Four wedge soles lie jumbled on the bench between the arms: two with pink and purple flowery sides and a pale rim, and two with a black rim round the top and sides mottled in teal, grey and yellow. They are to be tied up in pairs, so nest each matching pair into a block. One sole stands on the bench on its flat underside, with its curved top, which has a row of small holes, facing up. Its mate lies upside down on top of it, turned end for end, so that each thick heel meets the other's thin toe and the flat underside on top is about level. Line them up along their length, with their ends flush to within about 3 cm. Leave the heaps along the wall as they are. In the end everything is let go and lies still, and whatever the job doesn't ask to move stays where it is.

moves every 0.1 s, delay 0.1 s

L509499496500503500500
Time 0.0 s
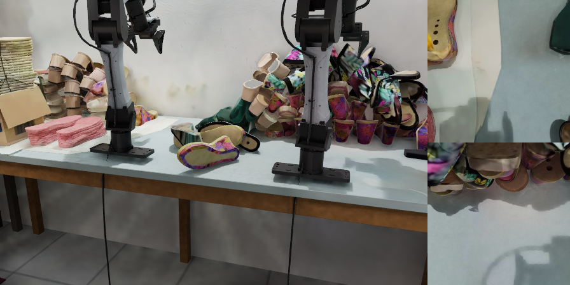C516 R600518540515589544594501467098 L440517593516587546595499470098

L519498491500507499500
L530497483500512499500
L534496477500514498500
L533495475501513498500
L532494472501513497500
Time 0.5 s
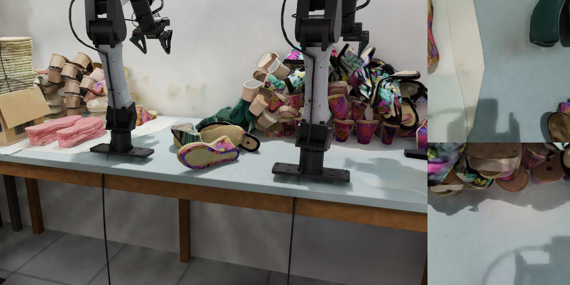C516 R600518540515589544594501467098 L453516587524587543588499453098

L532495469500514497500
L531495468499514497500
L529495466499514497500
L528495464499515497500
L525496465499514497500
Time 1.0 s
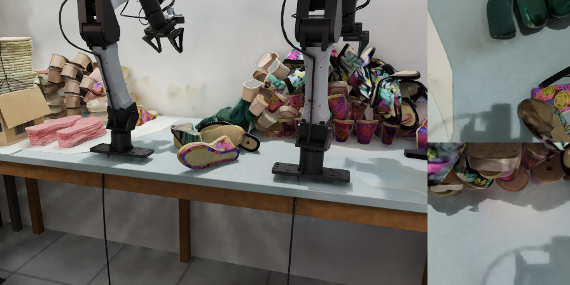C516 R600518540515589544594501467098 L466515575534587536575497434098

L523496462498514497500
L521497460498515497500
L518497463498514497500
L515496461498514496500
L514497458497515497500
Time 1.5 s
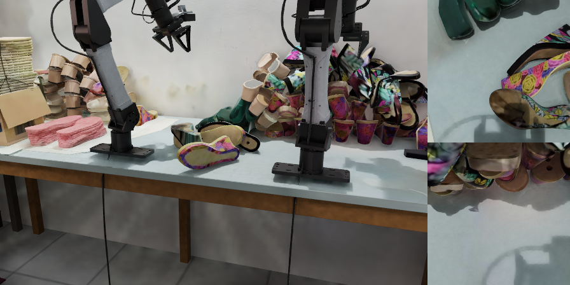C516 R600518540515589544594501467098 L474514560543586526559495419098

L511497461497514497500
L508497463497514497500
L505498465497513498500
L504499466497512498500
L503499473498509498500
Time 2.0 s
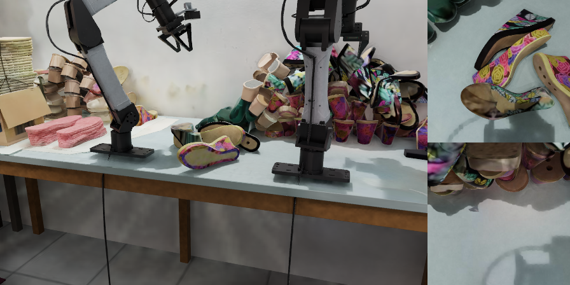C516 R600518540515589544594501467098 L478513548548586516542493410098

L501499477498507498500
L499499480498506499500
L498499483498505499500
L498499485498505499500
L498500487498504499500
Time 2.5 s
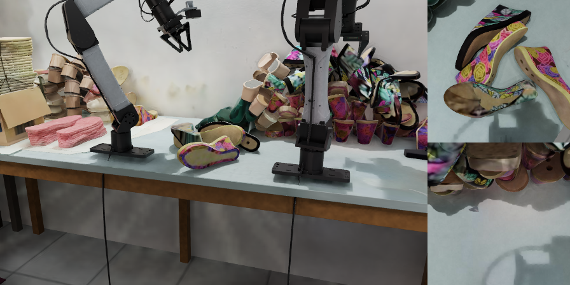C516 R600518540515589544594501467098 L478512541551586511534492406098

L498500486498504499500
L498500488498504499500
L497499489498503499500
L497500489498503500500
L498500490498503500500
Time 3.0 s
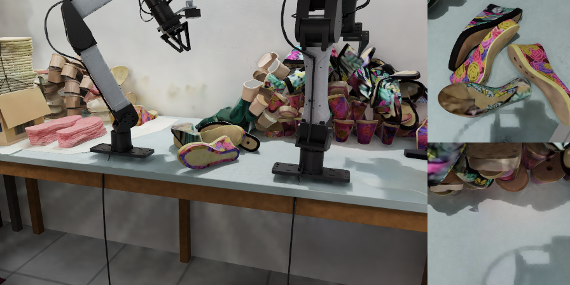C516 R600518540515589544594501467098 L478513538551586508529491405098

L498499493
L498499495
L498499495
L498499495
L498499495
L498499496
L499499497
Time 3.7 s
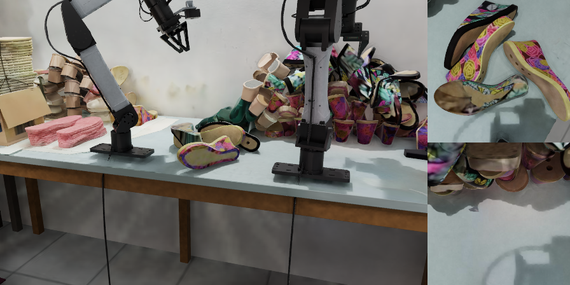C516 R600518540515589544594501467098 L478513537551586507528491405098

hold
hold
hold
hold
R491501500499497502500 L505505498498499502472
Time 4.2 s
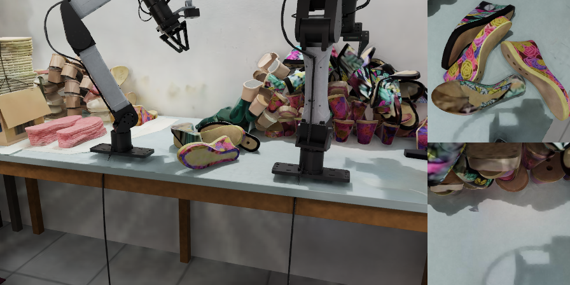C516 R600518540515589544594501467098 L478512536552585506528490405098

R483503499499495504500 L510511495496498505472
R471505498498491508500 L518521491494495509487
R459506498498488511500 L524527489493491512500
R462503499499489510500 L523526494495490511500
R461501499500488510500 L522526493497488510500
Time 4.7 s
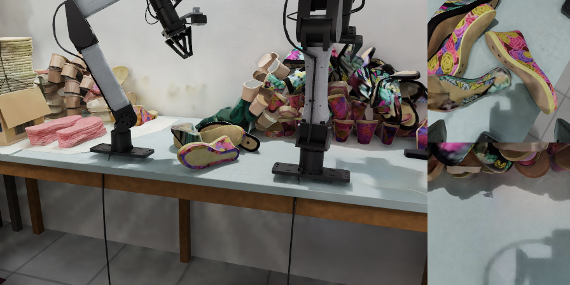C516 R590521538502592539597508477098 L485521529540591497531484406070

R458501497500488511500 L520527490499487510500
R458501496500488512500 L519525489500488510500
R457501496500488512500 L519529487501487511500
R456501496500488513500 L518530485502487510500
R456501496500489513500 L516529484503487510500
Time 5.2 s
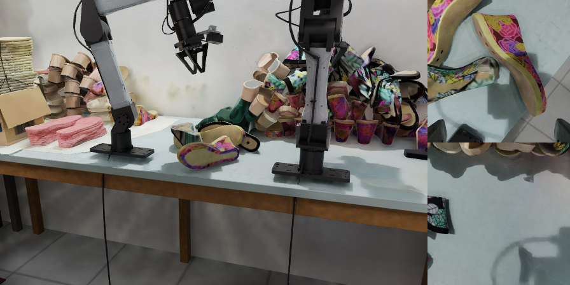C516 R575524537484593534598519493098 L491531520526597498541487410070

R456501495499489513500 L514530484505486509500
R455501494498489514500 L513531482507486508500
R457501494498489514500 L511530482507487507500
R456501494498489514500 L509530482509487506500
R455501493498489514500 L507531481510487505500
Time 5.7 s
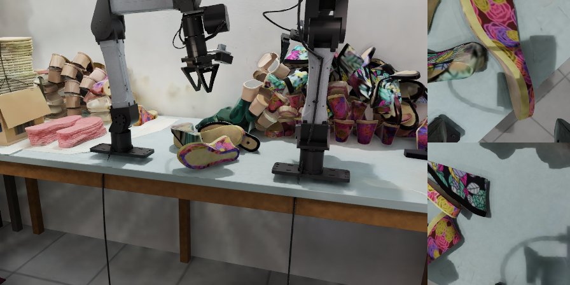C516 R562526536468591527595531506098 L494542509515599503550495413070

R456501493498490514500 L506530481510488504500
R456500494498490514500 L504531481511488503500
R455499495498489515500 L502531480513489502500
R458499495498490514500 L501530482513489501500
R458500496498490515500 L500527485512490499500
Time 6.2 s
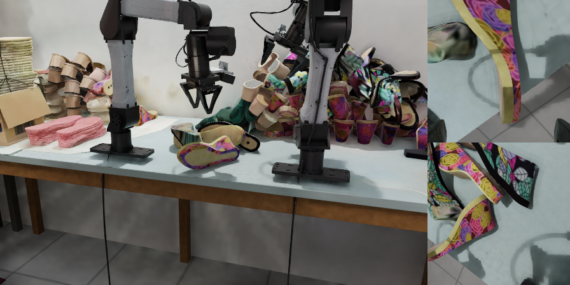C516 R545528533451586516587545520098 L492555496506599516557510419070

R459501496497490514500 L500523489511491498500
R462501496496491513500 L501519492510492497500
R470500497497493511500 L503515496509493497500
R474499497497494510500 L504511500508495497500
R477498497497495509500 L505508503506497497500
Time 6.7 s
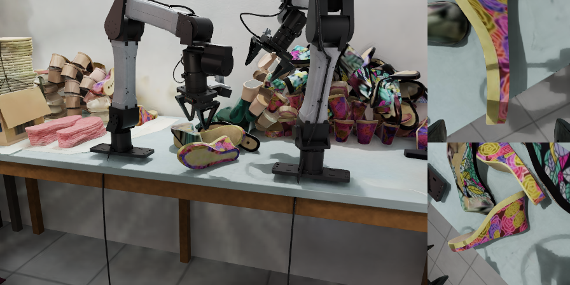C516 R534529532442581508580554527098 L491560491505597523562515423070

R479499497498495509500 L505507504505498498500
R482499498498496508500 L505506504505499498500
R483498498498496507500 L505506503505499498500
R484498498498497506500 L505506503505499499500
R486498499498497506500 L505507504505499499500
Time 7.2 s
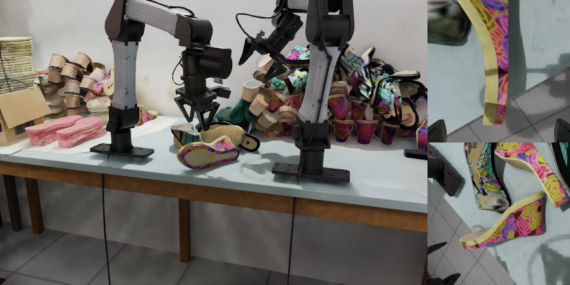C516 R529530532438578503575559530098 L490560491505597524564515424070

R487498498498497506500 L505506504505500499500
R486499499499497506500 L505505504505500498500
R488498499499498505500 L505505504504500498500
R491498498499499504500 L505505505504500499500
R493498499499499504500 L504504504504500499500
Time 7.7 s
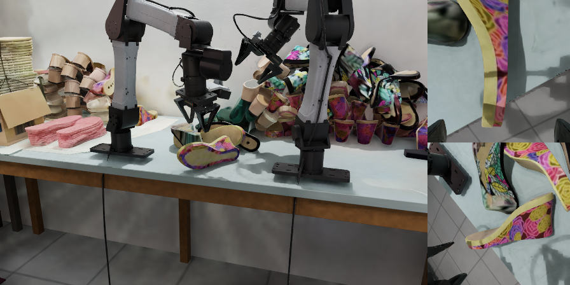C516 R527530531436577501573561530098 L491562491506596526564517425070

R494498499499499504500 L503502503
R494497499499499504500 L502501502
R494497499499499504500
R495498499
R496499500
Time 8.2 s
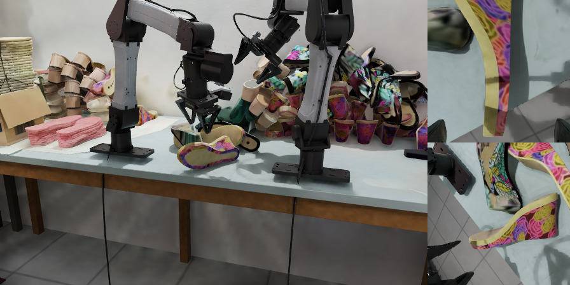C516 R526530531434575500571563531098 L492562492506596528564518425070

R498499500
hold
hold
hold
L501508502
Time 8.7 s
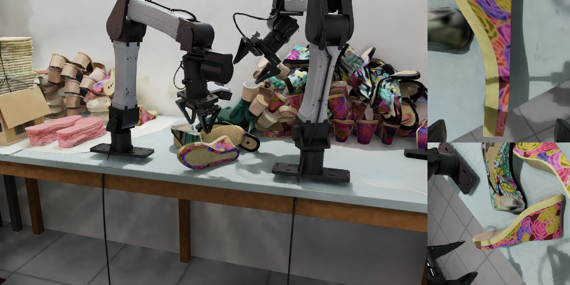C516 R525530531433574500571564530098 L492562492507596528564517425070

L501517504
L501528509501500502500
L501533512501500503500
L501527512501500503500
L500523513501500503500
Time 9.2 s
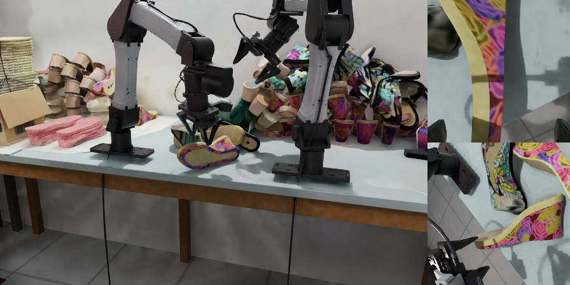C516 R525530531433574500571564530098 L492573493506596528565518426070

L501519510
L501519510
L500516510
L500510508
L501507507
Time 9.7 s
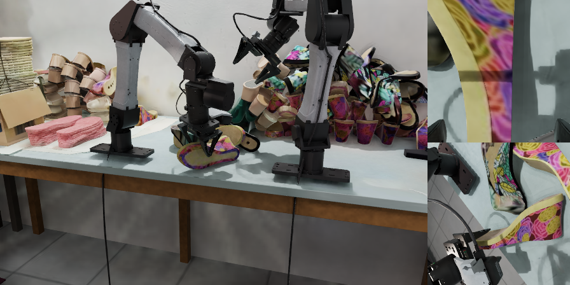C516 R525530531433574500571564530098 L492581496506596528565518426070

L502507506
L501509507
L501509507
L501508507
L501506506
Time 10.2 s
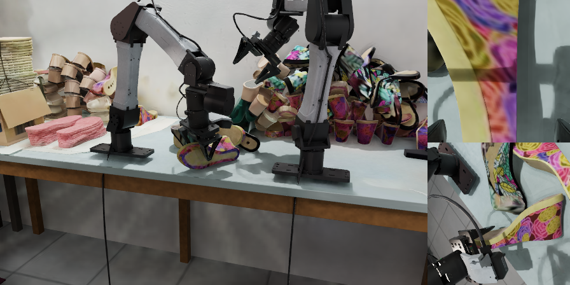C516 R525530531433574500571564530098 L492584497506596528565518426070

L501505506
L501504505
L501502505
L501501505
L501501504
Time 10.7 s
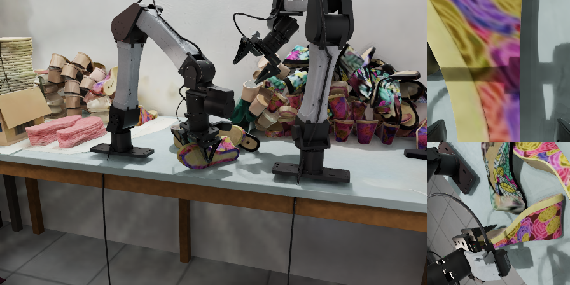C516 R525530531433574500571564530098 L492585497505596528564518426070

L502500504501500501460
L502500504501500501460
L502500503500500500460
L502499501500501500469
L501499501500501500475
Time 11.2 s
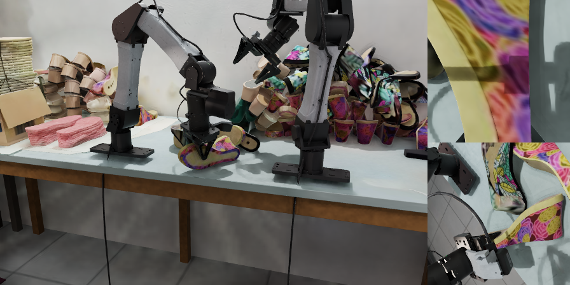C516 R525529531433574500570564530098 L492585498505596529564519426025

L501499501500500500475
L501499500500500500475
hold
L502499499
L501499499
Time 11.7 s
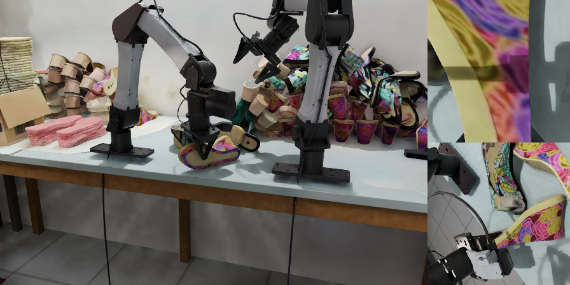C516 R525529531433574500570564530098 L493585498505596529564519426025

L501499498
L501499498
L501499498
L501499498
L501499498
L501499499
L501499499
L501499499
L501499499
L501499499
L501499499
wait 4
R507500503501503498500 L500493500
R515499507503505496500 L500485501
R528497512505509493500 L500472502501502500490
R538496517507512491500 L501461503501504499490
R533496514507510492500 L503464502500504497490
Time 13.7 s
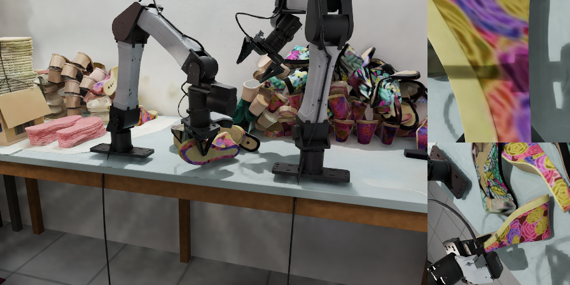C516 R533529535438578508577559524098 L492578498502595530562522425025

R532497512507508491500 L504460506501507495490
R534496511507508491500 L502457511504510495490
R537495512508509490500 L503454514505512495490
R537495512508509490500 L505452515505514493490
R537495512508509489500 L504452517506515494490
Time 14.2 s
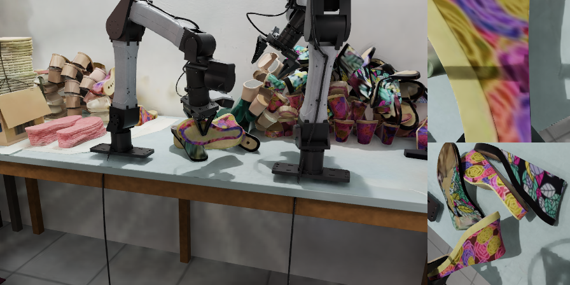C516 R544528540448583520585550517098 L493564501508594532555523419025

R537495512508509489500 L503451519507515494490
R535495511508509489500 L504451520508516494490
R533495511508508490500 L504451522509517494490
R529495510508507491500 L503454522509516495490
R522495507507504493500 L503454523509517494490
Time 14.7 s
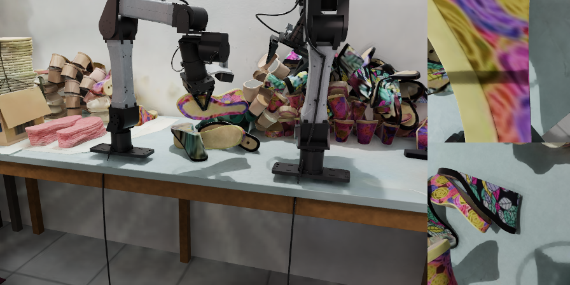C516 R556528545460587531592539508098 L493547506518591536539527412025

R516495504505502495500 L503453523509518494490
R511494503505501496500 L501459522509516495490
R508495503505501497500 L501458524510518495490
R506497502504500497500 L500458526511520495490
R505497501504500498500 L499467521510516496490
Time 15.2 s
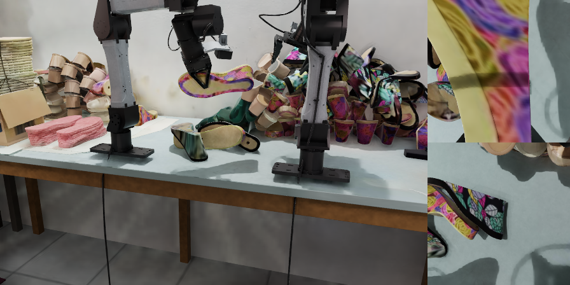C516 R559527546464587533593536506098 L495531513533587538519533408025

R505497501503500498500 L498468522510517496490
R505497501503500498500 L498469524511519496490
R504497500503500498500 L498470527512521496490
R502497500 L499470527513522494490
L498478526514523495490
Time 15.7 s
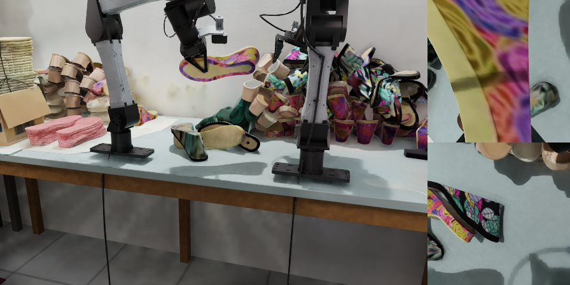C516 R560526546466587536594534507098 L495522520545581537502540409025

L497488525514523498490
L495499524515522501490
L495506521514523502490
L495513518513523502490
L494516516512524502490
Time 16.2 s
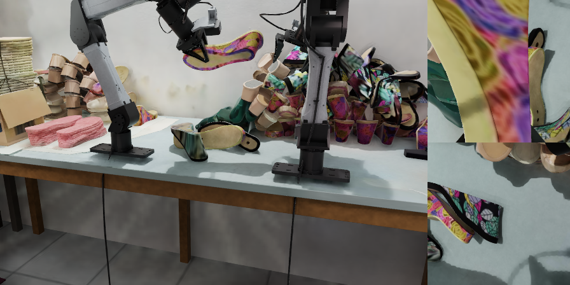C516 R561526546466587536594534507098 L496518530561571536485554417025

L495521514511525503490
L496525511511525503490
L497530509511527502490
L498533508510528502490
L498537507510529501490
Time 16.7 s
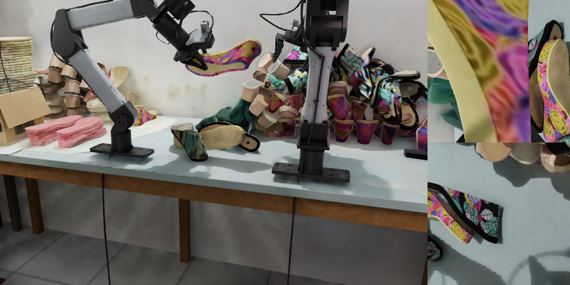C516 R561526546466587536594534507098 L496527542570564531468567433025

L500539504509530500490
L501539500508530500490
L502534496506528500490
L502528492505525499490
L502519489503521498490
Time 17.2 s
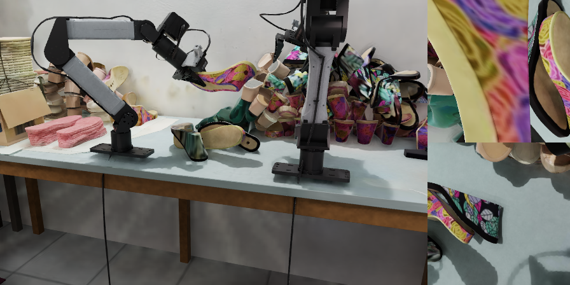C516 R561526546466587536594534507098 L496540548575563522454572449025

L501515490502518497490
L501513491501515496490
L501513492500513497490
L500512491500512497490
L501511492500511497490
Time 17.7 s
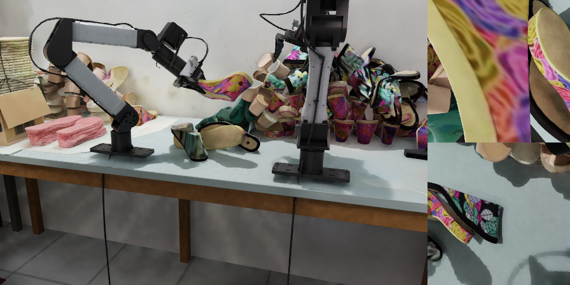C516 R561526546466587536594534507098 L496544549578561515449575459025

L500513493499510497490
L500510492498508498490
L501509491498508498490
L501509492498507498490
L500510492497506498490
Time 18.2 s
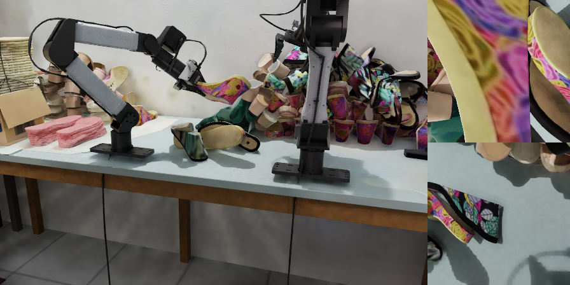C516 R561526546466587536594534507098 L496546550579560512448577464025

L500509491497505498490
L500506491497505498490
L500505491496505498490
L500505491496504498490
L500505492496504498490
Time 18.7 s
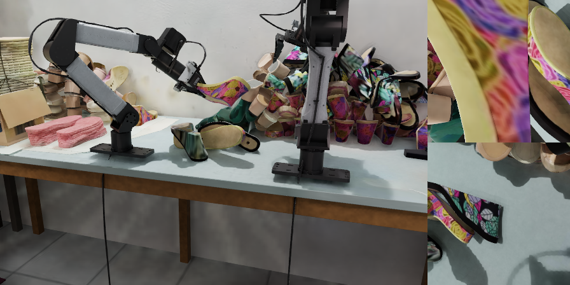C516 R561526546466587536594534507098 L496547549580560510447577464025

L500503493497503499490
L500500495498502499490
L500499497
hold
hold
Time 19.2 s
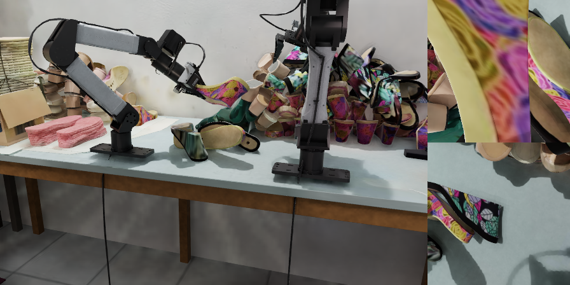C516 R561526546466587536594534507098 L496548547581559506447577464025

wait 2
R492501497499497502500
R484502494498495504500
R471503488496491507500
R459502484494488510500
R462500484495489511500
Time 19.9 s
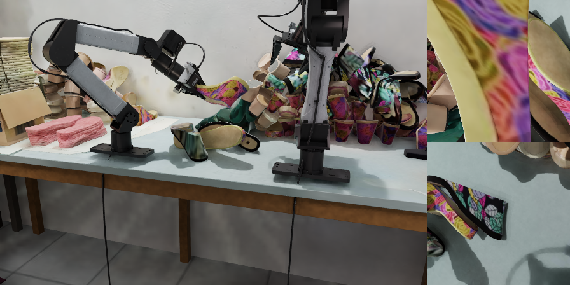C516 R555528544461587530592537513098 L496548547581559506447577464025

R461499483494489512500
R458500480493489513500
R459499481494489512500
R460499481493489512500
R462497481494490512500
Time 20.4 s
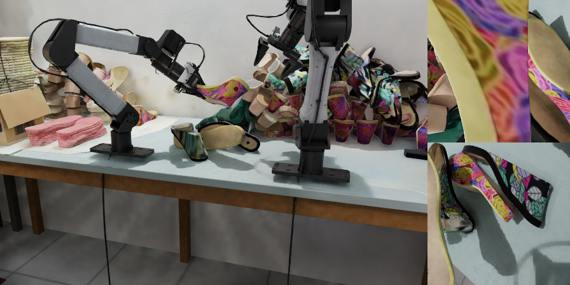C516 R540529538447583516584549523098 L496548547581559506447577464025

R464498482494490512500
R472497486495493510500
R476496489496494509500
R478496490496495508500
R479497491496495507500
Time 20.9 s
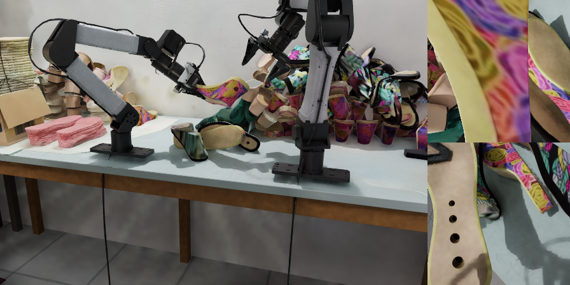C516 R531530534439579507577557527098 L496548548581559507447577464025

R482497492497495506500
R484497493497496506500
R485497493498496506500
R487497493498497505500
R487497493498497505500
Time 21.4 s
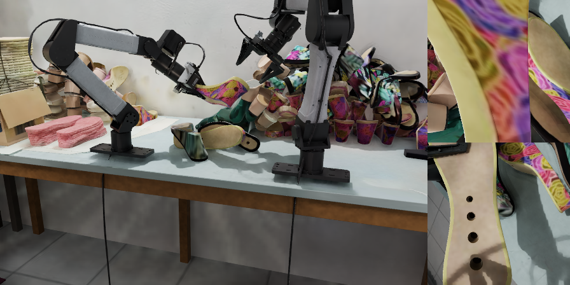C516 R527530532436577503574560529098 L496548548581559507447577464025

R487497493498497505500
R489497494498497505500
R492496495498498504500
R494496496499498503500
R494496496499498503500
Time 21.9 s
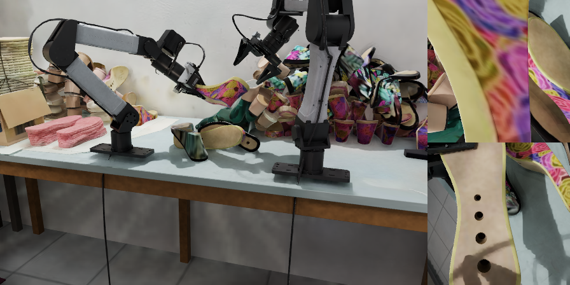C516 R526530532435576501573562529098 L496548548581559507447577464025

R494496496499498503500
R494496496499498503500
R495496497499499503500
R497497498
R498498498
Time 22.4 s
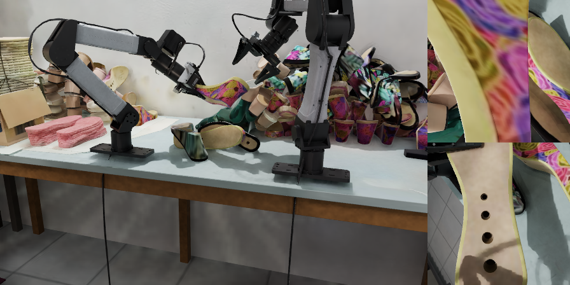C516 R524530531433574500571564530098 L496548548581559507447577464025

R499499499
hold
hold
hold
R495505499
R489511499500499500500
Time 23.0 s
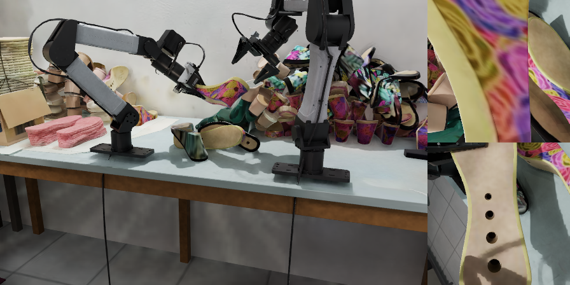C516 R523530531433574499570564530098 L496548548581559507447577464025

R483519498
R482521497
R486517496499501500500
R490514497
R492512499
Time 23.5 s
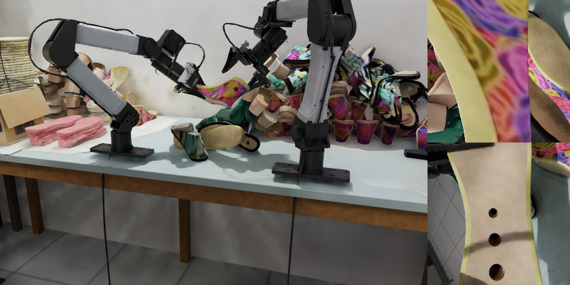C516 R516537531431573497568566531098 L496548548580559507447577464025

R493511499501502498500
R496510499501503498500
R498508500502503498500
R499507501502502498500
R499506502502502497500
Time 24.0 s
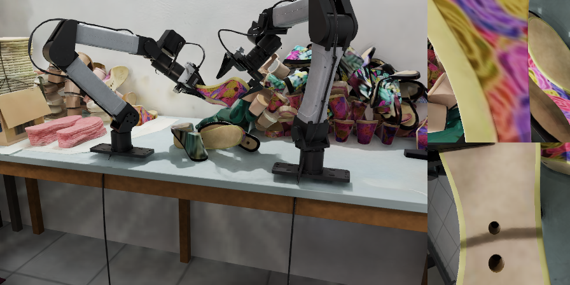C516 R512541530431572496568567530098 L496548548580559507447577464025

R498507502502502497500
R499507502502502497500
R501507502502502497500
R502505503502502498500
R503504503502502498500
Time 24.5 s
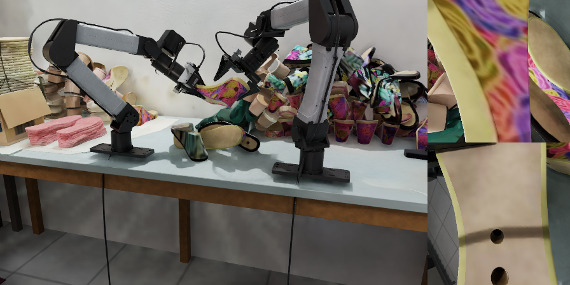C516 R510543530431572497568567530098 L496548548580559507447577464025

R503503502502501498500
R503503502503501498500
R503503503503501498500
R503501502502501498460
R502500501502501499460
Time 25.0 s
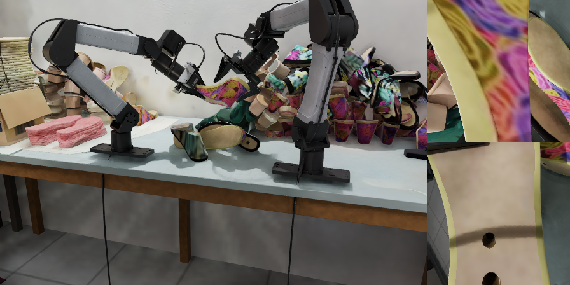C516 R511544530432573498570565530068 L496548548581559507447577464025

R501499501502500499460
R501499500501500500460
R500498500500500500460
R500498500500500500460
R500498500500500501460
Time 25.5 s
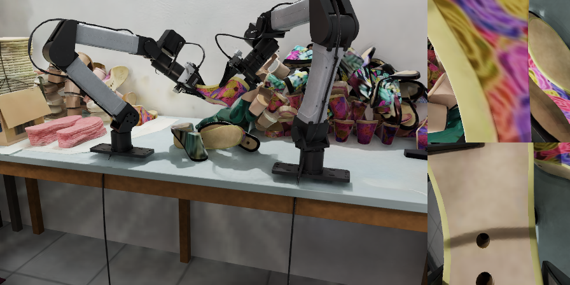C516 R511544530433574499570564530056 L496548547581559507447577464025

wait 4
L500500500500500500530
L500500500500500500530
L500500500500500500522
hold
hold
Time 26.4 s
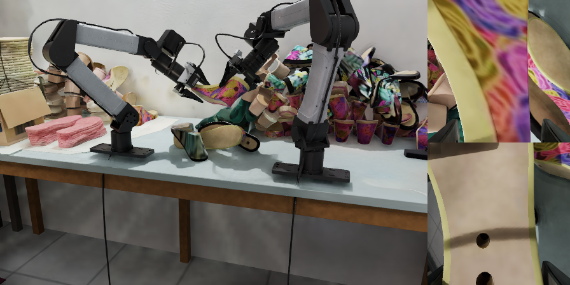C516 R511544530433574499570564530056 L496548547581559507447577464053

hold
L495496500
L489492500
L480483499
L476473497502502498500
R509504498501502498490 L478466497503503496500
R520508497501505495490 L480467497503504496500
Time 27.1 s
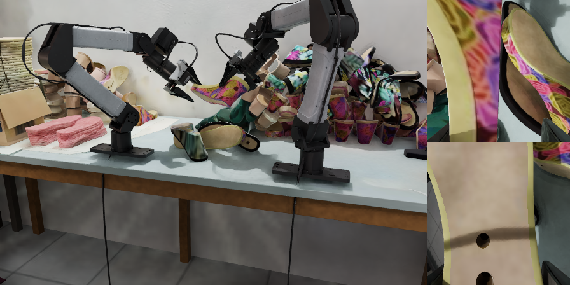C516 R512543529432574499570565530056 L485544547578562509446573458053

R533514494501508491490 L489476500500503498500
R542519495501510488490 L498485502498502500500
R545522495502511487490 L503492504495500501500
R546523495503510486490 L505499507493497503483
R547523495503510486490 L506501509491495504483
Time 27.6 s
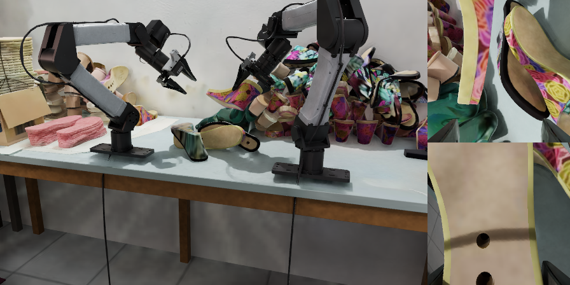C516 R525547526439579508579558521056 L483542549576564506445569453044

R548523495503510486490 L506502510490494505492
R537519497502507488490 L505500508492495504500
R536519496501506488490 L505501509493494505500
R540521495501507487490 L506502510492493505500
R546523492501509485490 L507504512491492506500
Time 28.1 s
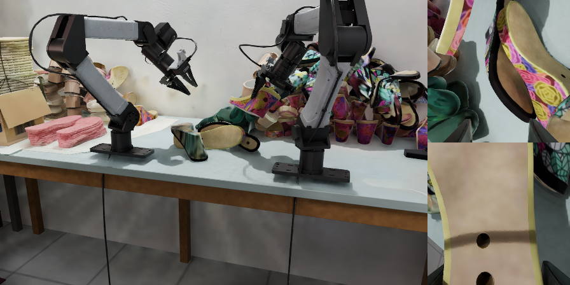C516 R541553523452586518588547510056 L485546552570571502445556439037

R536519494501506487490 L505502509493494505500
R537519494500506488490 L505501509493494505500
R541521492499507487490 L506502510492493505500
R547523489499508486490 L508503512491493506500
R536518491499504488490 L506502509493494505500
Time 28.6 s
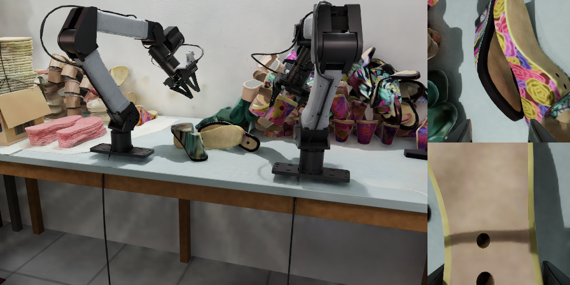C516 R554557521463590525593538500056 L486550556564577498446543428037

R536518491499504488490 L507502509493494505500
R539520490499505487490 L507502510492493506500
R545522487498507486490 L509505511490493507500
R533517490498504489490 L507503508493495505500
R534517490498503489490 L507503508493495504500
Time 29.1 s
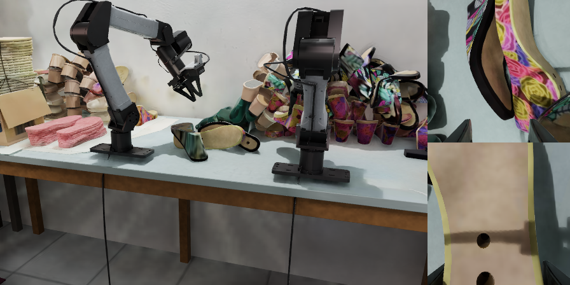C516 R567562517477593530596527489056 L488554559557582493450528418037

R538518490498505488490 L507503510492494505500
R545520488498507487490 L509505512490493506500
R546521487497507486490 L509506512489492507500
R546522486497506487490 L509506513489492507500
R545522484496506487490 L509506514489491507500
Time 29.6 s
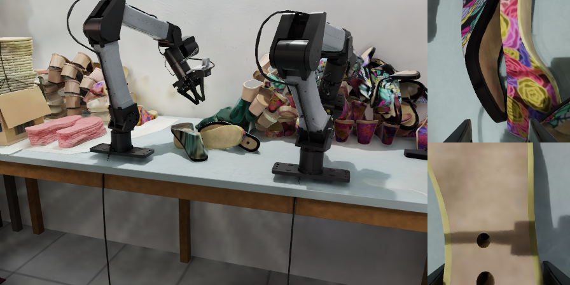C516 R583567515493594535596515477056 L491557562550585485455512412037

R530518486495503491490 L506503511493494505500
R524521487495502492490 L506504512493493505500
R524524488495503493490 L507505513492493505500
R525526486495504494490 L508507514491492506500
R516521487494502496490 L506504510493495504500
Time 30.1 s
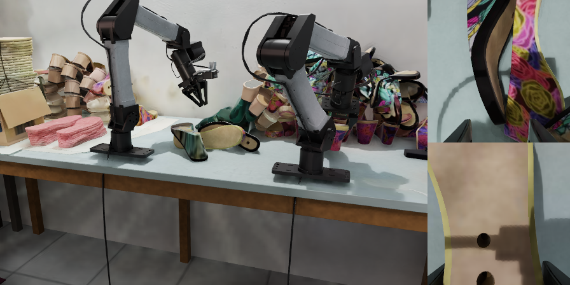C516 R595573513507593536595505470056 L493561566544587479463496407037

R509521490494501498490 L506502509494495503500
R506522492495500499490 L506501509495496503500
R505522491495501499490 L506502508495496503500
R504521491495501500490 L506502507495497502500
R504517492495501499490 L505501507496497502500
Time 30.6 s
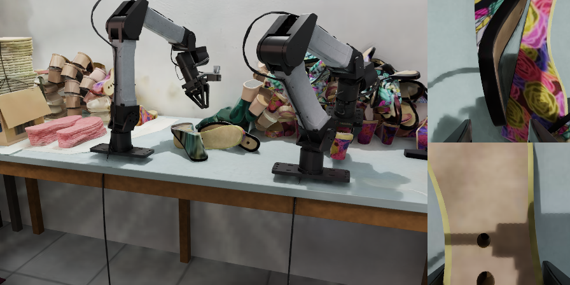C516 R597579512508593535595503470056 L494563568540588474469486406037

R503516492495501499490 L505500506497498501500
R502516492495501500490 L504499505
R502517492495501500490 L504499505498499500500
R502515493496501500490 L504499504
R502513492496501500490 L504499504
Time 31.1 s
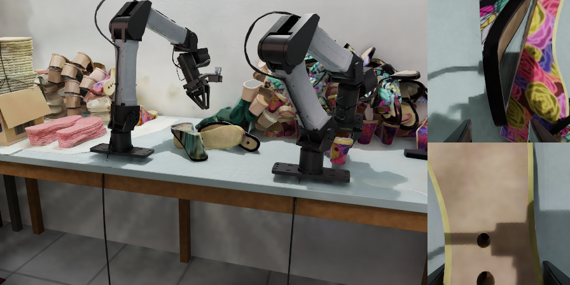C516 R597583511508593535595503470056 L494564568539588473472484406037

R502511493496501500490 L504498503
R502510493496501500490 L504498503
R502509493496501500490 L504498503
R502508493496501500490 L503498503
R502508494496501500490 L503498502
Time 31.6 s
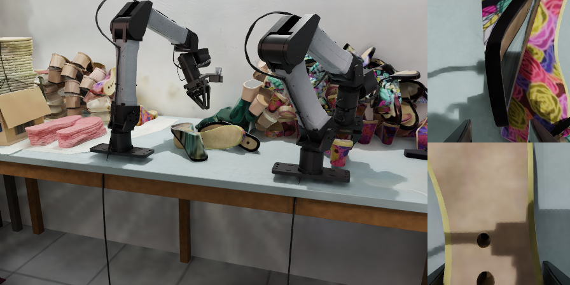C516 R597583511508594535595503470056 L495564569539588473472483406037

R502508494496501500490 L502499501
R502507494496501499490
R502504495497501499490
R501502497
R501502497
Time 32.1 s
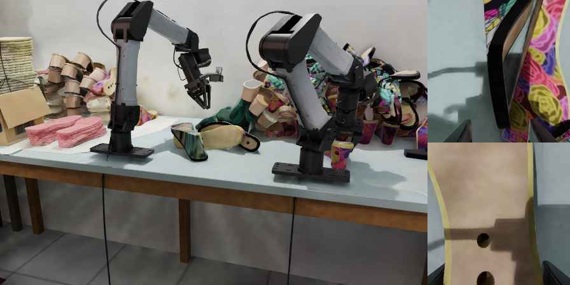C516 R597585510508594533595502469056 L495564569540587472472483406037

R500502498
R500501498
R499501499
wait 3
R499501499500500500526
R499501499500500500526
R499500500500500500521
R500498502
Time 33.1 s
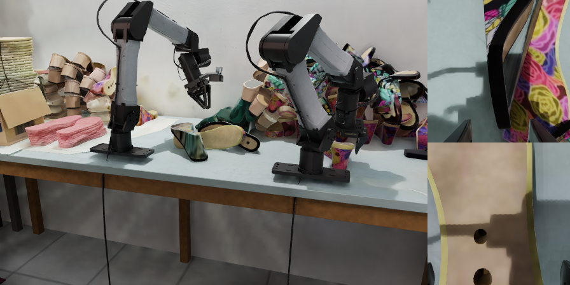C516 R598586509509595530595501469080 L495564569540587472471483406037

R500498503
R500498502
R500491501 L504506498
R500485499 L508513496
R500472496 L513524491
R504459496504499497500 L516535484498500501500
R504454498504496495500 L514541478496500503500
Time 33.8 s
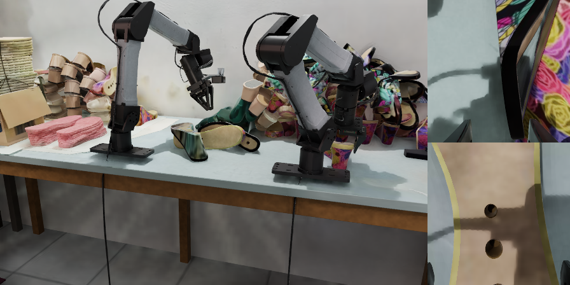C516 R595581506507596527594503466080 L500568570543587475470488405037

R502455500503493494500 L512541478496499503500
R500465506500488493500 L509537480496498503500
R500473511498483491500 L507533480496498504500
R498481514496480488518 L503527482496499504500
R498485515494478487518 L501522485497499504500
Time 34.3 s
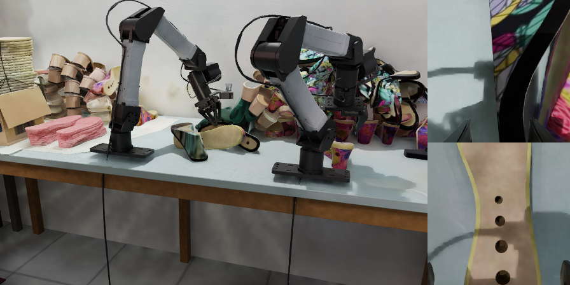C516 R593569508510596527599495484094 L506581566543586474470486406037

R497486516494479485508 L499517488498499503500
R499484518495479484500 L498513489498499503500
R498483520496480483500 L496511490498499504500
R498481522497481483500 L496510490498500503500
R496480523499481482500 L496509491498500503500
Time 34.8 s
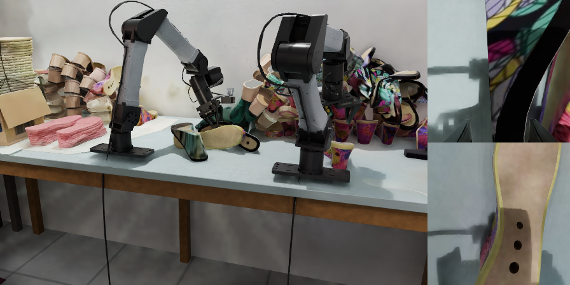C516 R589566514516596525597480515097 L506582565543586473471485405037

R495480524501482482500 L496509491499500503500
R493478524503483482500 L496509491499500503500
R491477525504483483500 L497507493
R487475525505483483500 L498504497500499502463
R485474525506483483500 L499502499500499501463
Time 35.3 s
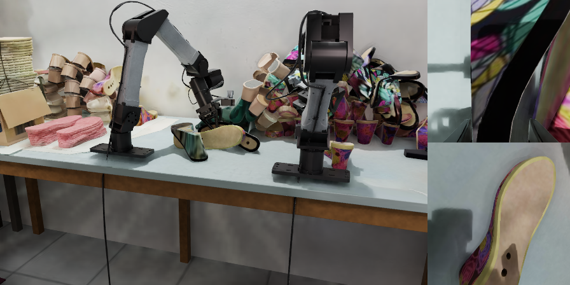C516 R582562522526591532582462543097 L506584563541587472471484406017

R481473525508484484500 L499501499500500501483
R479471525510484485500 L499501499500500500483
R476470523512484486500 L499501499500500500483
R474469522513484486500 L499501499
R471468519514484487500 L499501499
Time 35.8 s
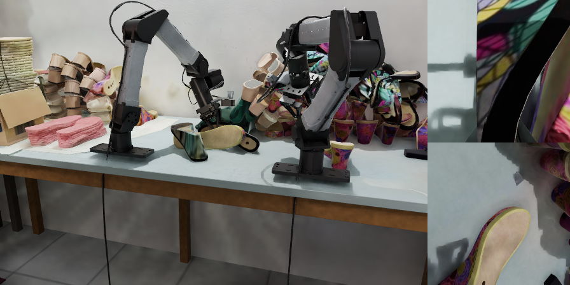C516 R569554531529582550555444562097 L506584563541587472472483406017

R469467517514485489500 L499501499
R480472513512491492500 L499501499
R479472511513492494500 L499501499
R473470509514490494500 L499501499
R476472509513491496500 L499501499
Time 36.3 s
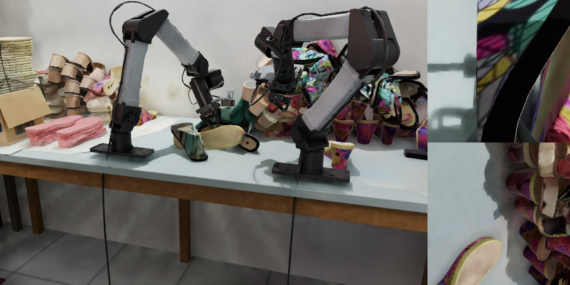C516 R557547533524573564535432564097 L506584563541587472472483406017

R474471507514491497500 L499501499
R470470504514489497500 L499501499
R473471503513491498500 L499501499
R474470501514492499500 L499501499
R475471500514492500500 L498501499
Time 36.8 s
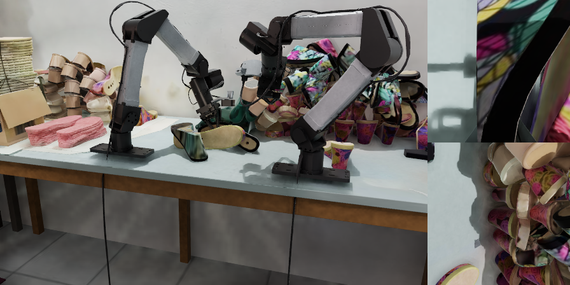C516 R545541533514563576520423561097 L506584563541587472472483406017

R475471499513492501500 L499501499
R482475500511495501500 L499501499
R485477500510497501500 L499501499
R486478500509497502500 L499501499
R487478500508497502500 L499501499
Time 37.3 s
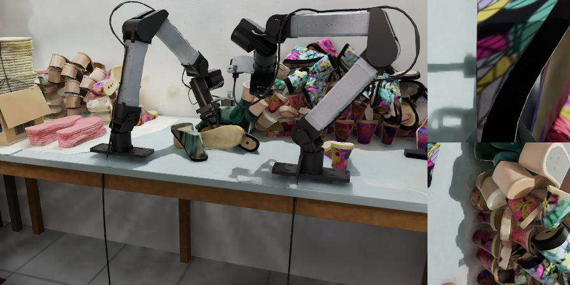C516 R538537531507557582512418556097 L506584563541587472472483406017

R489480500507498503500 L498501499
R490481500507498503500
R490481500507499503500 L499501499
R492482500506499503500 L499501499
R493482500506499503500 L499501499
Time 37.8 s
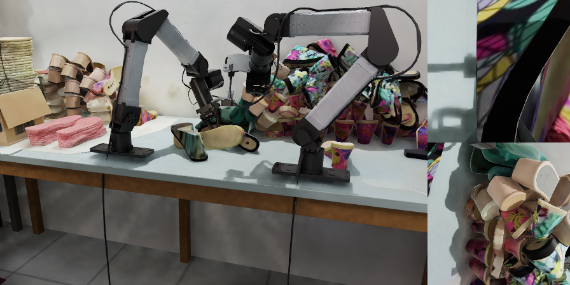C516 R535535530503554584510416553097 L506584563541587472472483406017

R493483500506499503500
R494484501505500503500 L498501499
R496485502505501503500 L498501499
R497485503504501503500 L499501499
R497486502504501503500 L498501499
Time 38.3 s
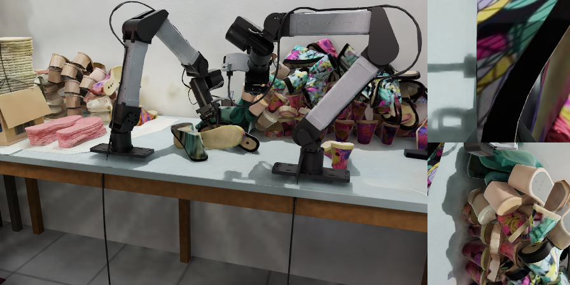C516 R534534530502552585508415552097 L506584563541587472472483406017

R497486502504501503500 L498501499
R497486502504501503500 L499501499
R498489502503501503500 L499501499
R499494501 L498501499
R500498501 L498501499
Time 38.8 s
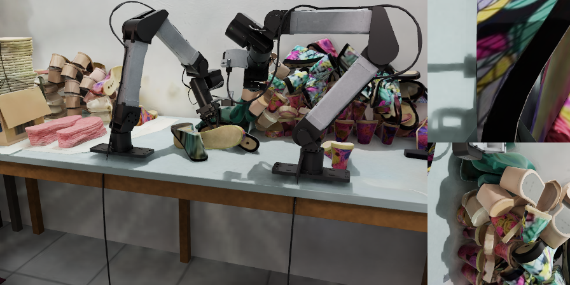C516 R533531530501550587511414549097 L506584563541587472472483406017

R500499500 L499501499
L498501499
L498501499
L498501499
L500494502
L502486505
L508472507500499499490
L515458510500498497490
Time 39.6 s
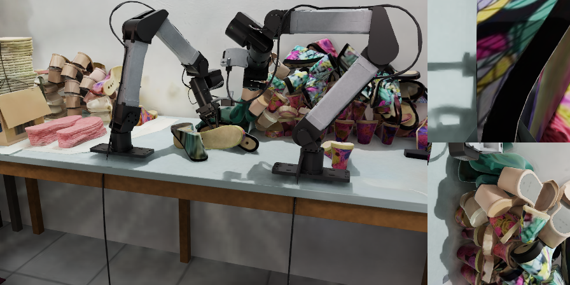C516 R533531530501549587511414549097 L504583562538588471472481406017

L518461511501498494490
L526458506501497492490
L529455497498496491490
L532451494497495490490
L533446491496493489490
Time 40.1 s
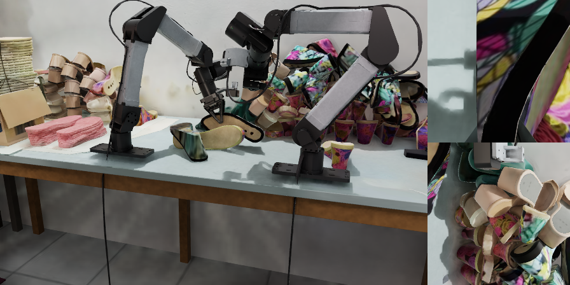C516 R533531530501549587511414549097 L511573562540587471477479405017

L532443487494492488490
L533439485493492487490
L528434483491490485490
L523431481489488484490
L517438484490490485490
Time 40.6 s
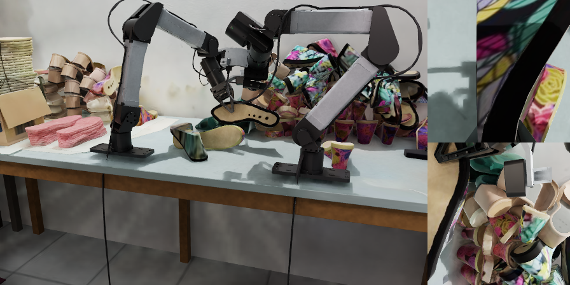C516 R533531530501549587512414549097 L519560556548582468487471405017

L504444487488491484490
L495450489487491484490
L489457489488493485490
L485466492489494488490
L486474495491496489490
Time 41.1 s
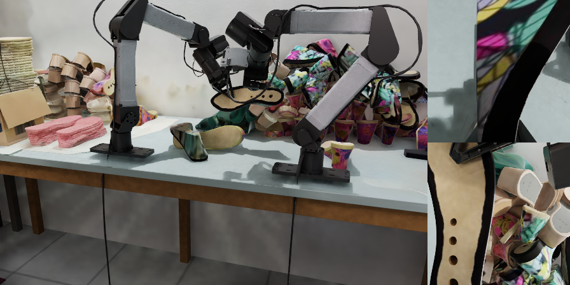C516 R533531530501549587512414549097 L516551552559573465494460408017

L488477496493497490490
L491477497495498490490
L493476498496499490490
L493477498497499490490
L494478498497499490490
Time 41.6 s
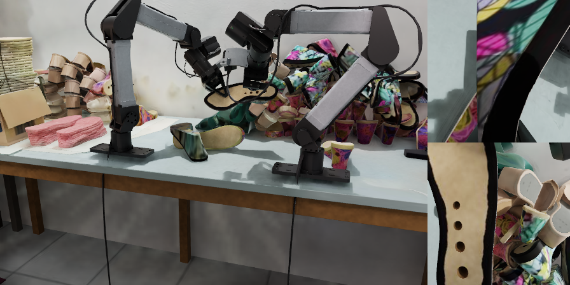C516 R533531530501549587511414549097 L511551551562569462497454411017

L494479498498499491490
L494479499498500490490
L496479499499500491490
L499479499500501491490
L501479499500501491490
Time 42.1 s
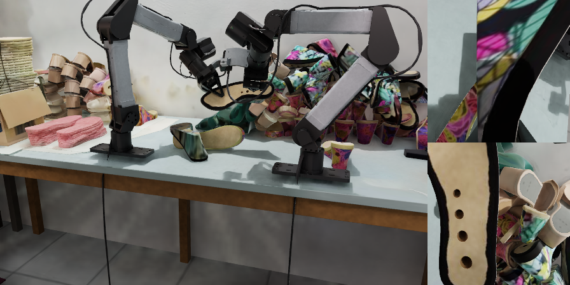C516 R533531530501549587511414549097 L509551550564567461498451413017

L501480499500501492490
L501480500501501492490
L501480500501501492490
L501482500501501493490
L501487500501501495490
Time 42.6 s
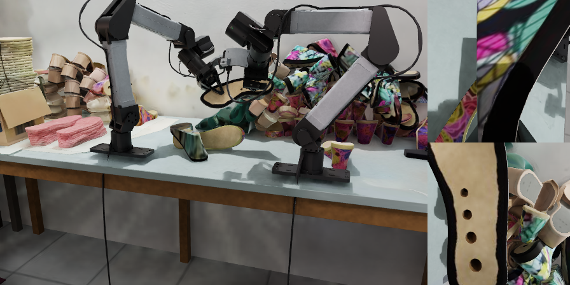C516 R533531530501549587511414549097 L508547550567564461496451413017

L502492501501501497490
L502495502
L502496502
L502497502
L501497502
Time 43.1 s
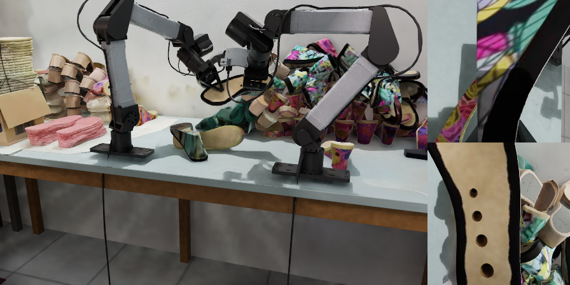C516 R533531530501549587511414549097 L509546550568562461494451413017

L501498502
hold
hold
hold
hold
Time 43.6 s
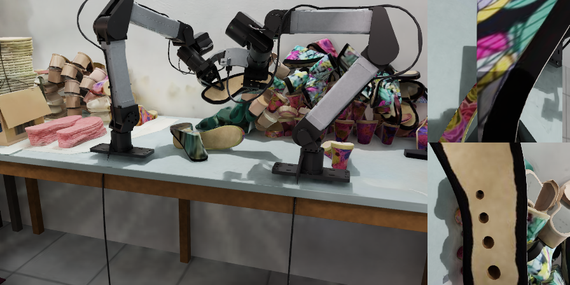C516 R533531530501549587512414549097 L509545550568562461494452413017

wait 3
R499504505500501500500
R498507509500502500500
R497512516500503500500
R500519521500503497500
R503525521498501493500
R505527518497499490500
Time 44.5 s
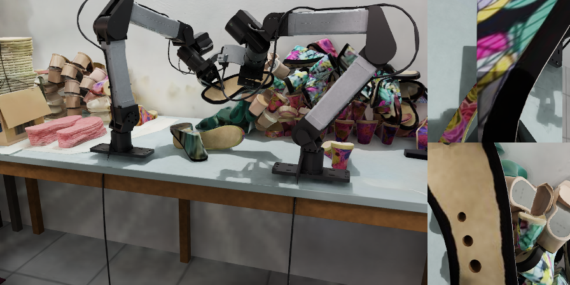C516 R531531536500547589521413545097 L509545550568562461494452413017

R504524515497498491500
R504523512497498492500
R504522510496498492500
R504521509496499492500
R503519509497499493500
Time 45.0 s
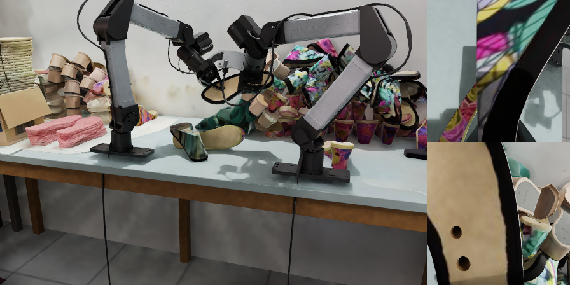C516 R531534541501547588518413546097 L509545550568562461494452412017

R503519509497499494500
R504519509497499494500
R504519506497500494500
R504518504497500494500
R504516503498500495500
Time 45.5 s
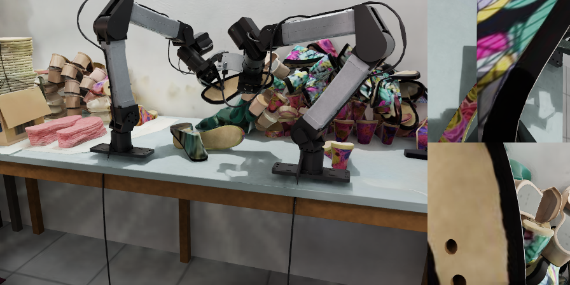C516 R531536544501547588517413547097 L509545550568562461494452412017

R505515502498500495500
R505515502498500495460
R505515502498500495460
R504511501498500496460
R503504501499500498460 L500502498
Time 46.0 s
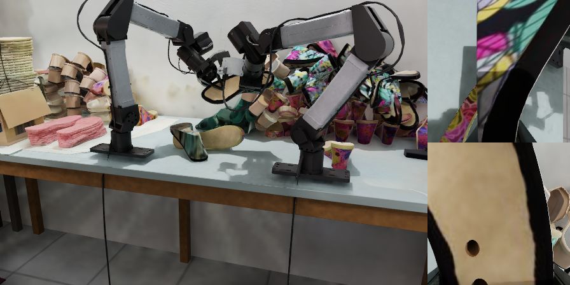C516 R531539544502549587514413548056 L509545551568562462494452412017

R502503501500500499460 L500502498
R502503500500500499460 L500501498
R502502500500500499460 L500501498
R502501500 L500500498
R502501500 L500500498
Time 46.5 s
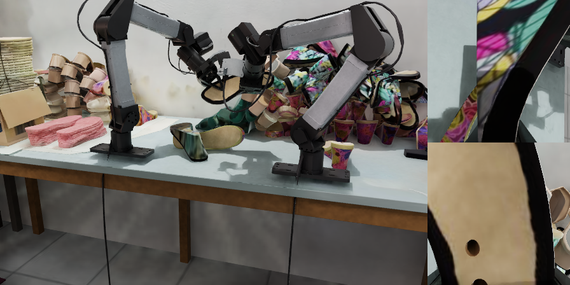C516 R531539544502549587514413548055 L509545551568563462495452412017

L500500498
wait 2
L499500499499500499530
L499500499499500499530
L499501498499500500521
R498494500 L499502500
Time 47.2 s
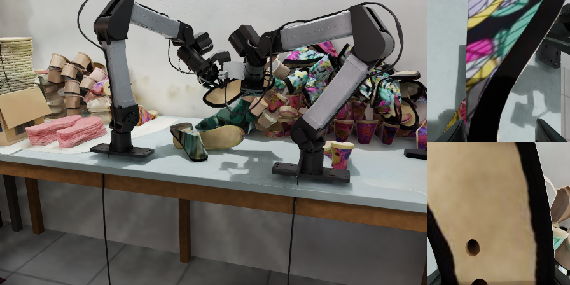C516 R532541544503550587511414549055 L509545550569561460493451413046

R498493501501501503490 L499503501
R498493501501501503490 L498503501
R498493501501501503490 L494499504
R497493501502501503490 L491496507502499502500
R497493501502501503490 L483488512503500501500
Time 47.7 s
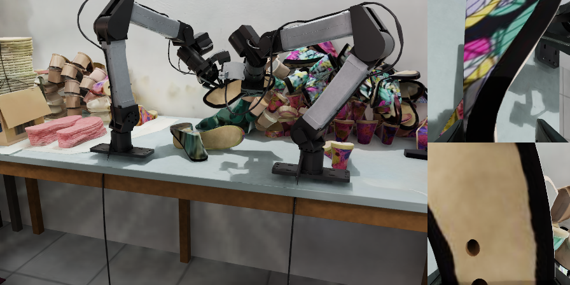C516 R532541544503550586511414550055 L508545550568562459494449414046

R498493501 L480478517504500499500
R499495500499499501490 L481472519507502497500
R500499499496496500490 L482472516508504497500
R501505495490492497490 L487483506511508499500
R503509492485488495490 L491494500514511501500
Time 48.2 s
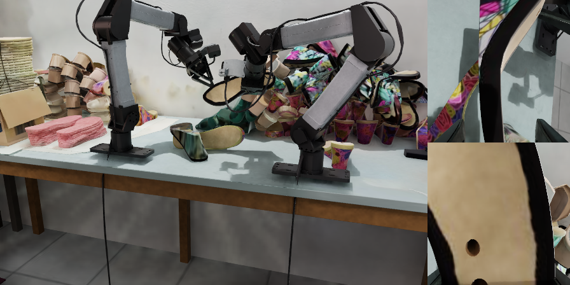C516 R533541544503553585511416552055 L498538554566564460495451413046

R502510490483485495490 L493504493517514506540
R500510489482483496490 L493509489519516508540
R498513488481481495490 L493510486521517510518
R497515487480480495490 L492511486521517510500
R497518486480479495490 L490511486521517511500
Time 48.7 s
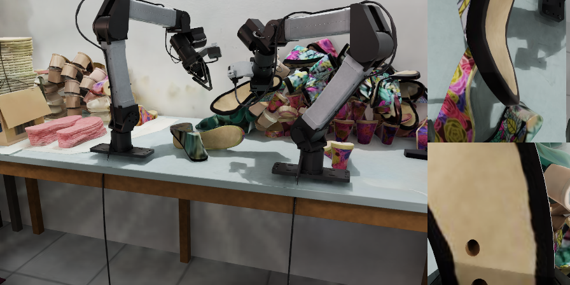C516 R538544540499572570497430571055 L496542548551577462481466408085

R496520486479479494490 L489513487521516512500
R496523485479479494490 L489515487521515512500
R496524486479479495490 L488516487520515512500
R498525485479479496490 L486518487520515514500
R498526485479479496490 L486519488520515514500
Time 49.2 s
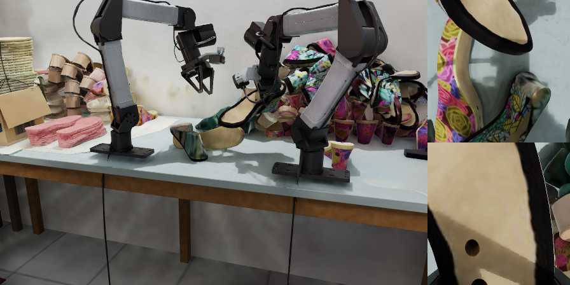C516 R542554535498589545476455586055 L494548539531591472461486409085

R497528485479479496490 L486519489520514514500
R498529484479479497490 L486518489520514513500
R499531484479479497490 L486517490521513513500
R500532484479480497490 L487516491521513513500
R500534483478480497490 L487515492521512513500
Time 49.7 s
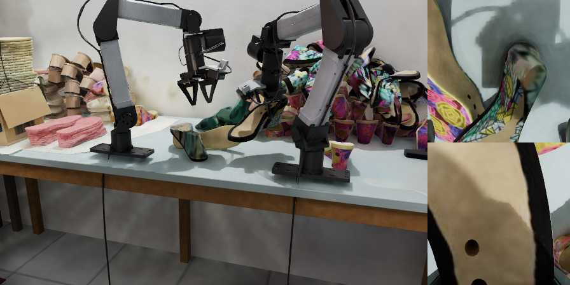C516 R545564532501598521458481589055 L491554530513599489441498419085

R501536481478481497490 L488516493521512512500
R501537482481483499490 L488518493521511513500
R501537482484486500490 L489518495520510513500
R500532482487489501490 L492514499516506511500
R499530483490492502490 L493512501515505509500
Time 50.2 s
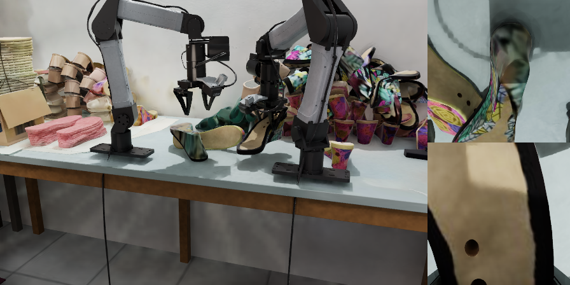C516 R546574530505600506446497584055 L489559524501600505428504431085

R499528485492494503490 L493510501515505508500
R500527484492495502490 L493510500514506508500
R500525483491496502490 L494509501513505508500
R500520484492496502490 L495507504510502506500
R499518484492497503490 L495506503510502505500
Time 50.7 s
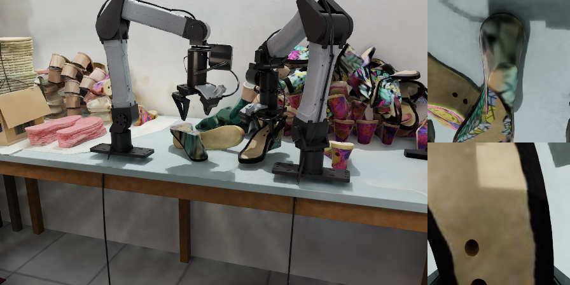C516 R546580531505600505444498583055 L488561521495598517422507438085

R499518484493497503490 L495506502510503505500
R499519484493497503490 L495508500511505506500
R500519483492497502490 L495508501510504506500
R500517483492497502490 L495506503509503505500
R500516484493497502490 L495504504509502504500
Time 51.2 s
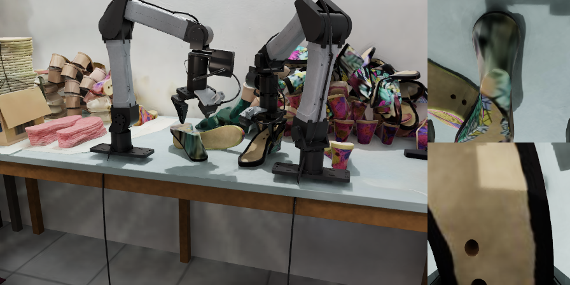C516 R546582531505600505444499583055 L487563519493597523418507443085

R499514484493497503490 L496504505508501504500
R500513484493497503490 L497503506506500504500
R500512484493497503490 L497503506506500503500
R499512484493497502490 L497502506505500502500
R499512484493497503490 L498502506505500502500
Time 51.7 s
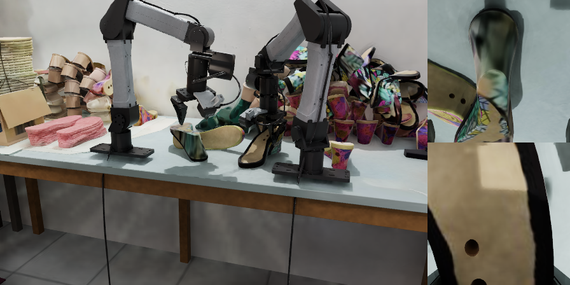C516 R546584529503600503443499582055 L486564520491596526418508444085

R499510487494497502490 L498502505504500502500
R500507490495498501490 L499501503503500502500
R500505493497499500490
R501505493497499500490
R501505493497499500490
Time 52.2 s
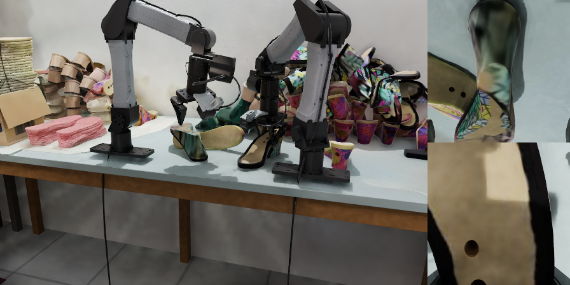C516 R546584528502600502442500582055 L486564521489595529418508444085

R500505493497499500490
R500505493497499500526
R501505493497499500526
R500504494497499500521
hold
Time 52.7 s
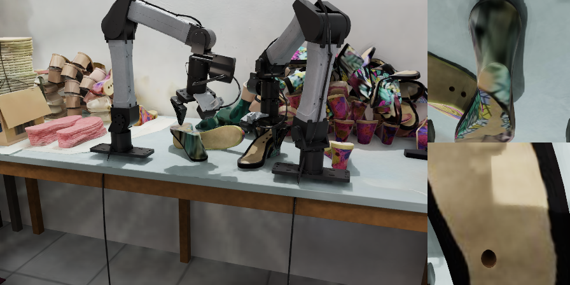C516 R546586526502600498442503581079 L486564521489595529418508444085

R499498502
R500498502
R499488506502501500500 L500508502
R499479510504501500500 L500517505500499499500
R498465512505501501500 L497530509
R498455512506502501500 L495538513501499499500
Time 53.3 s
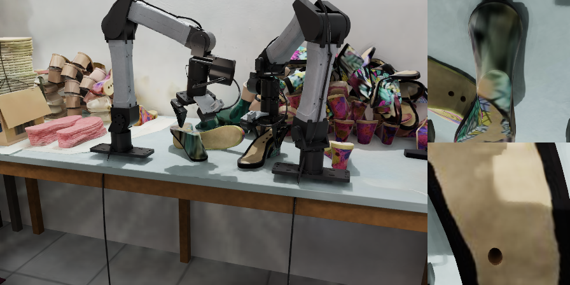C516 R546583526503600496442505581080 L486568521491595529418509444085

R498463512507502501500 L495529513
R502463513507504501500 L493526514
R508460510504506500500 L496528514
R508461511505506501500 L495526514
R511459514507508501500 L494521512
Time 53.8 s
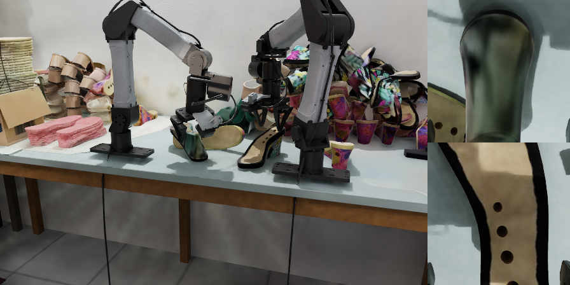C516 R547569527502600497444504583080 L485581524491595529419510443085

R515458512506510500500 L495518511
R517457513506511500500 L496517510
R518456513506511500500 L495513509
R519458512505511500500 L496509507
R518462512505510500500 L498506506
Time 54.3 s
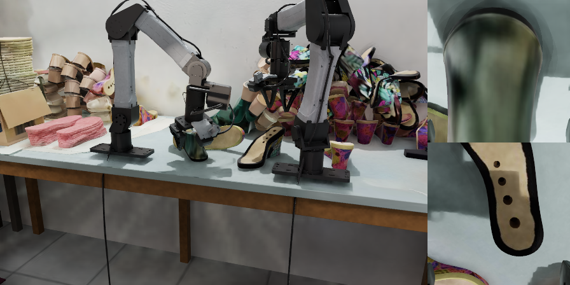C516 R554554529502600498455503589080 L484586526491595529418510443085

R514471510505508500500 L498505506
R511477508503507499500 L498504506
R510480506502506499500 L498504505
R510481507503506499500 L498504505
R509484506503505499500 L498504505
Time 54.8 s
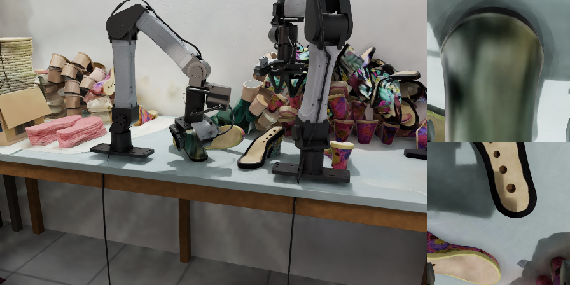C516 R558545531501600499463501593080 L484587527491595529418510443085

R508485505503504499500 L498502504
R507487504502504499500 L499501502
R507487504502504499500
R507488504502504499500
R507488504502504499500
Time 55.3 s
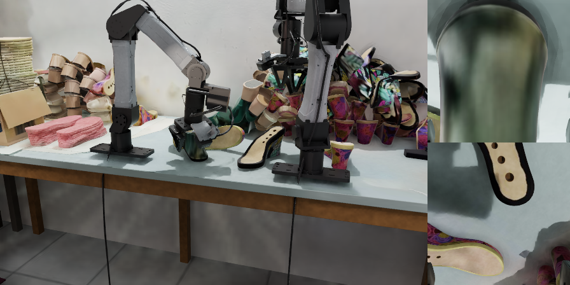C516 R560542532501600500466501594080 L483587528490595530418509444085

R505490504502503499500 L501500500500500500460
R504492504502502499500 L500500500500500500460
R503494503502502499500 L500500500500500500460
R503494503502502499500 L500500500500500500460
R503494502502502499500 L500500500500500500460
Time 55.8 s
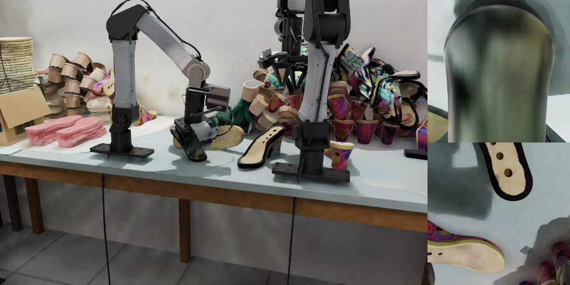C516 R561541532501600500467501595080 L483587528491595530418510444044

R503494502502502499500 L500500500500500500460
R503495502 L500500500500500500460
R503497501
R502499501
hold
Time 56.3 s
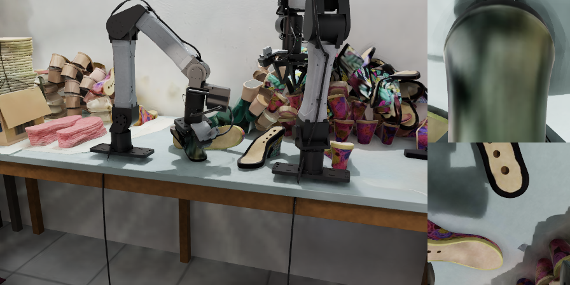C516 R561539533501600501468499595080 L483587528491595530418510444044

hold
L500492500
L501485500
L507474498500503499490
L516463496500506497490
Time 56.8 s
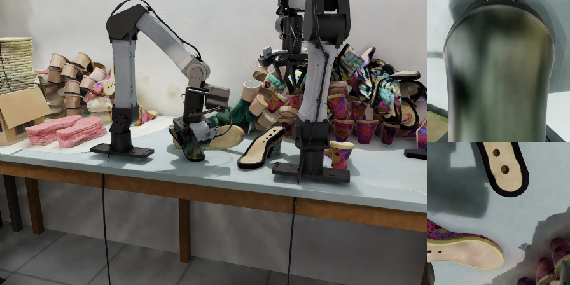C516 R561539533501600501469499595080 L481585528486594531417506444044

L530464492500512495490
L537469489500518495490
L540476487501523497490
L539483486502527500490
L539486486503528501490
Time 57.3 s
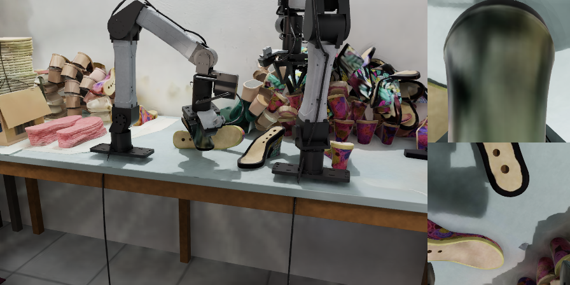C516 R561539533501600501469499595080 L493577525494595532408508461044

L540486485503529501490
L542484485503530501490
L542484485503530501490
L542484484503530501490
L542485484503530501490
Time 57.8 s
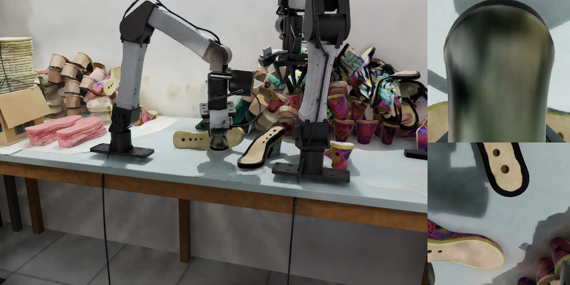C516 R561539533501600501469499595080 L509574520503594534400504498044

L542485483503530501490
L542485483503530501490
L541484483503530501490
L538485483502529501490
L529487486502523500490
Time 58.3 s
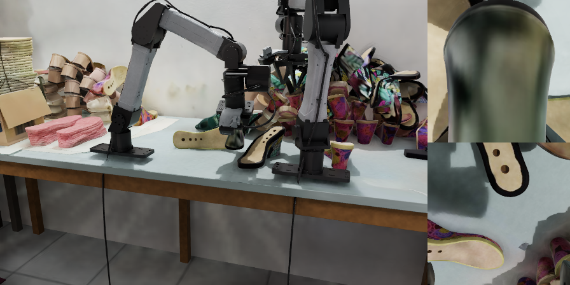C516 R561539533501600501469499595080 L522572515511594534404501528044

L524490487502520500490
L523492487502517499490
L524493486501516498490
L519493488501512498490
L515495490500509498490
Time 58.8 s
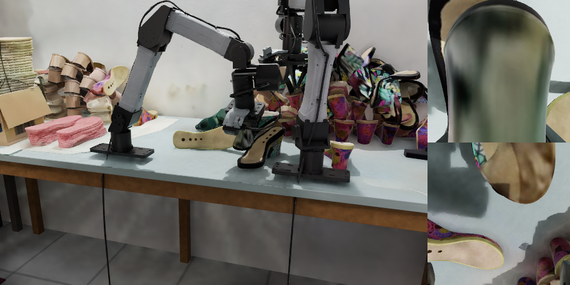C516 R561539533501600501469499595080 L529573513514593533412497547044

L513497490500507497490
L512498490500505497490
L510500491500505497490
L509500491500504498490
L506500492500503498490
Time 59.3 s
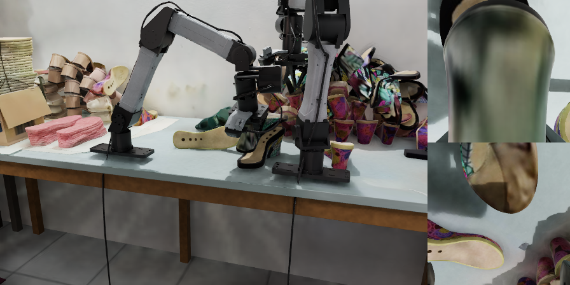C516 R561539533501600501469499595080 L531574512517593532413499550044

L503502492
L503500492
L501500493
L500500493
L500500493
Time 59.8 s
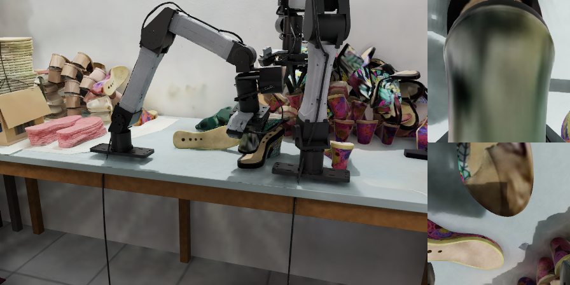C516 R561539533501600501469499595080 L532575512518593532414499550044

L501499493
L501500495
L501499498
hold
hold
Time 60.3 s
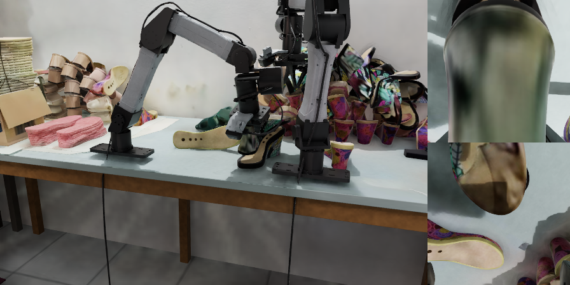C516 R561539533501600501469499595080 L533575510520593531415500552043

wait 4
L502502501
L503504502499500498490
L503506503
L498510505
L497511506500500500490
L497509506
L496508505
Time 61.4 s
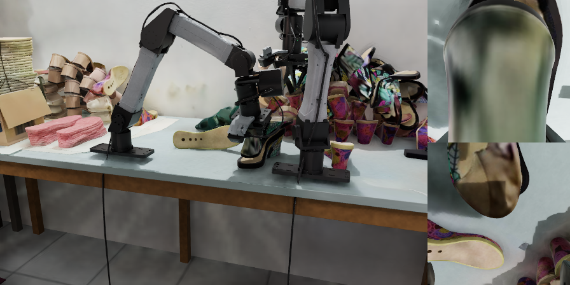C516 R561539533501600501469499595080 L534578510522593531415503553043

L497507505
L497507504
L497508505
L497510505
L497509505
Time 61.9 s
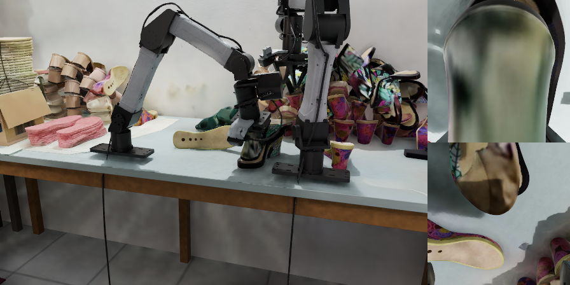C516 R561539533501600501469499595080 L534580510523592530416504553043

L496510505
L496512505
L496510505
L495508505
L500500500500500500490
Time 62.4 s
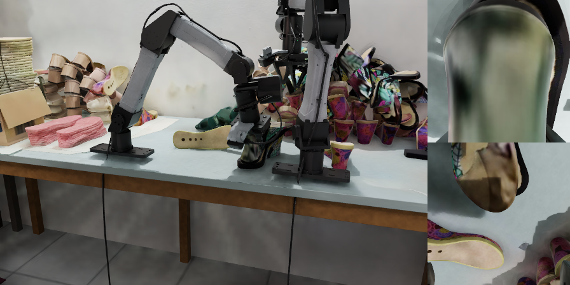C516 R561539533501600501469499595080 L534581510523592530416504553043

hold
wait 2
L500500502500499500526
L500500502500499500526
L500500502500500500521
hold
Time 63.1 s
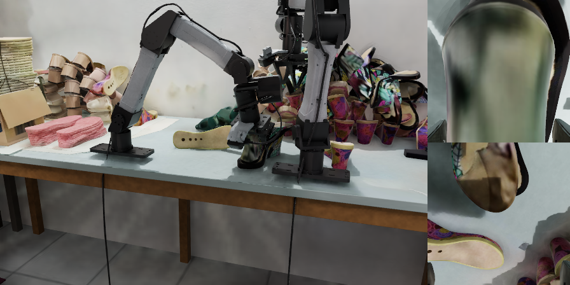C516 R561539533501600501469499595080 L534581510524592531416504553068

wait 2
L498494496
L496486494
L494473490
L494459485
L499460484498499495500
L499454486496497493500
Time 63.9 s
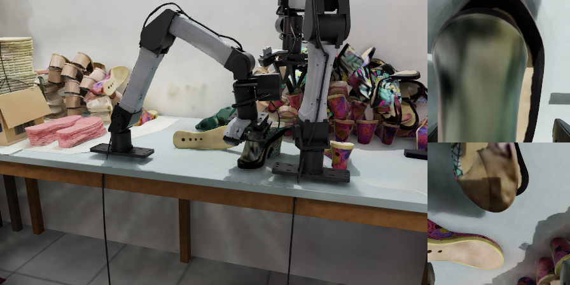C516 R561539533501600501469499595080 L531575508519593532416499554068

L496451490496495494500
L494456496494490495500
L496463501492485494500
R508500499500504500500 L495475509489480495500
R515499497500507500500 L495482515488476496500
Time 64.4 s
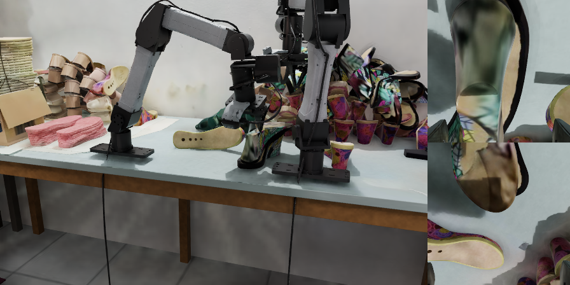C516 R561539533501600501469499595080 L528566508516594531411500545068

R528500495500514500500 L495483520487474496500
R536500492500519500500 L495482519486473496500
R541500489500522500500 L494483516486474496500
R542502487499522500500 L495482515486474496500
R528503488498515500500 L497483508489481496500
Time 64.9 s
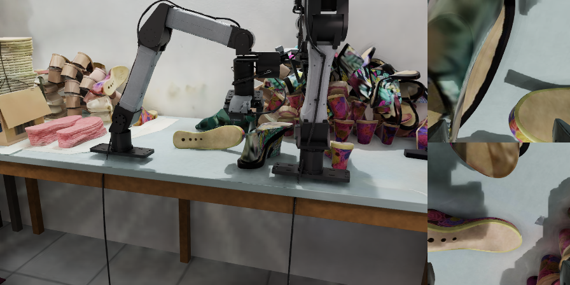C516 R578538531503600503498497600080 L525565519505597523401502512068

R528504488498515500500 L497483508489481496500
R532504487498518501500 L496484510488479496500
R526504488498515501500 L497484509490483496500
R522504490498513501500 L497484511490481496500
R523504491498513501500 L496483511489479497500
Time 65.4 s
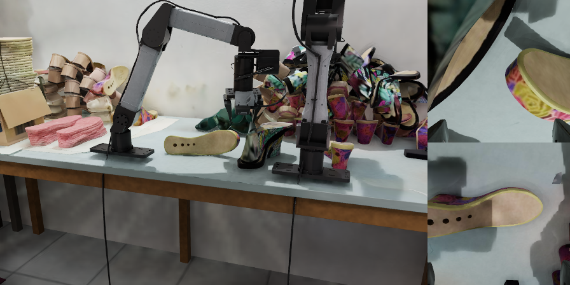C516 R588538528504600502518497598080 L523565524500599516400502492068

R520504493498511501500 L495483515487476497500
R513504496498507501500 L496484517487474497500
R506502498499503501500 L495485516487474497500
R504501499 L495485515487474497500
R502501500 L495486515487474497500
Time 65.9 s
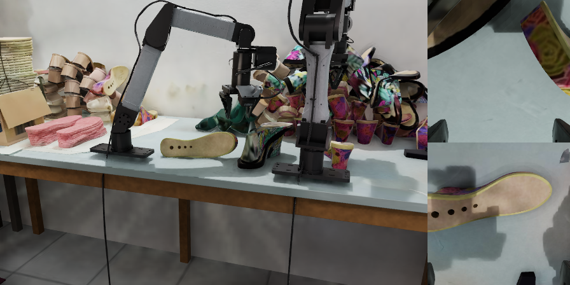C516 R593539526503600500527499596080 L520563535496600502409497459068

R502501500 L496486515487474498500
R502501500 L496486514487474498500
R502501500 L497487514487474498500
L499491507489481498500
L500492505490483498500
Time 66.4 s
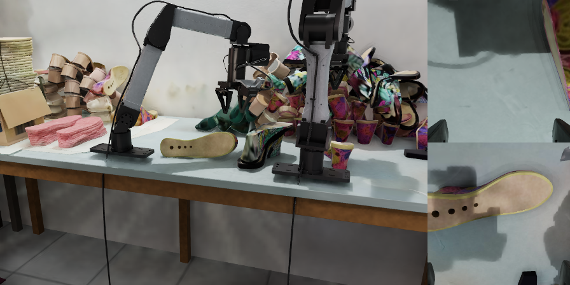C516 R594539526503600500528499596080 L518561543497599490425491435068

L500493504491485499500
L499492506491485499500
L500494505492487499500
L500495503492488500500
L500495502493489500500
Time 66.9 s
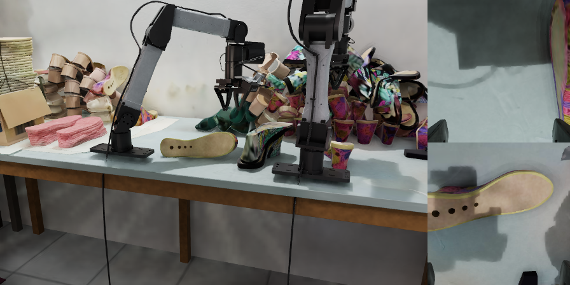C516 R594539526503600500528499596080 L517560546499599484434487426068

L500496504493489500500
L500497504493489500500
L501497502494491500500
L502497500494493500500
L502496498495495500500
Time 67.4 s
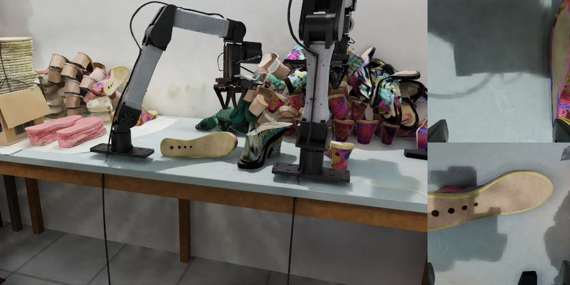C516 R594539526503600500528499596080 L516560548500598480442484420068

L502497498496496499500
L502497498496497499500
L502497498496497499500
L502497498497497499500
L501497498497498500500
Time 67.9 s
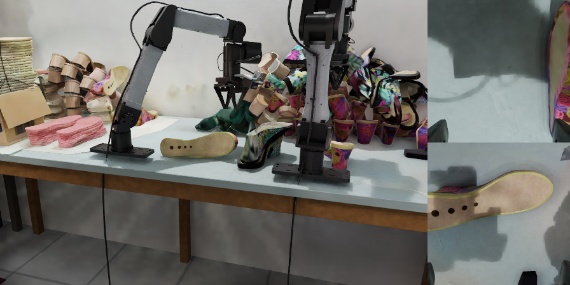C516 R594539526503600500528499596080 L516559548501598478443483419068

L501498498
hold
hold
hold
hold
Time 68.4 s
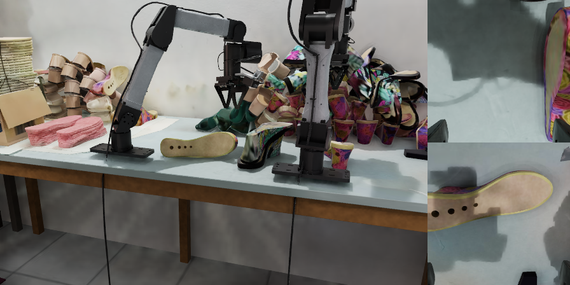C516 R594539526503600500528499596080 L517559548501597476444481419068

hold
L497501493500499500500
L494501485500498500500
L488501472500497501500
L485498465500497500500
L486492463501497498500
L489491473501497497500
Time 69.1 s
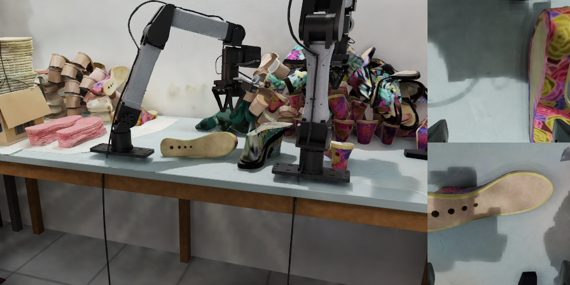C516 R594539526503600500528499596080 L513561540499597475448478417068

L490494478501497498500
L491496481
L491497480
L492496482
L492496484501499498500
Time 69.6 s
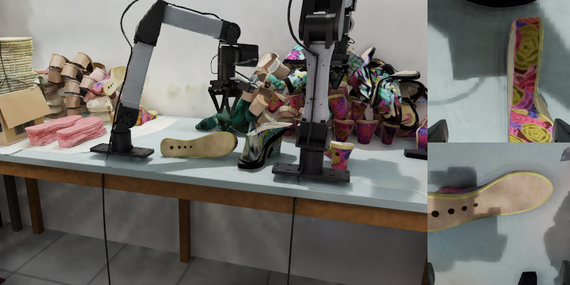C516 R594539526503600500528499596080 L510561533499597475451478416068

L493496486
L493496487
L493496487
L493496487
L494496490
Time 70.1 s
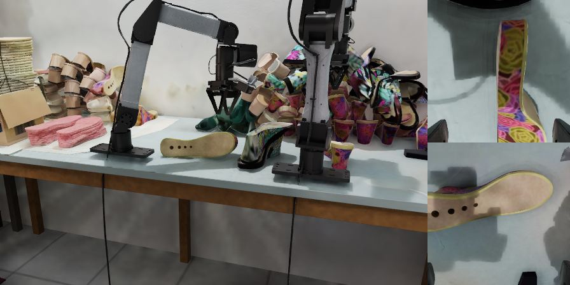C516 R594539526503600500528499596080 L509561530499597476453478415068

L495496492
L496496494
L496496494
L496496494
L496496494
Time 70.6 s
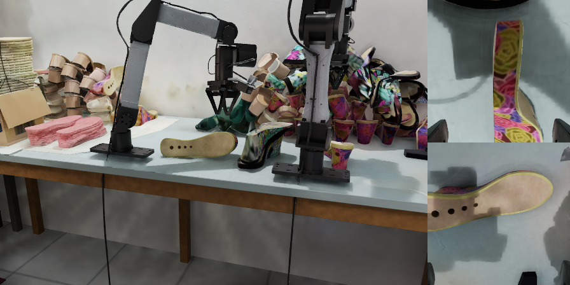C516 R594539526503600500528499596080 L508561529500597476453478415068

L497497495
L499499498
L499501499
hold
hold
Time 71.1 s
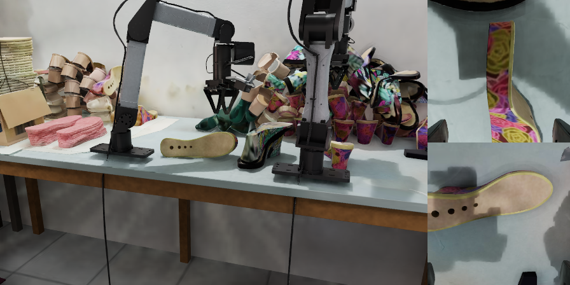C516 R594539526503600500528499596080 L508560528501597476451480415068

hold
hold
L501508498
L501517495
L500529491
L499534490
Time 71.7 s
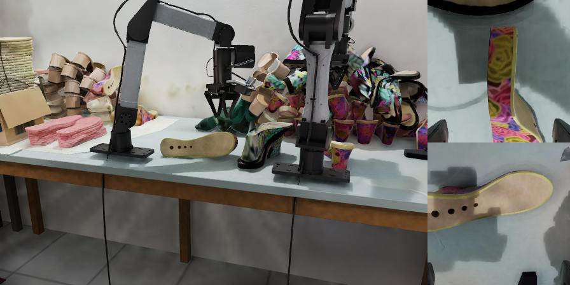C516 R594539526503600500528499596080 L509565527503597476450481415068

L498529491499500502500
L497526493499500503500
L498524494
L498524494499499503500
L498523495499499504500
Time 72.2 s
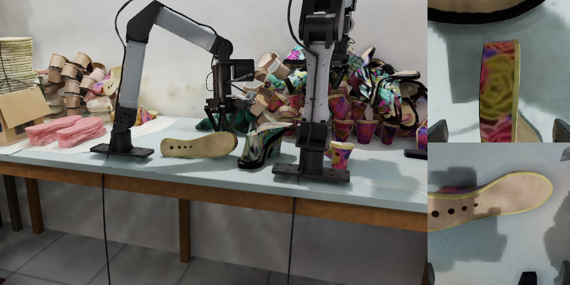C516 R594539526503600500528499596080 L509575524505597477449482416068

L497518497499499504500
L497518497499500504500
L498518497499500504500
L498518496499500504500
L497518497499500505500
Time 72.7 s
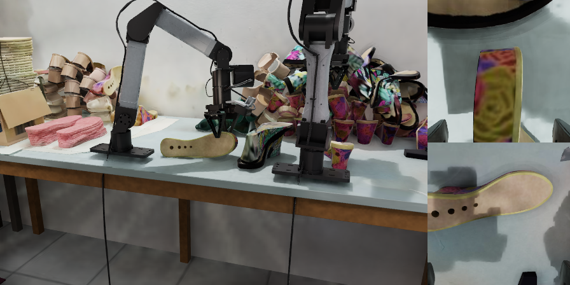C516 R594539526503600500528499596080 L509578523505597477449482416068

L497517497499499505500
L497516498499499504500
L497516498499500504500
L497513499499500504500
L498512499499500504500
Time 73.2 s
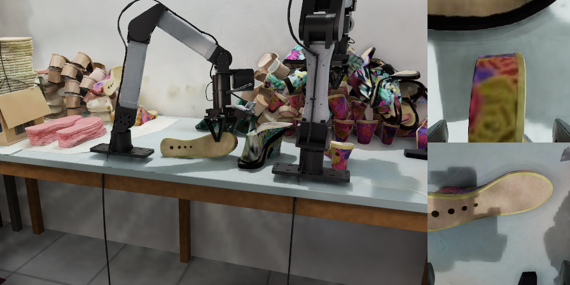C516 R594539526503600500528499596080 L509580522505597477450482415068

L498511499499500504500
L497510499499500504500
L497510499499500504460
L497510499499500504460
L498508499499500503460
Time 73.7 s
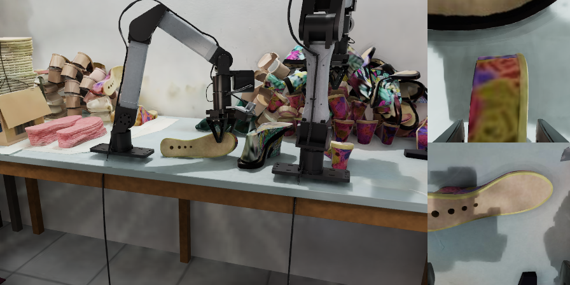C516 R594539526503600500528499596080 L509582522502597476450481415027

L499504499499500502471
L499502499499500501475
L499502499499500501475
L499502499499500501475
L499502499
L499502499
L499502499
L499502499
L499502499
L499502499
L499502499
L499502499
R497500502501503501517 L500494500
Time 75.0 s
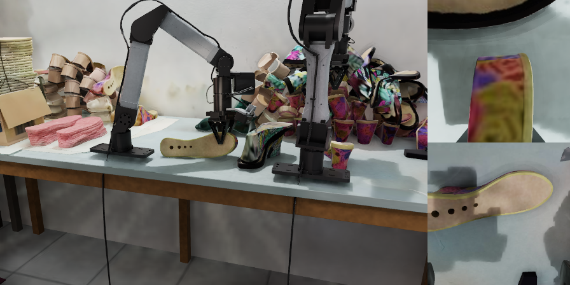C516 R594539526503600500528499596084 L509582522502597476450480415025

R493501504502506502517 L500486500500500500490
R485502508503513505508 L503473499501501498490
R478503510504518508500 L508461500503503494490
R472504512504522510500 L515457500506508486490
R468505512504524512500 L517457499508512481490
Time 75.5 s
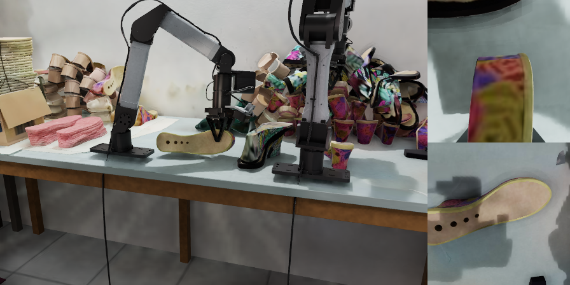C516 R590539528498600503541498591096 L507579520498597475449478417025

R466506510502526513500 L516458500511515478490
R465505509501527514500 L517461501512517476490
R465504508501527514500 L516464502513518476490
R464503507500527515500 L510468502514518478490
R464503505498527515500 L507470502514519479490
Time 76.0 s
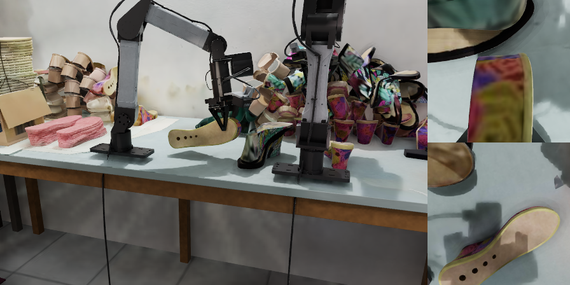C516 R579540533485598508567504574096 L512569517518597482431499428025

R464502504497526516500 L507470502514519479490
R464502503496526516500 L508469502514518479490
R464502502495526516500 L508469502515518479490
R463501500494525516500 L508469502515518478490
R464501499492525517500 L508469502515518478490
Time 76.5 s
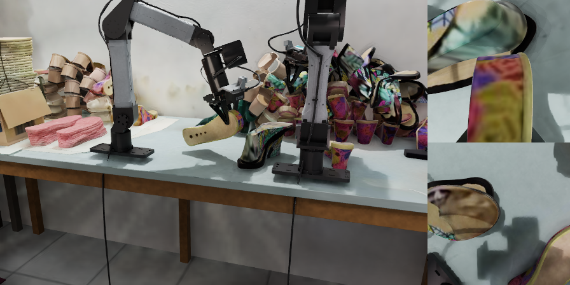C516 R565540535470595511585521548096 L516562515538591487418527450025

R464500498491524517500 L507468502515518479490
R464500497490524517500 L507468501515518479490
R464499496489523517500 L507468501514518478490
R464498494488523516500 L507467501514518478490
R465498493487522516500 L507467500515517478490
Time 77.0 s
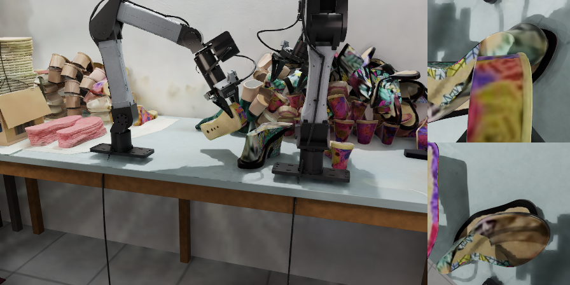C516 R555540536457590511589540523096 L519556513554583487418549471025

R466498492486521516500 L507467499514517479490
R475498493489516512500 L503472501511513484490
R478499493489514511500 L503473502510511485490
R479499493490512510500 L504473500509511484490
R479499492491510509500 L504472500509510484490
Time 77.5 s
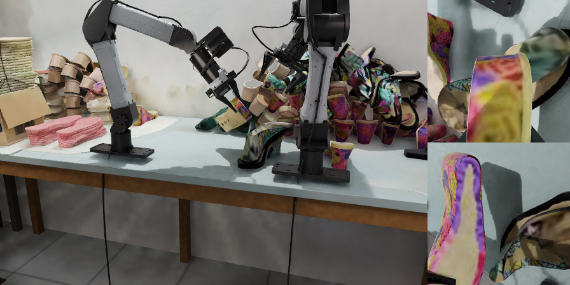C516 R545539535446584509584554497096 L522551511565574484425565492025

R482499492493508508500 L502474501507508486490
R485499493493507507500 L501475501506507487490
R486500493493506506500 L502475501506507488490
R485501493493506506500 L502474501506506487490
R485501492493506506500 L503473502506506487490
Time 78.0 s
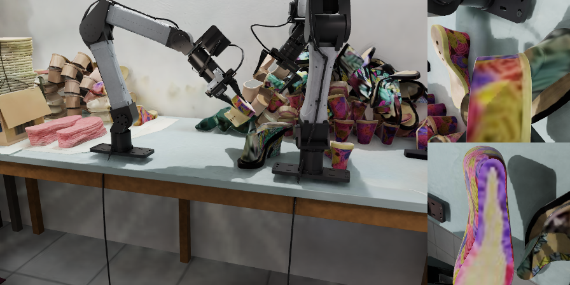C516 R541538534442581508580558486096 L523549510569570481429571502025

R487501492494505505500 L501474502505505488490
R489501493496503504500 L501476503504504489490
R492501494498502503500 L500477504504502490490
R493502494498501503500 L500478504503501491490
R494502494 L500478505503500492490
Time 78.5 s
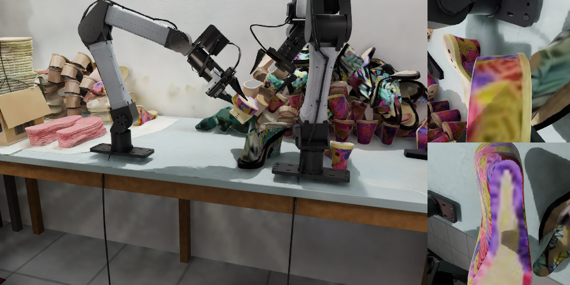C516 R539537533440579507577560478096 L523548509571567479433574508025

R495502495 L500478505502499492490
R495502495 L501478506502499492490
R496501496 L501482505502499493490
R497501497 L501489504502499496490
L501496504
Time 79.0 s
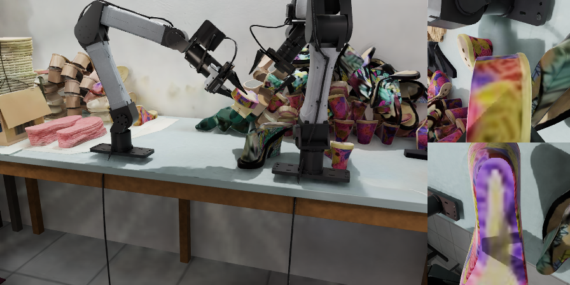C516 R538538532438578506576561478096 L523543509575563479438578509025

L501498504
L501498503
L501498502
L501498502
L501498501
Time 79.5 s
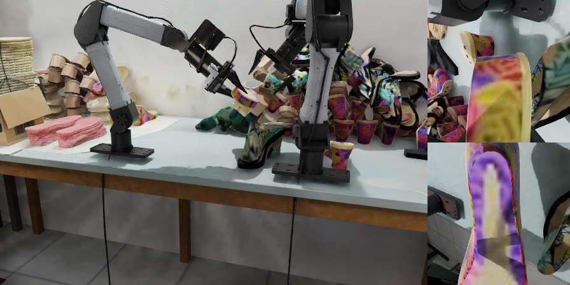C516 R538538532438578506576562478096 L523543510575563480438578509025

L501498501
L501498500
L501498500
L500498500
L500498500
L501498500
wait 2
R495505501
R490511501500499500500
R484519500
R483523499
R487519498498501500500
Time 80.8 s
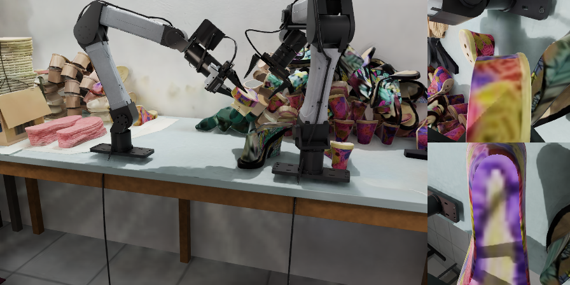C516 R533543533437577507576563483096 L523543510576563481438578509025

R490516498497502499500
R492514500498502499500
R493514500498502499500
R495512500498502498500
R498508500499502498500
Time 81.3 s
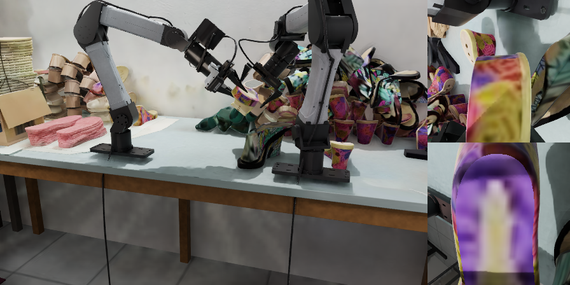C516 R528549533436577505575564482096 L523543510576562481438578509025

R499507501499502498500
R499508501499502497500
R498509501499502497500
R498509501499502497500
R500508501499502497500
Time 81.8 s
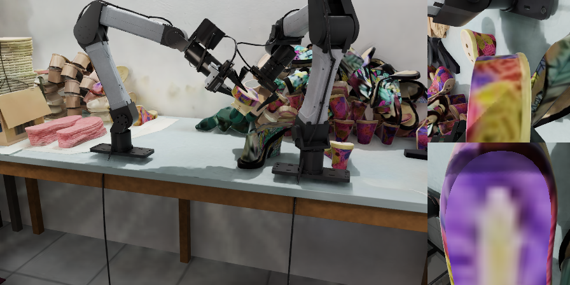C516 R525551533436577505575564481096 L523543510576562481438578509025

R501507502500502497500
R502506502
R503505501
R504503501
R504502502
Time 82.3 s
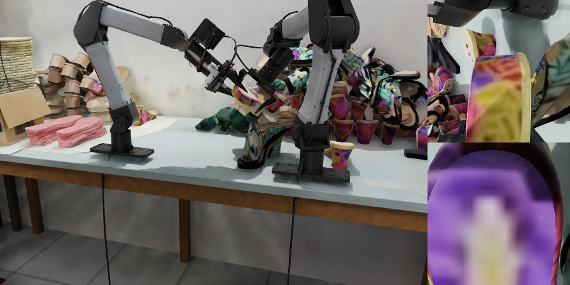C516 R525552533436577505575563480096 L523543510576562481438578509025

R504502502500501498460
R503502502500501498460
R503502502500501498460
R502501501500500499460
R500499501500500500460 L499501498
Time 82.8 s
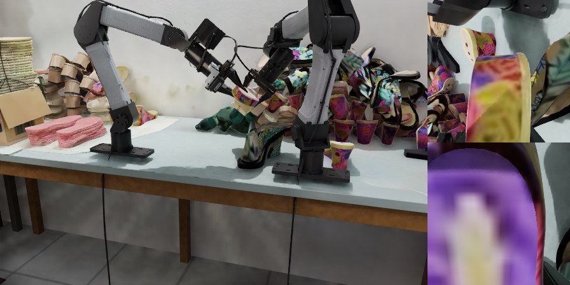C516 R525553533438578506576562480052 L523543510576562481438578509025

R500499501500500500460 L499501498
R500499501500500500460 L499501498
L499501498
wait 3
L499501500500500500530
L499501500500500500530
L499501500500500501522
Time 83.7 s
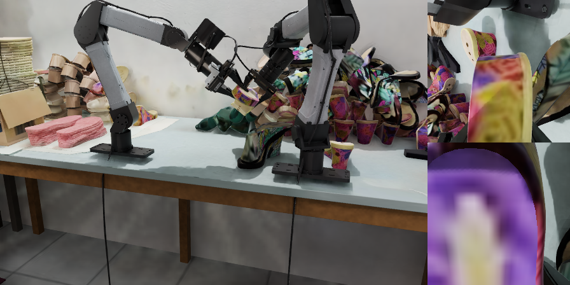C516 R526553533438578506576562480052 L524542510576562481439578509053

L499502500
L499502500
R499498501
R500498501 L494498501
R500498501 L490494503
L483484505
L478474505500500497500
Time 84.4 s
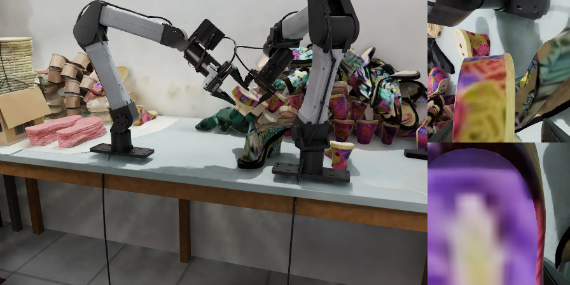C516 R526553533438578506576562480052 L519542511574565481436576510053

R508496499500499498490 L478470507500499496500
R516494498500499496490 L480473507500499496500
R529490500502499493490 L487483506
R538489502503499490490 L492490504
R538490503504498490490 L496495503
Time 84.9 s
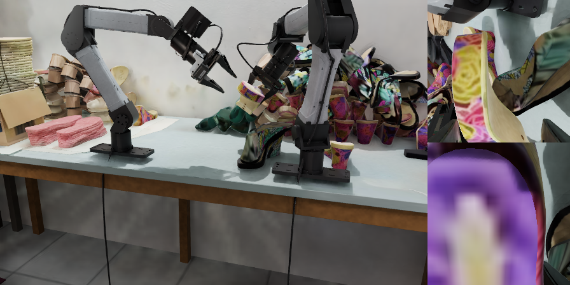C516 R533550531442582503579556476052 L513535512576563481438578509053

R539493503504496489490 L498497503
R543495501503496487490 L499496503
R545495501504496486490 L499496503
R547498500504495486490 L499496503
R548501499503495486490 L499496503
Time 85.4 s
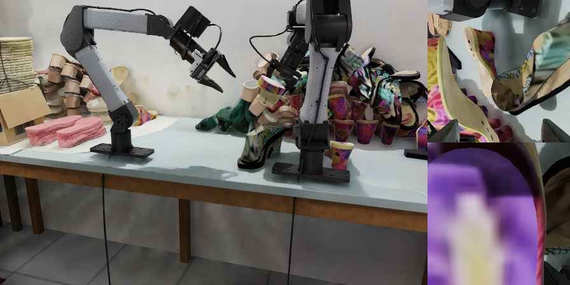C516 R549545531454589504586546478052 L512534512575563481438578509053

R548504497501495486490 L499497503
R549507496501495485490 L499498502
R549510496500495485490
R548512495500495485490
R547515494499495485490
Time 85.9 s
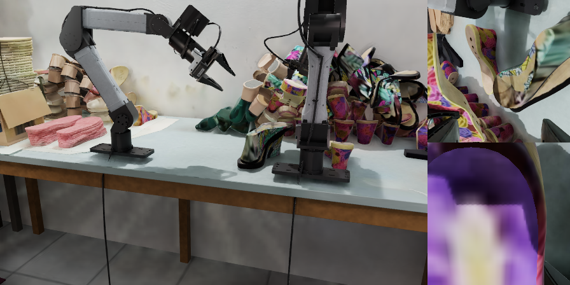C516 R569548530470595504593530479052 L512534513576562481438578509053

R547518493498495485490
R546521492497496486490
R546526491497496487490
R544530488495496487490
R542531486494496488490
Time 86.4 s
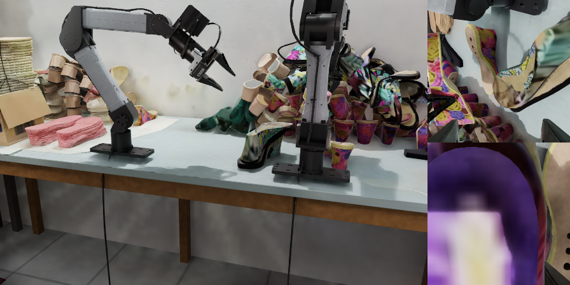C516 R585553530484599506597517481052 L512534513576562481438578509053

R536531486494496489490
R530530486494497491490
R524528486494497493490
R520525486494498494490
R514520487494498496490
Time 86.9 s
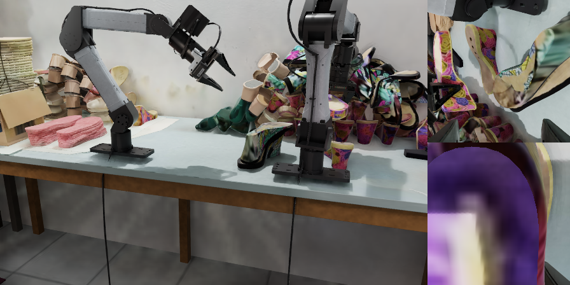C516 R596561529494600505598506483052 L512534513576562481438578509053

R509519488495499497490
R507519489495499497490
R505519489495500498490
R505518489495500498490
R505518489496501499490
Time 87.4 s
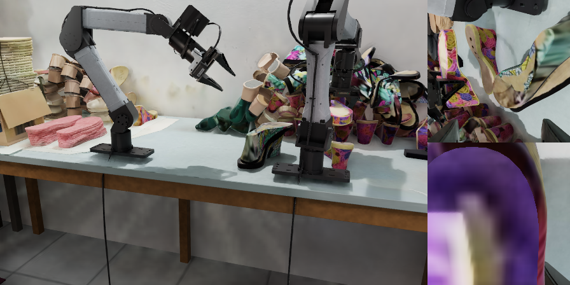C516 R598565529497600504599504485052 L512534513576562481438578509053

R504517489496501499490
R503516489495501499490
R502516489495500499490
R502514490496500499490
R501512489496500499490
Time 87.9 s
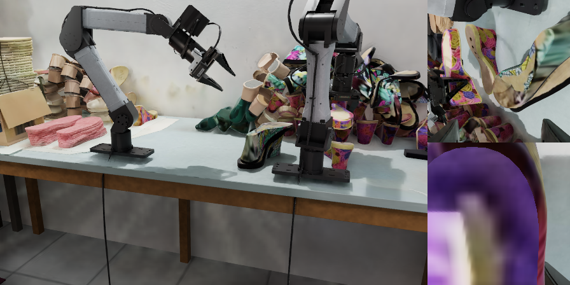C516 R599567528497600503599503484052 L512534513576562481438578509053

R502510490496501499490
R502510490496501499490
R502510490496501499490
R502510490496501499490
R501507492497500499490
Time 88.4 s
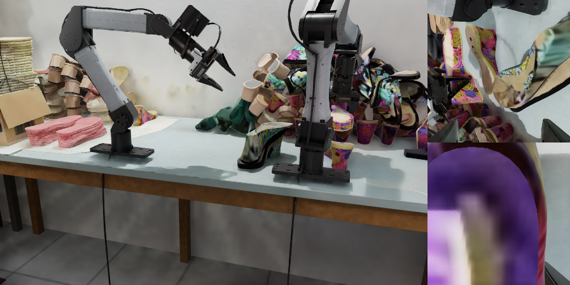C516 R599569527497600502599503484052 L512534513576562481438578509053

R501504495
R501502498
hold
hold
hold
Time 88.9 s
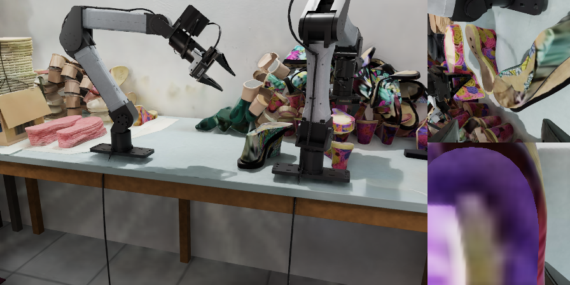C516 R599570526498600500599502484052 L512534513576562481438578509053

hold
R501502499500501500490
R501505498500501499490
R501505498
R501505497500502498490
R502505498501502498490
R501503498
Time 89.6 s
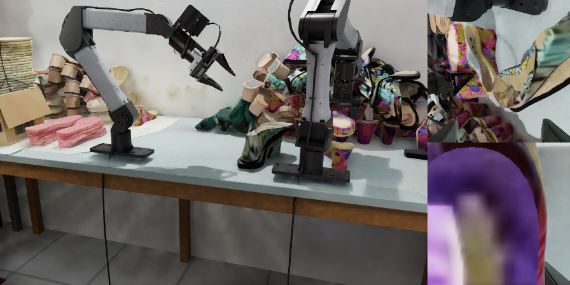C516 R600573525499600500599500484052 L512534513576562481438578509053

R501503499
R501503500
R500502500
R500503499
R500504500
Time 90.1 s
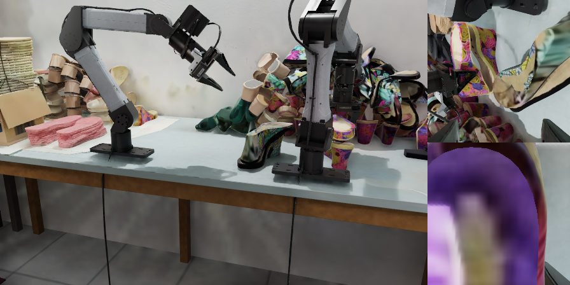C516 R600575525500600500599500483052 L512534513576562481438578509053

R500504500
R500505500
R500506500
R500507499
R499508499
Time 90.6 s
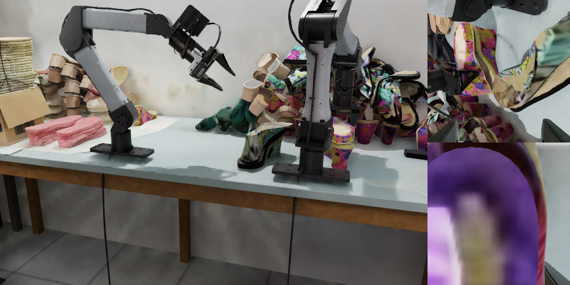C516 R600578525501600501599500483052 L512534513576562481438578509053

R499506500
R499504499
R500500500500500500490
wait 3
R500500500500500500526
R500500500500500500526
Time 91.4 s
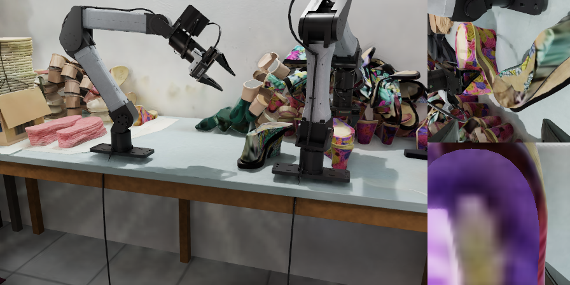C516 R600578525501600502599499483066 L512534513576562481438578509053

R500500500500500500521
hold
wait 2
R500493500
R500486500
R500471501
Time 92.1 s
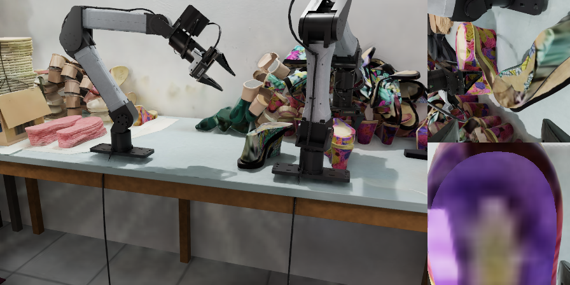C516 R599577524499600499599501483077 L512534513576562481438578509053

R502457504
R505445508505500497500
R505442508505500497500
R504445507504500497500
R503449506504500497500
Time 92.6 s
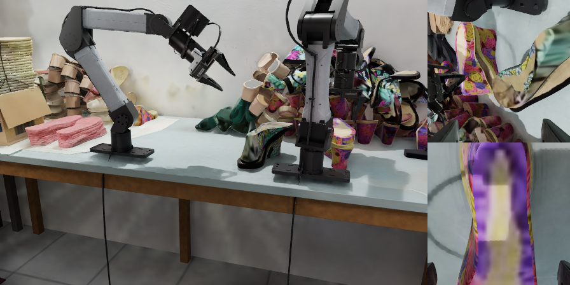C516 R600560524499600499599501483077 L512534513576562481438578509053

R503462505504500497522
R503474505504500498522
R501485503502500499510
R501489502
R501491502
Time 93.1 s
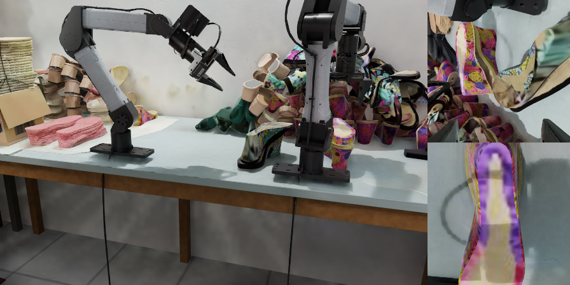C516 R600552525500600501599500483097 L512534513576562481438578509053

R501492502
R501492502
R501492502
R500494502
R500496501
R500498501
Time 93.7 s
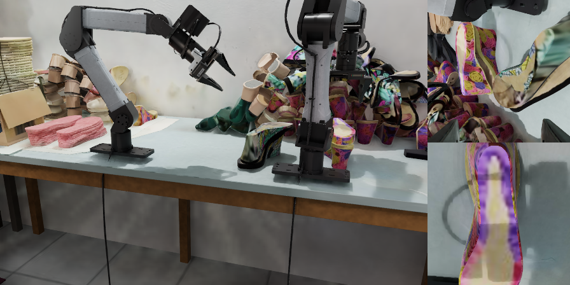C516 R600551525501600502599499483097 L512534513576562481438578509053

hold
hold
hold
hold
hold
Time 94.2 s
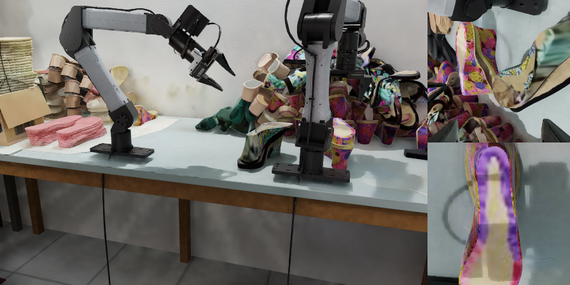C516 R601550525501600502599499483097 L512534513576562481438578509053

hold
hold
hold
hold
hold
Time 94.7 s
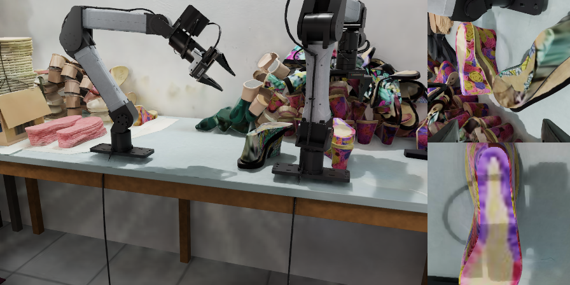C516 R601550525501600502599499483097 L512534513576562481438578509053

hold
hold
hold
hold
hold
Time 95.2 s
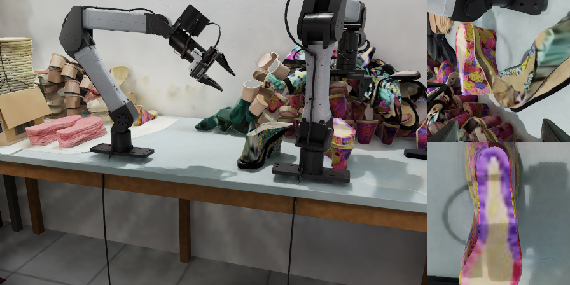C516 R601550525501600502599499483097 L512534513576562481438578509053

done
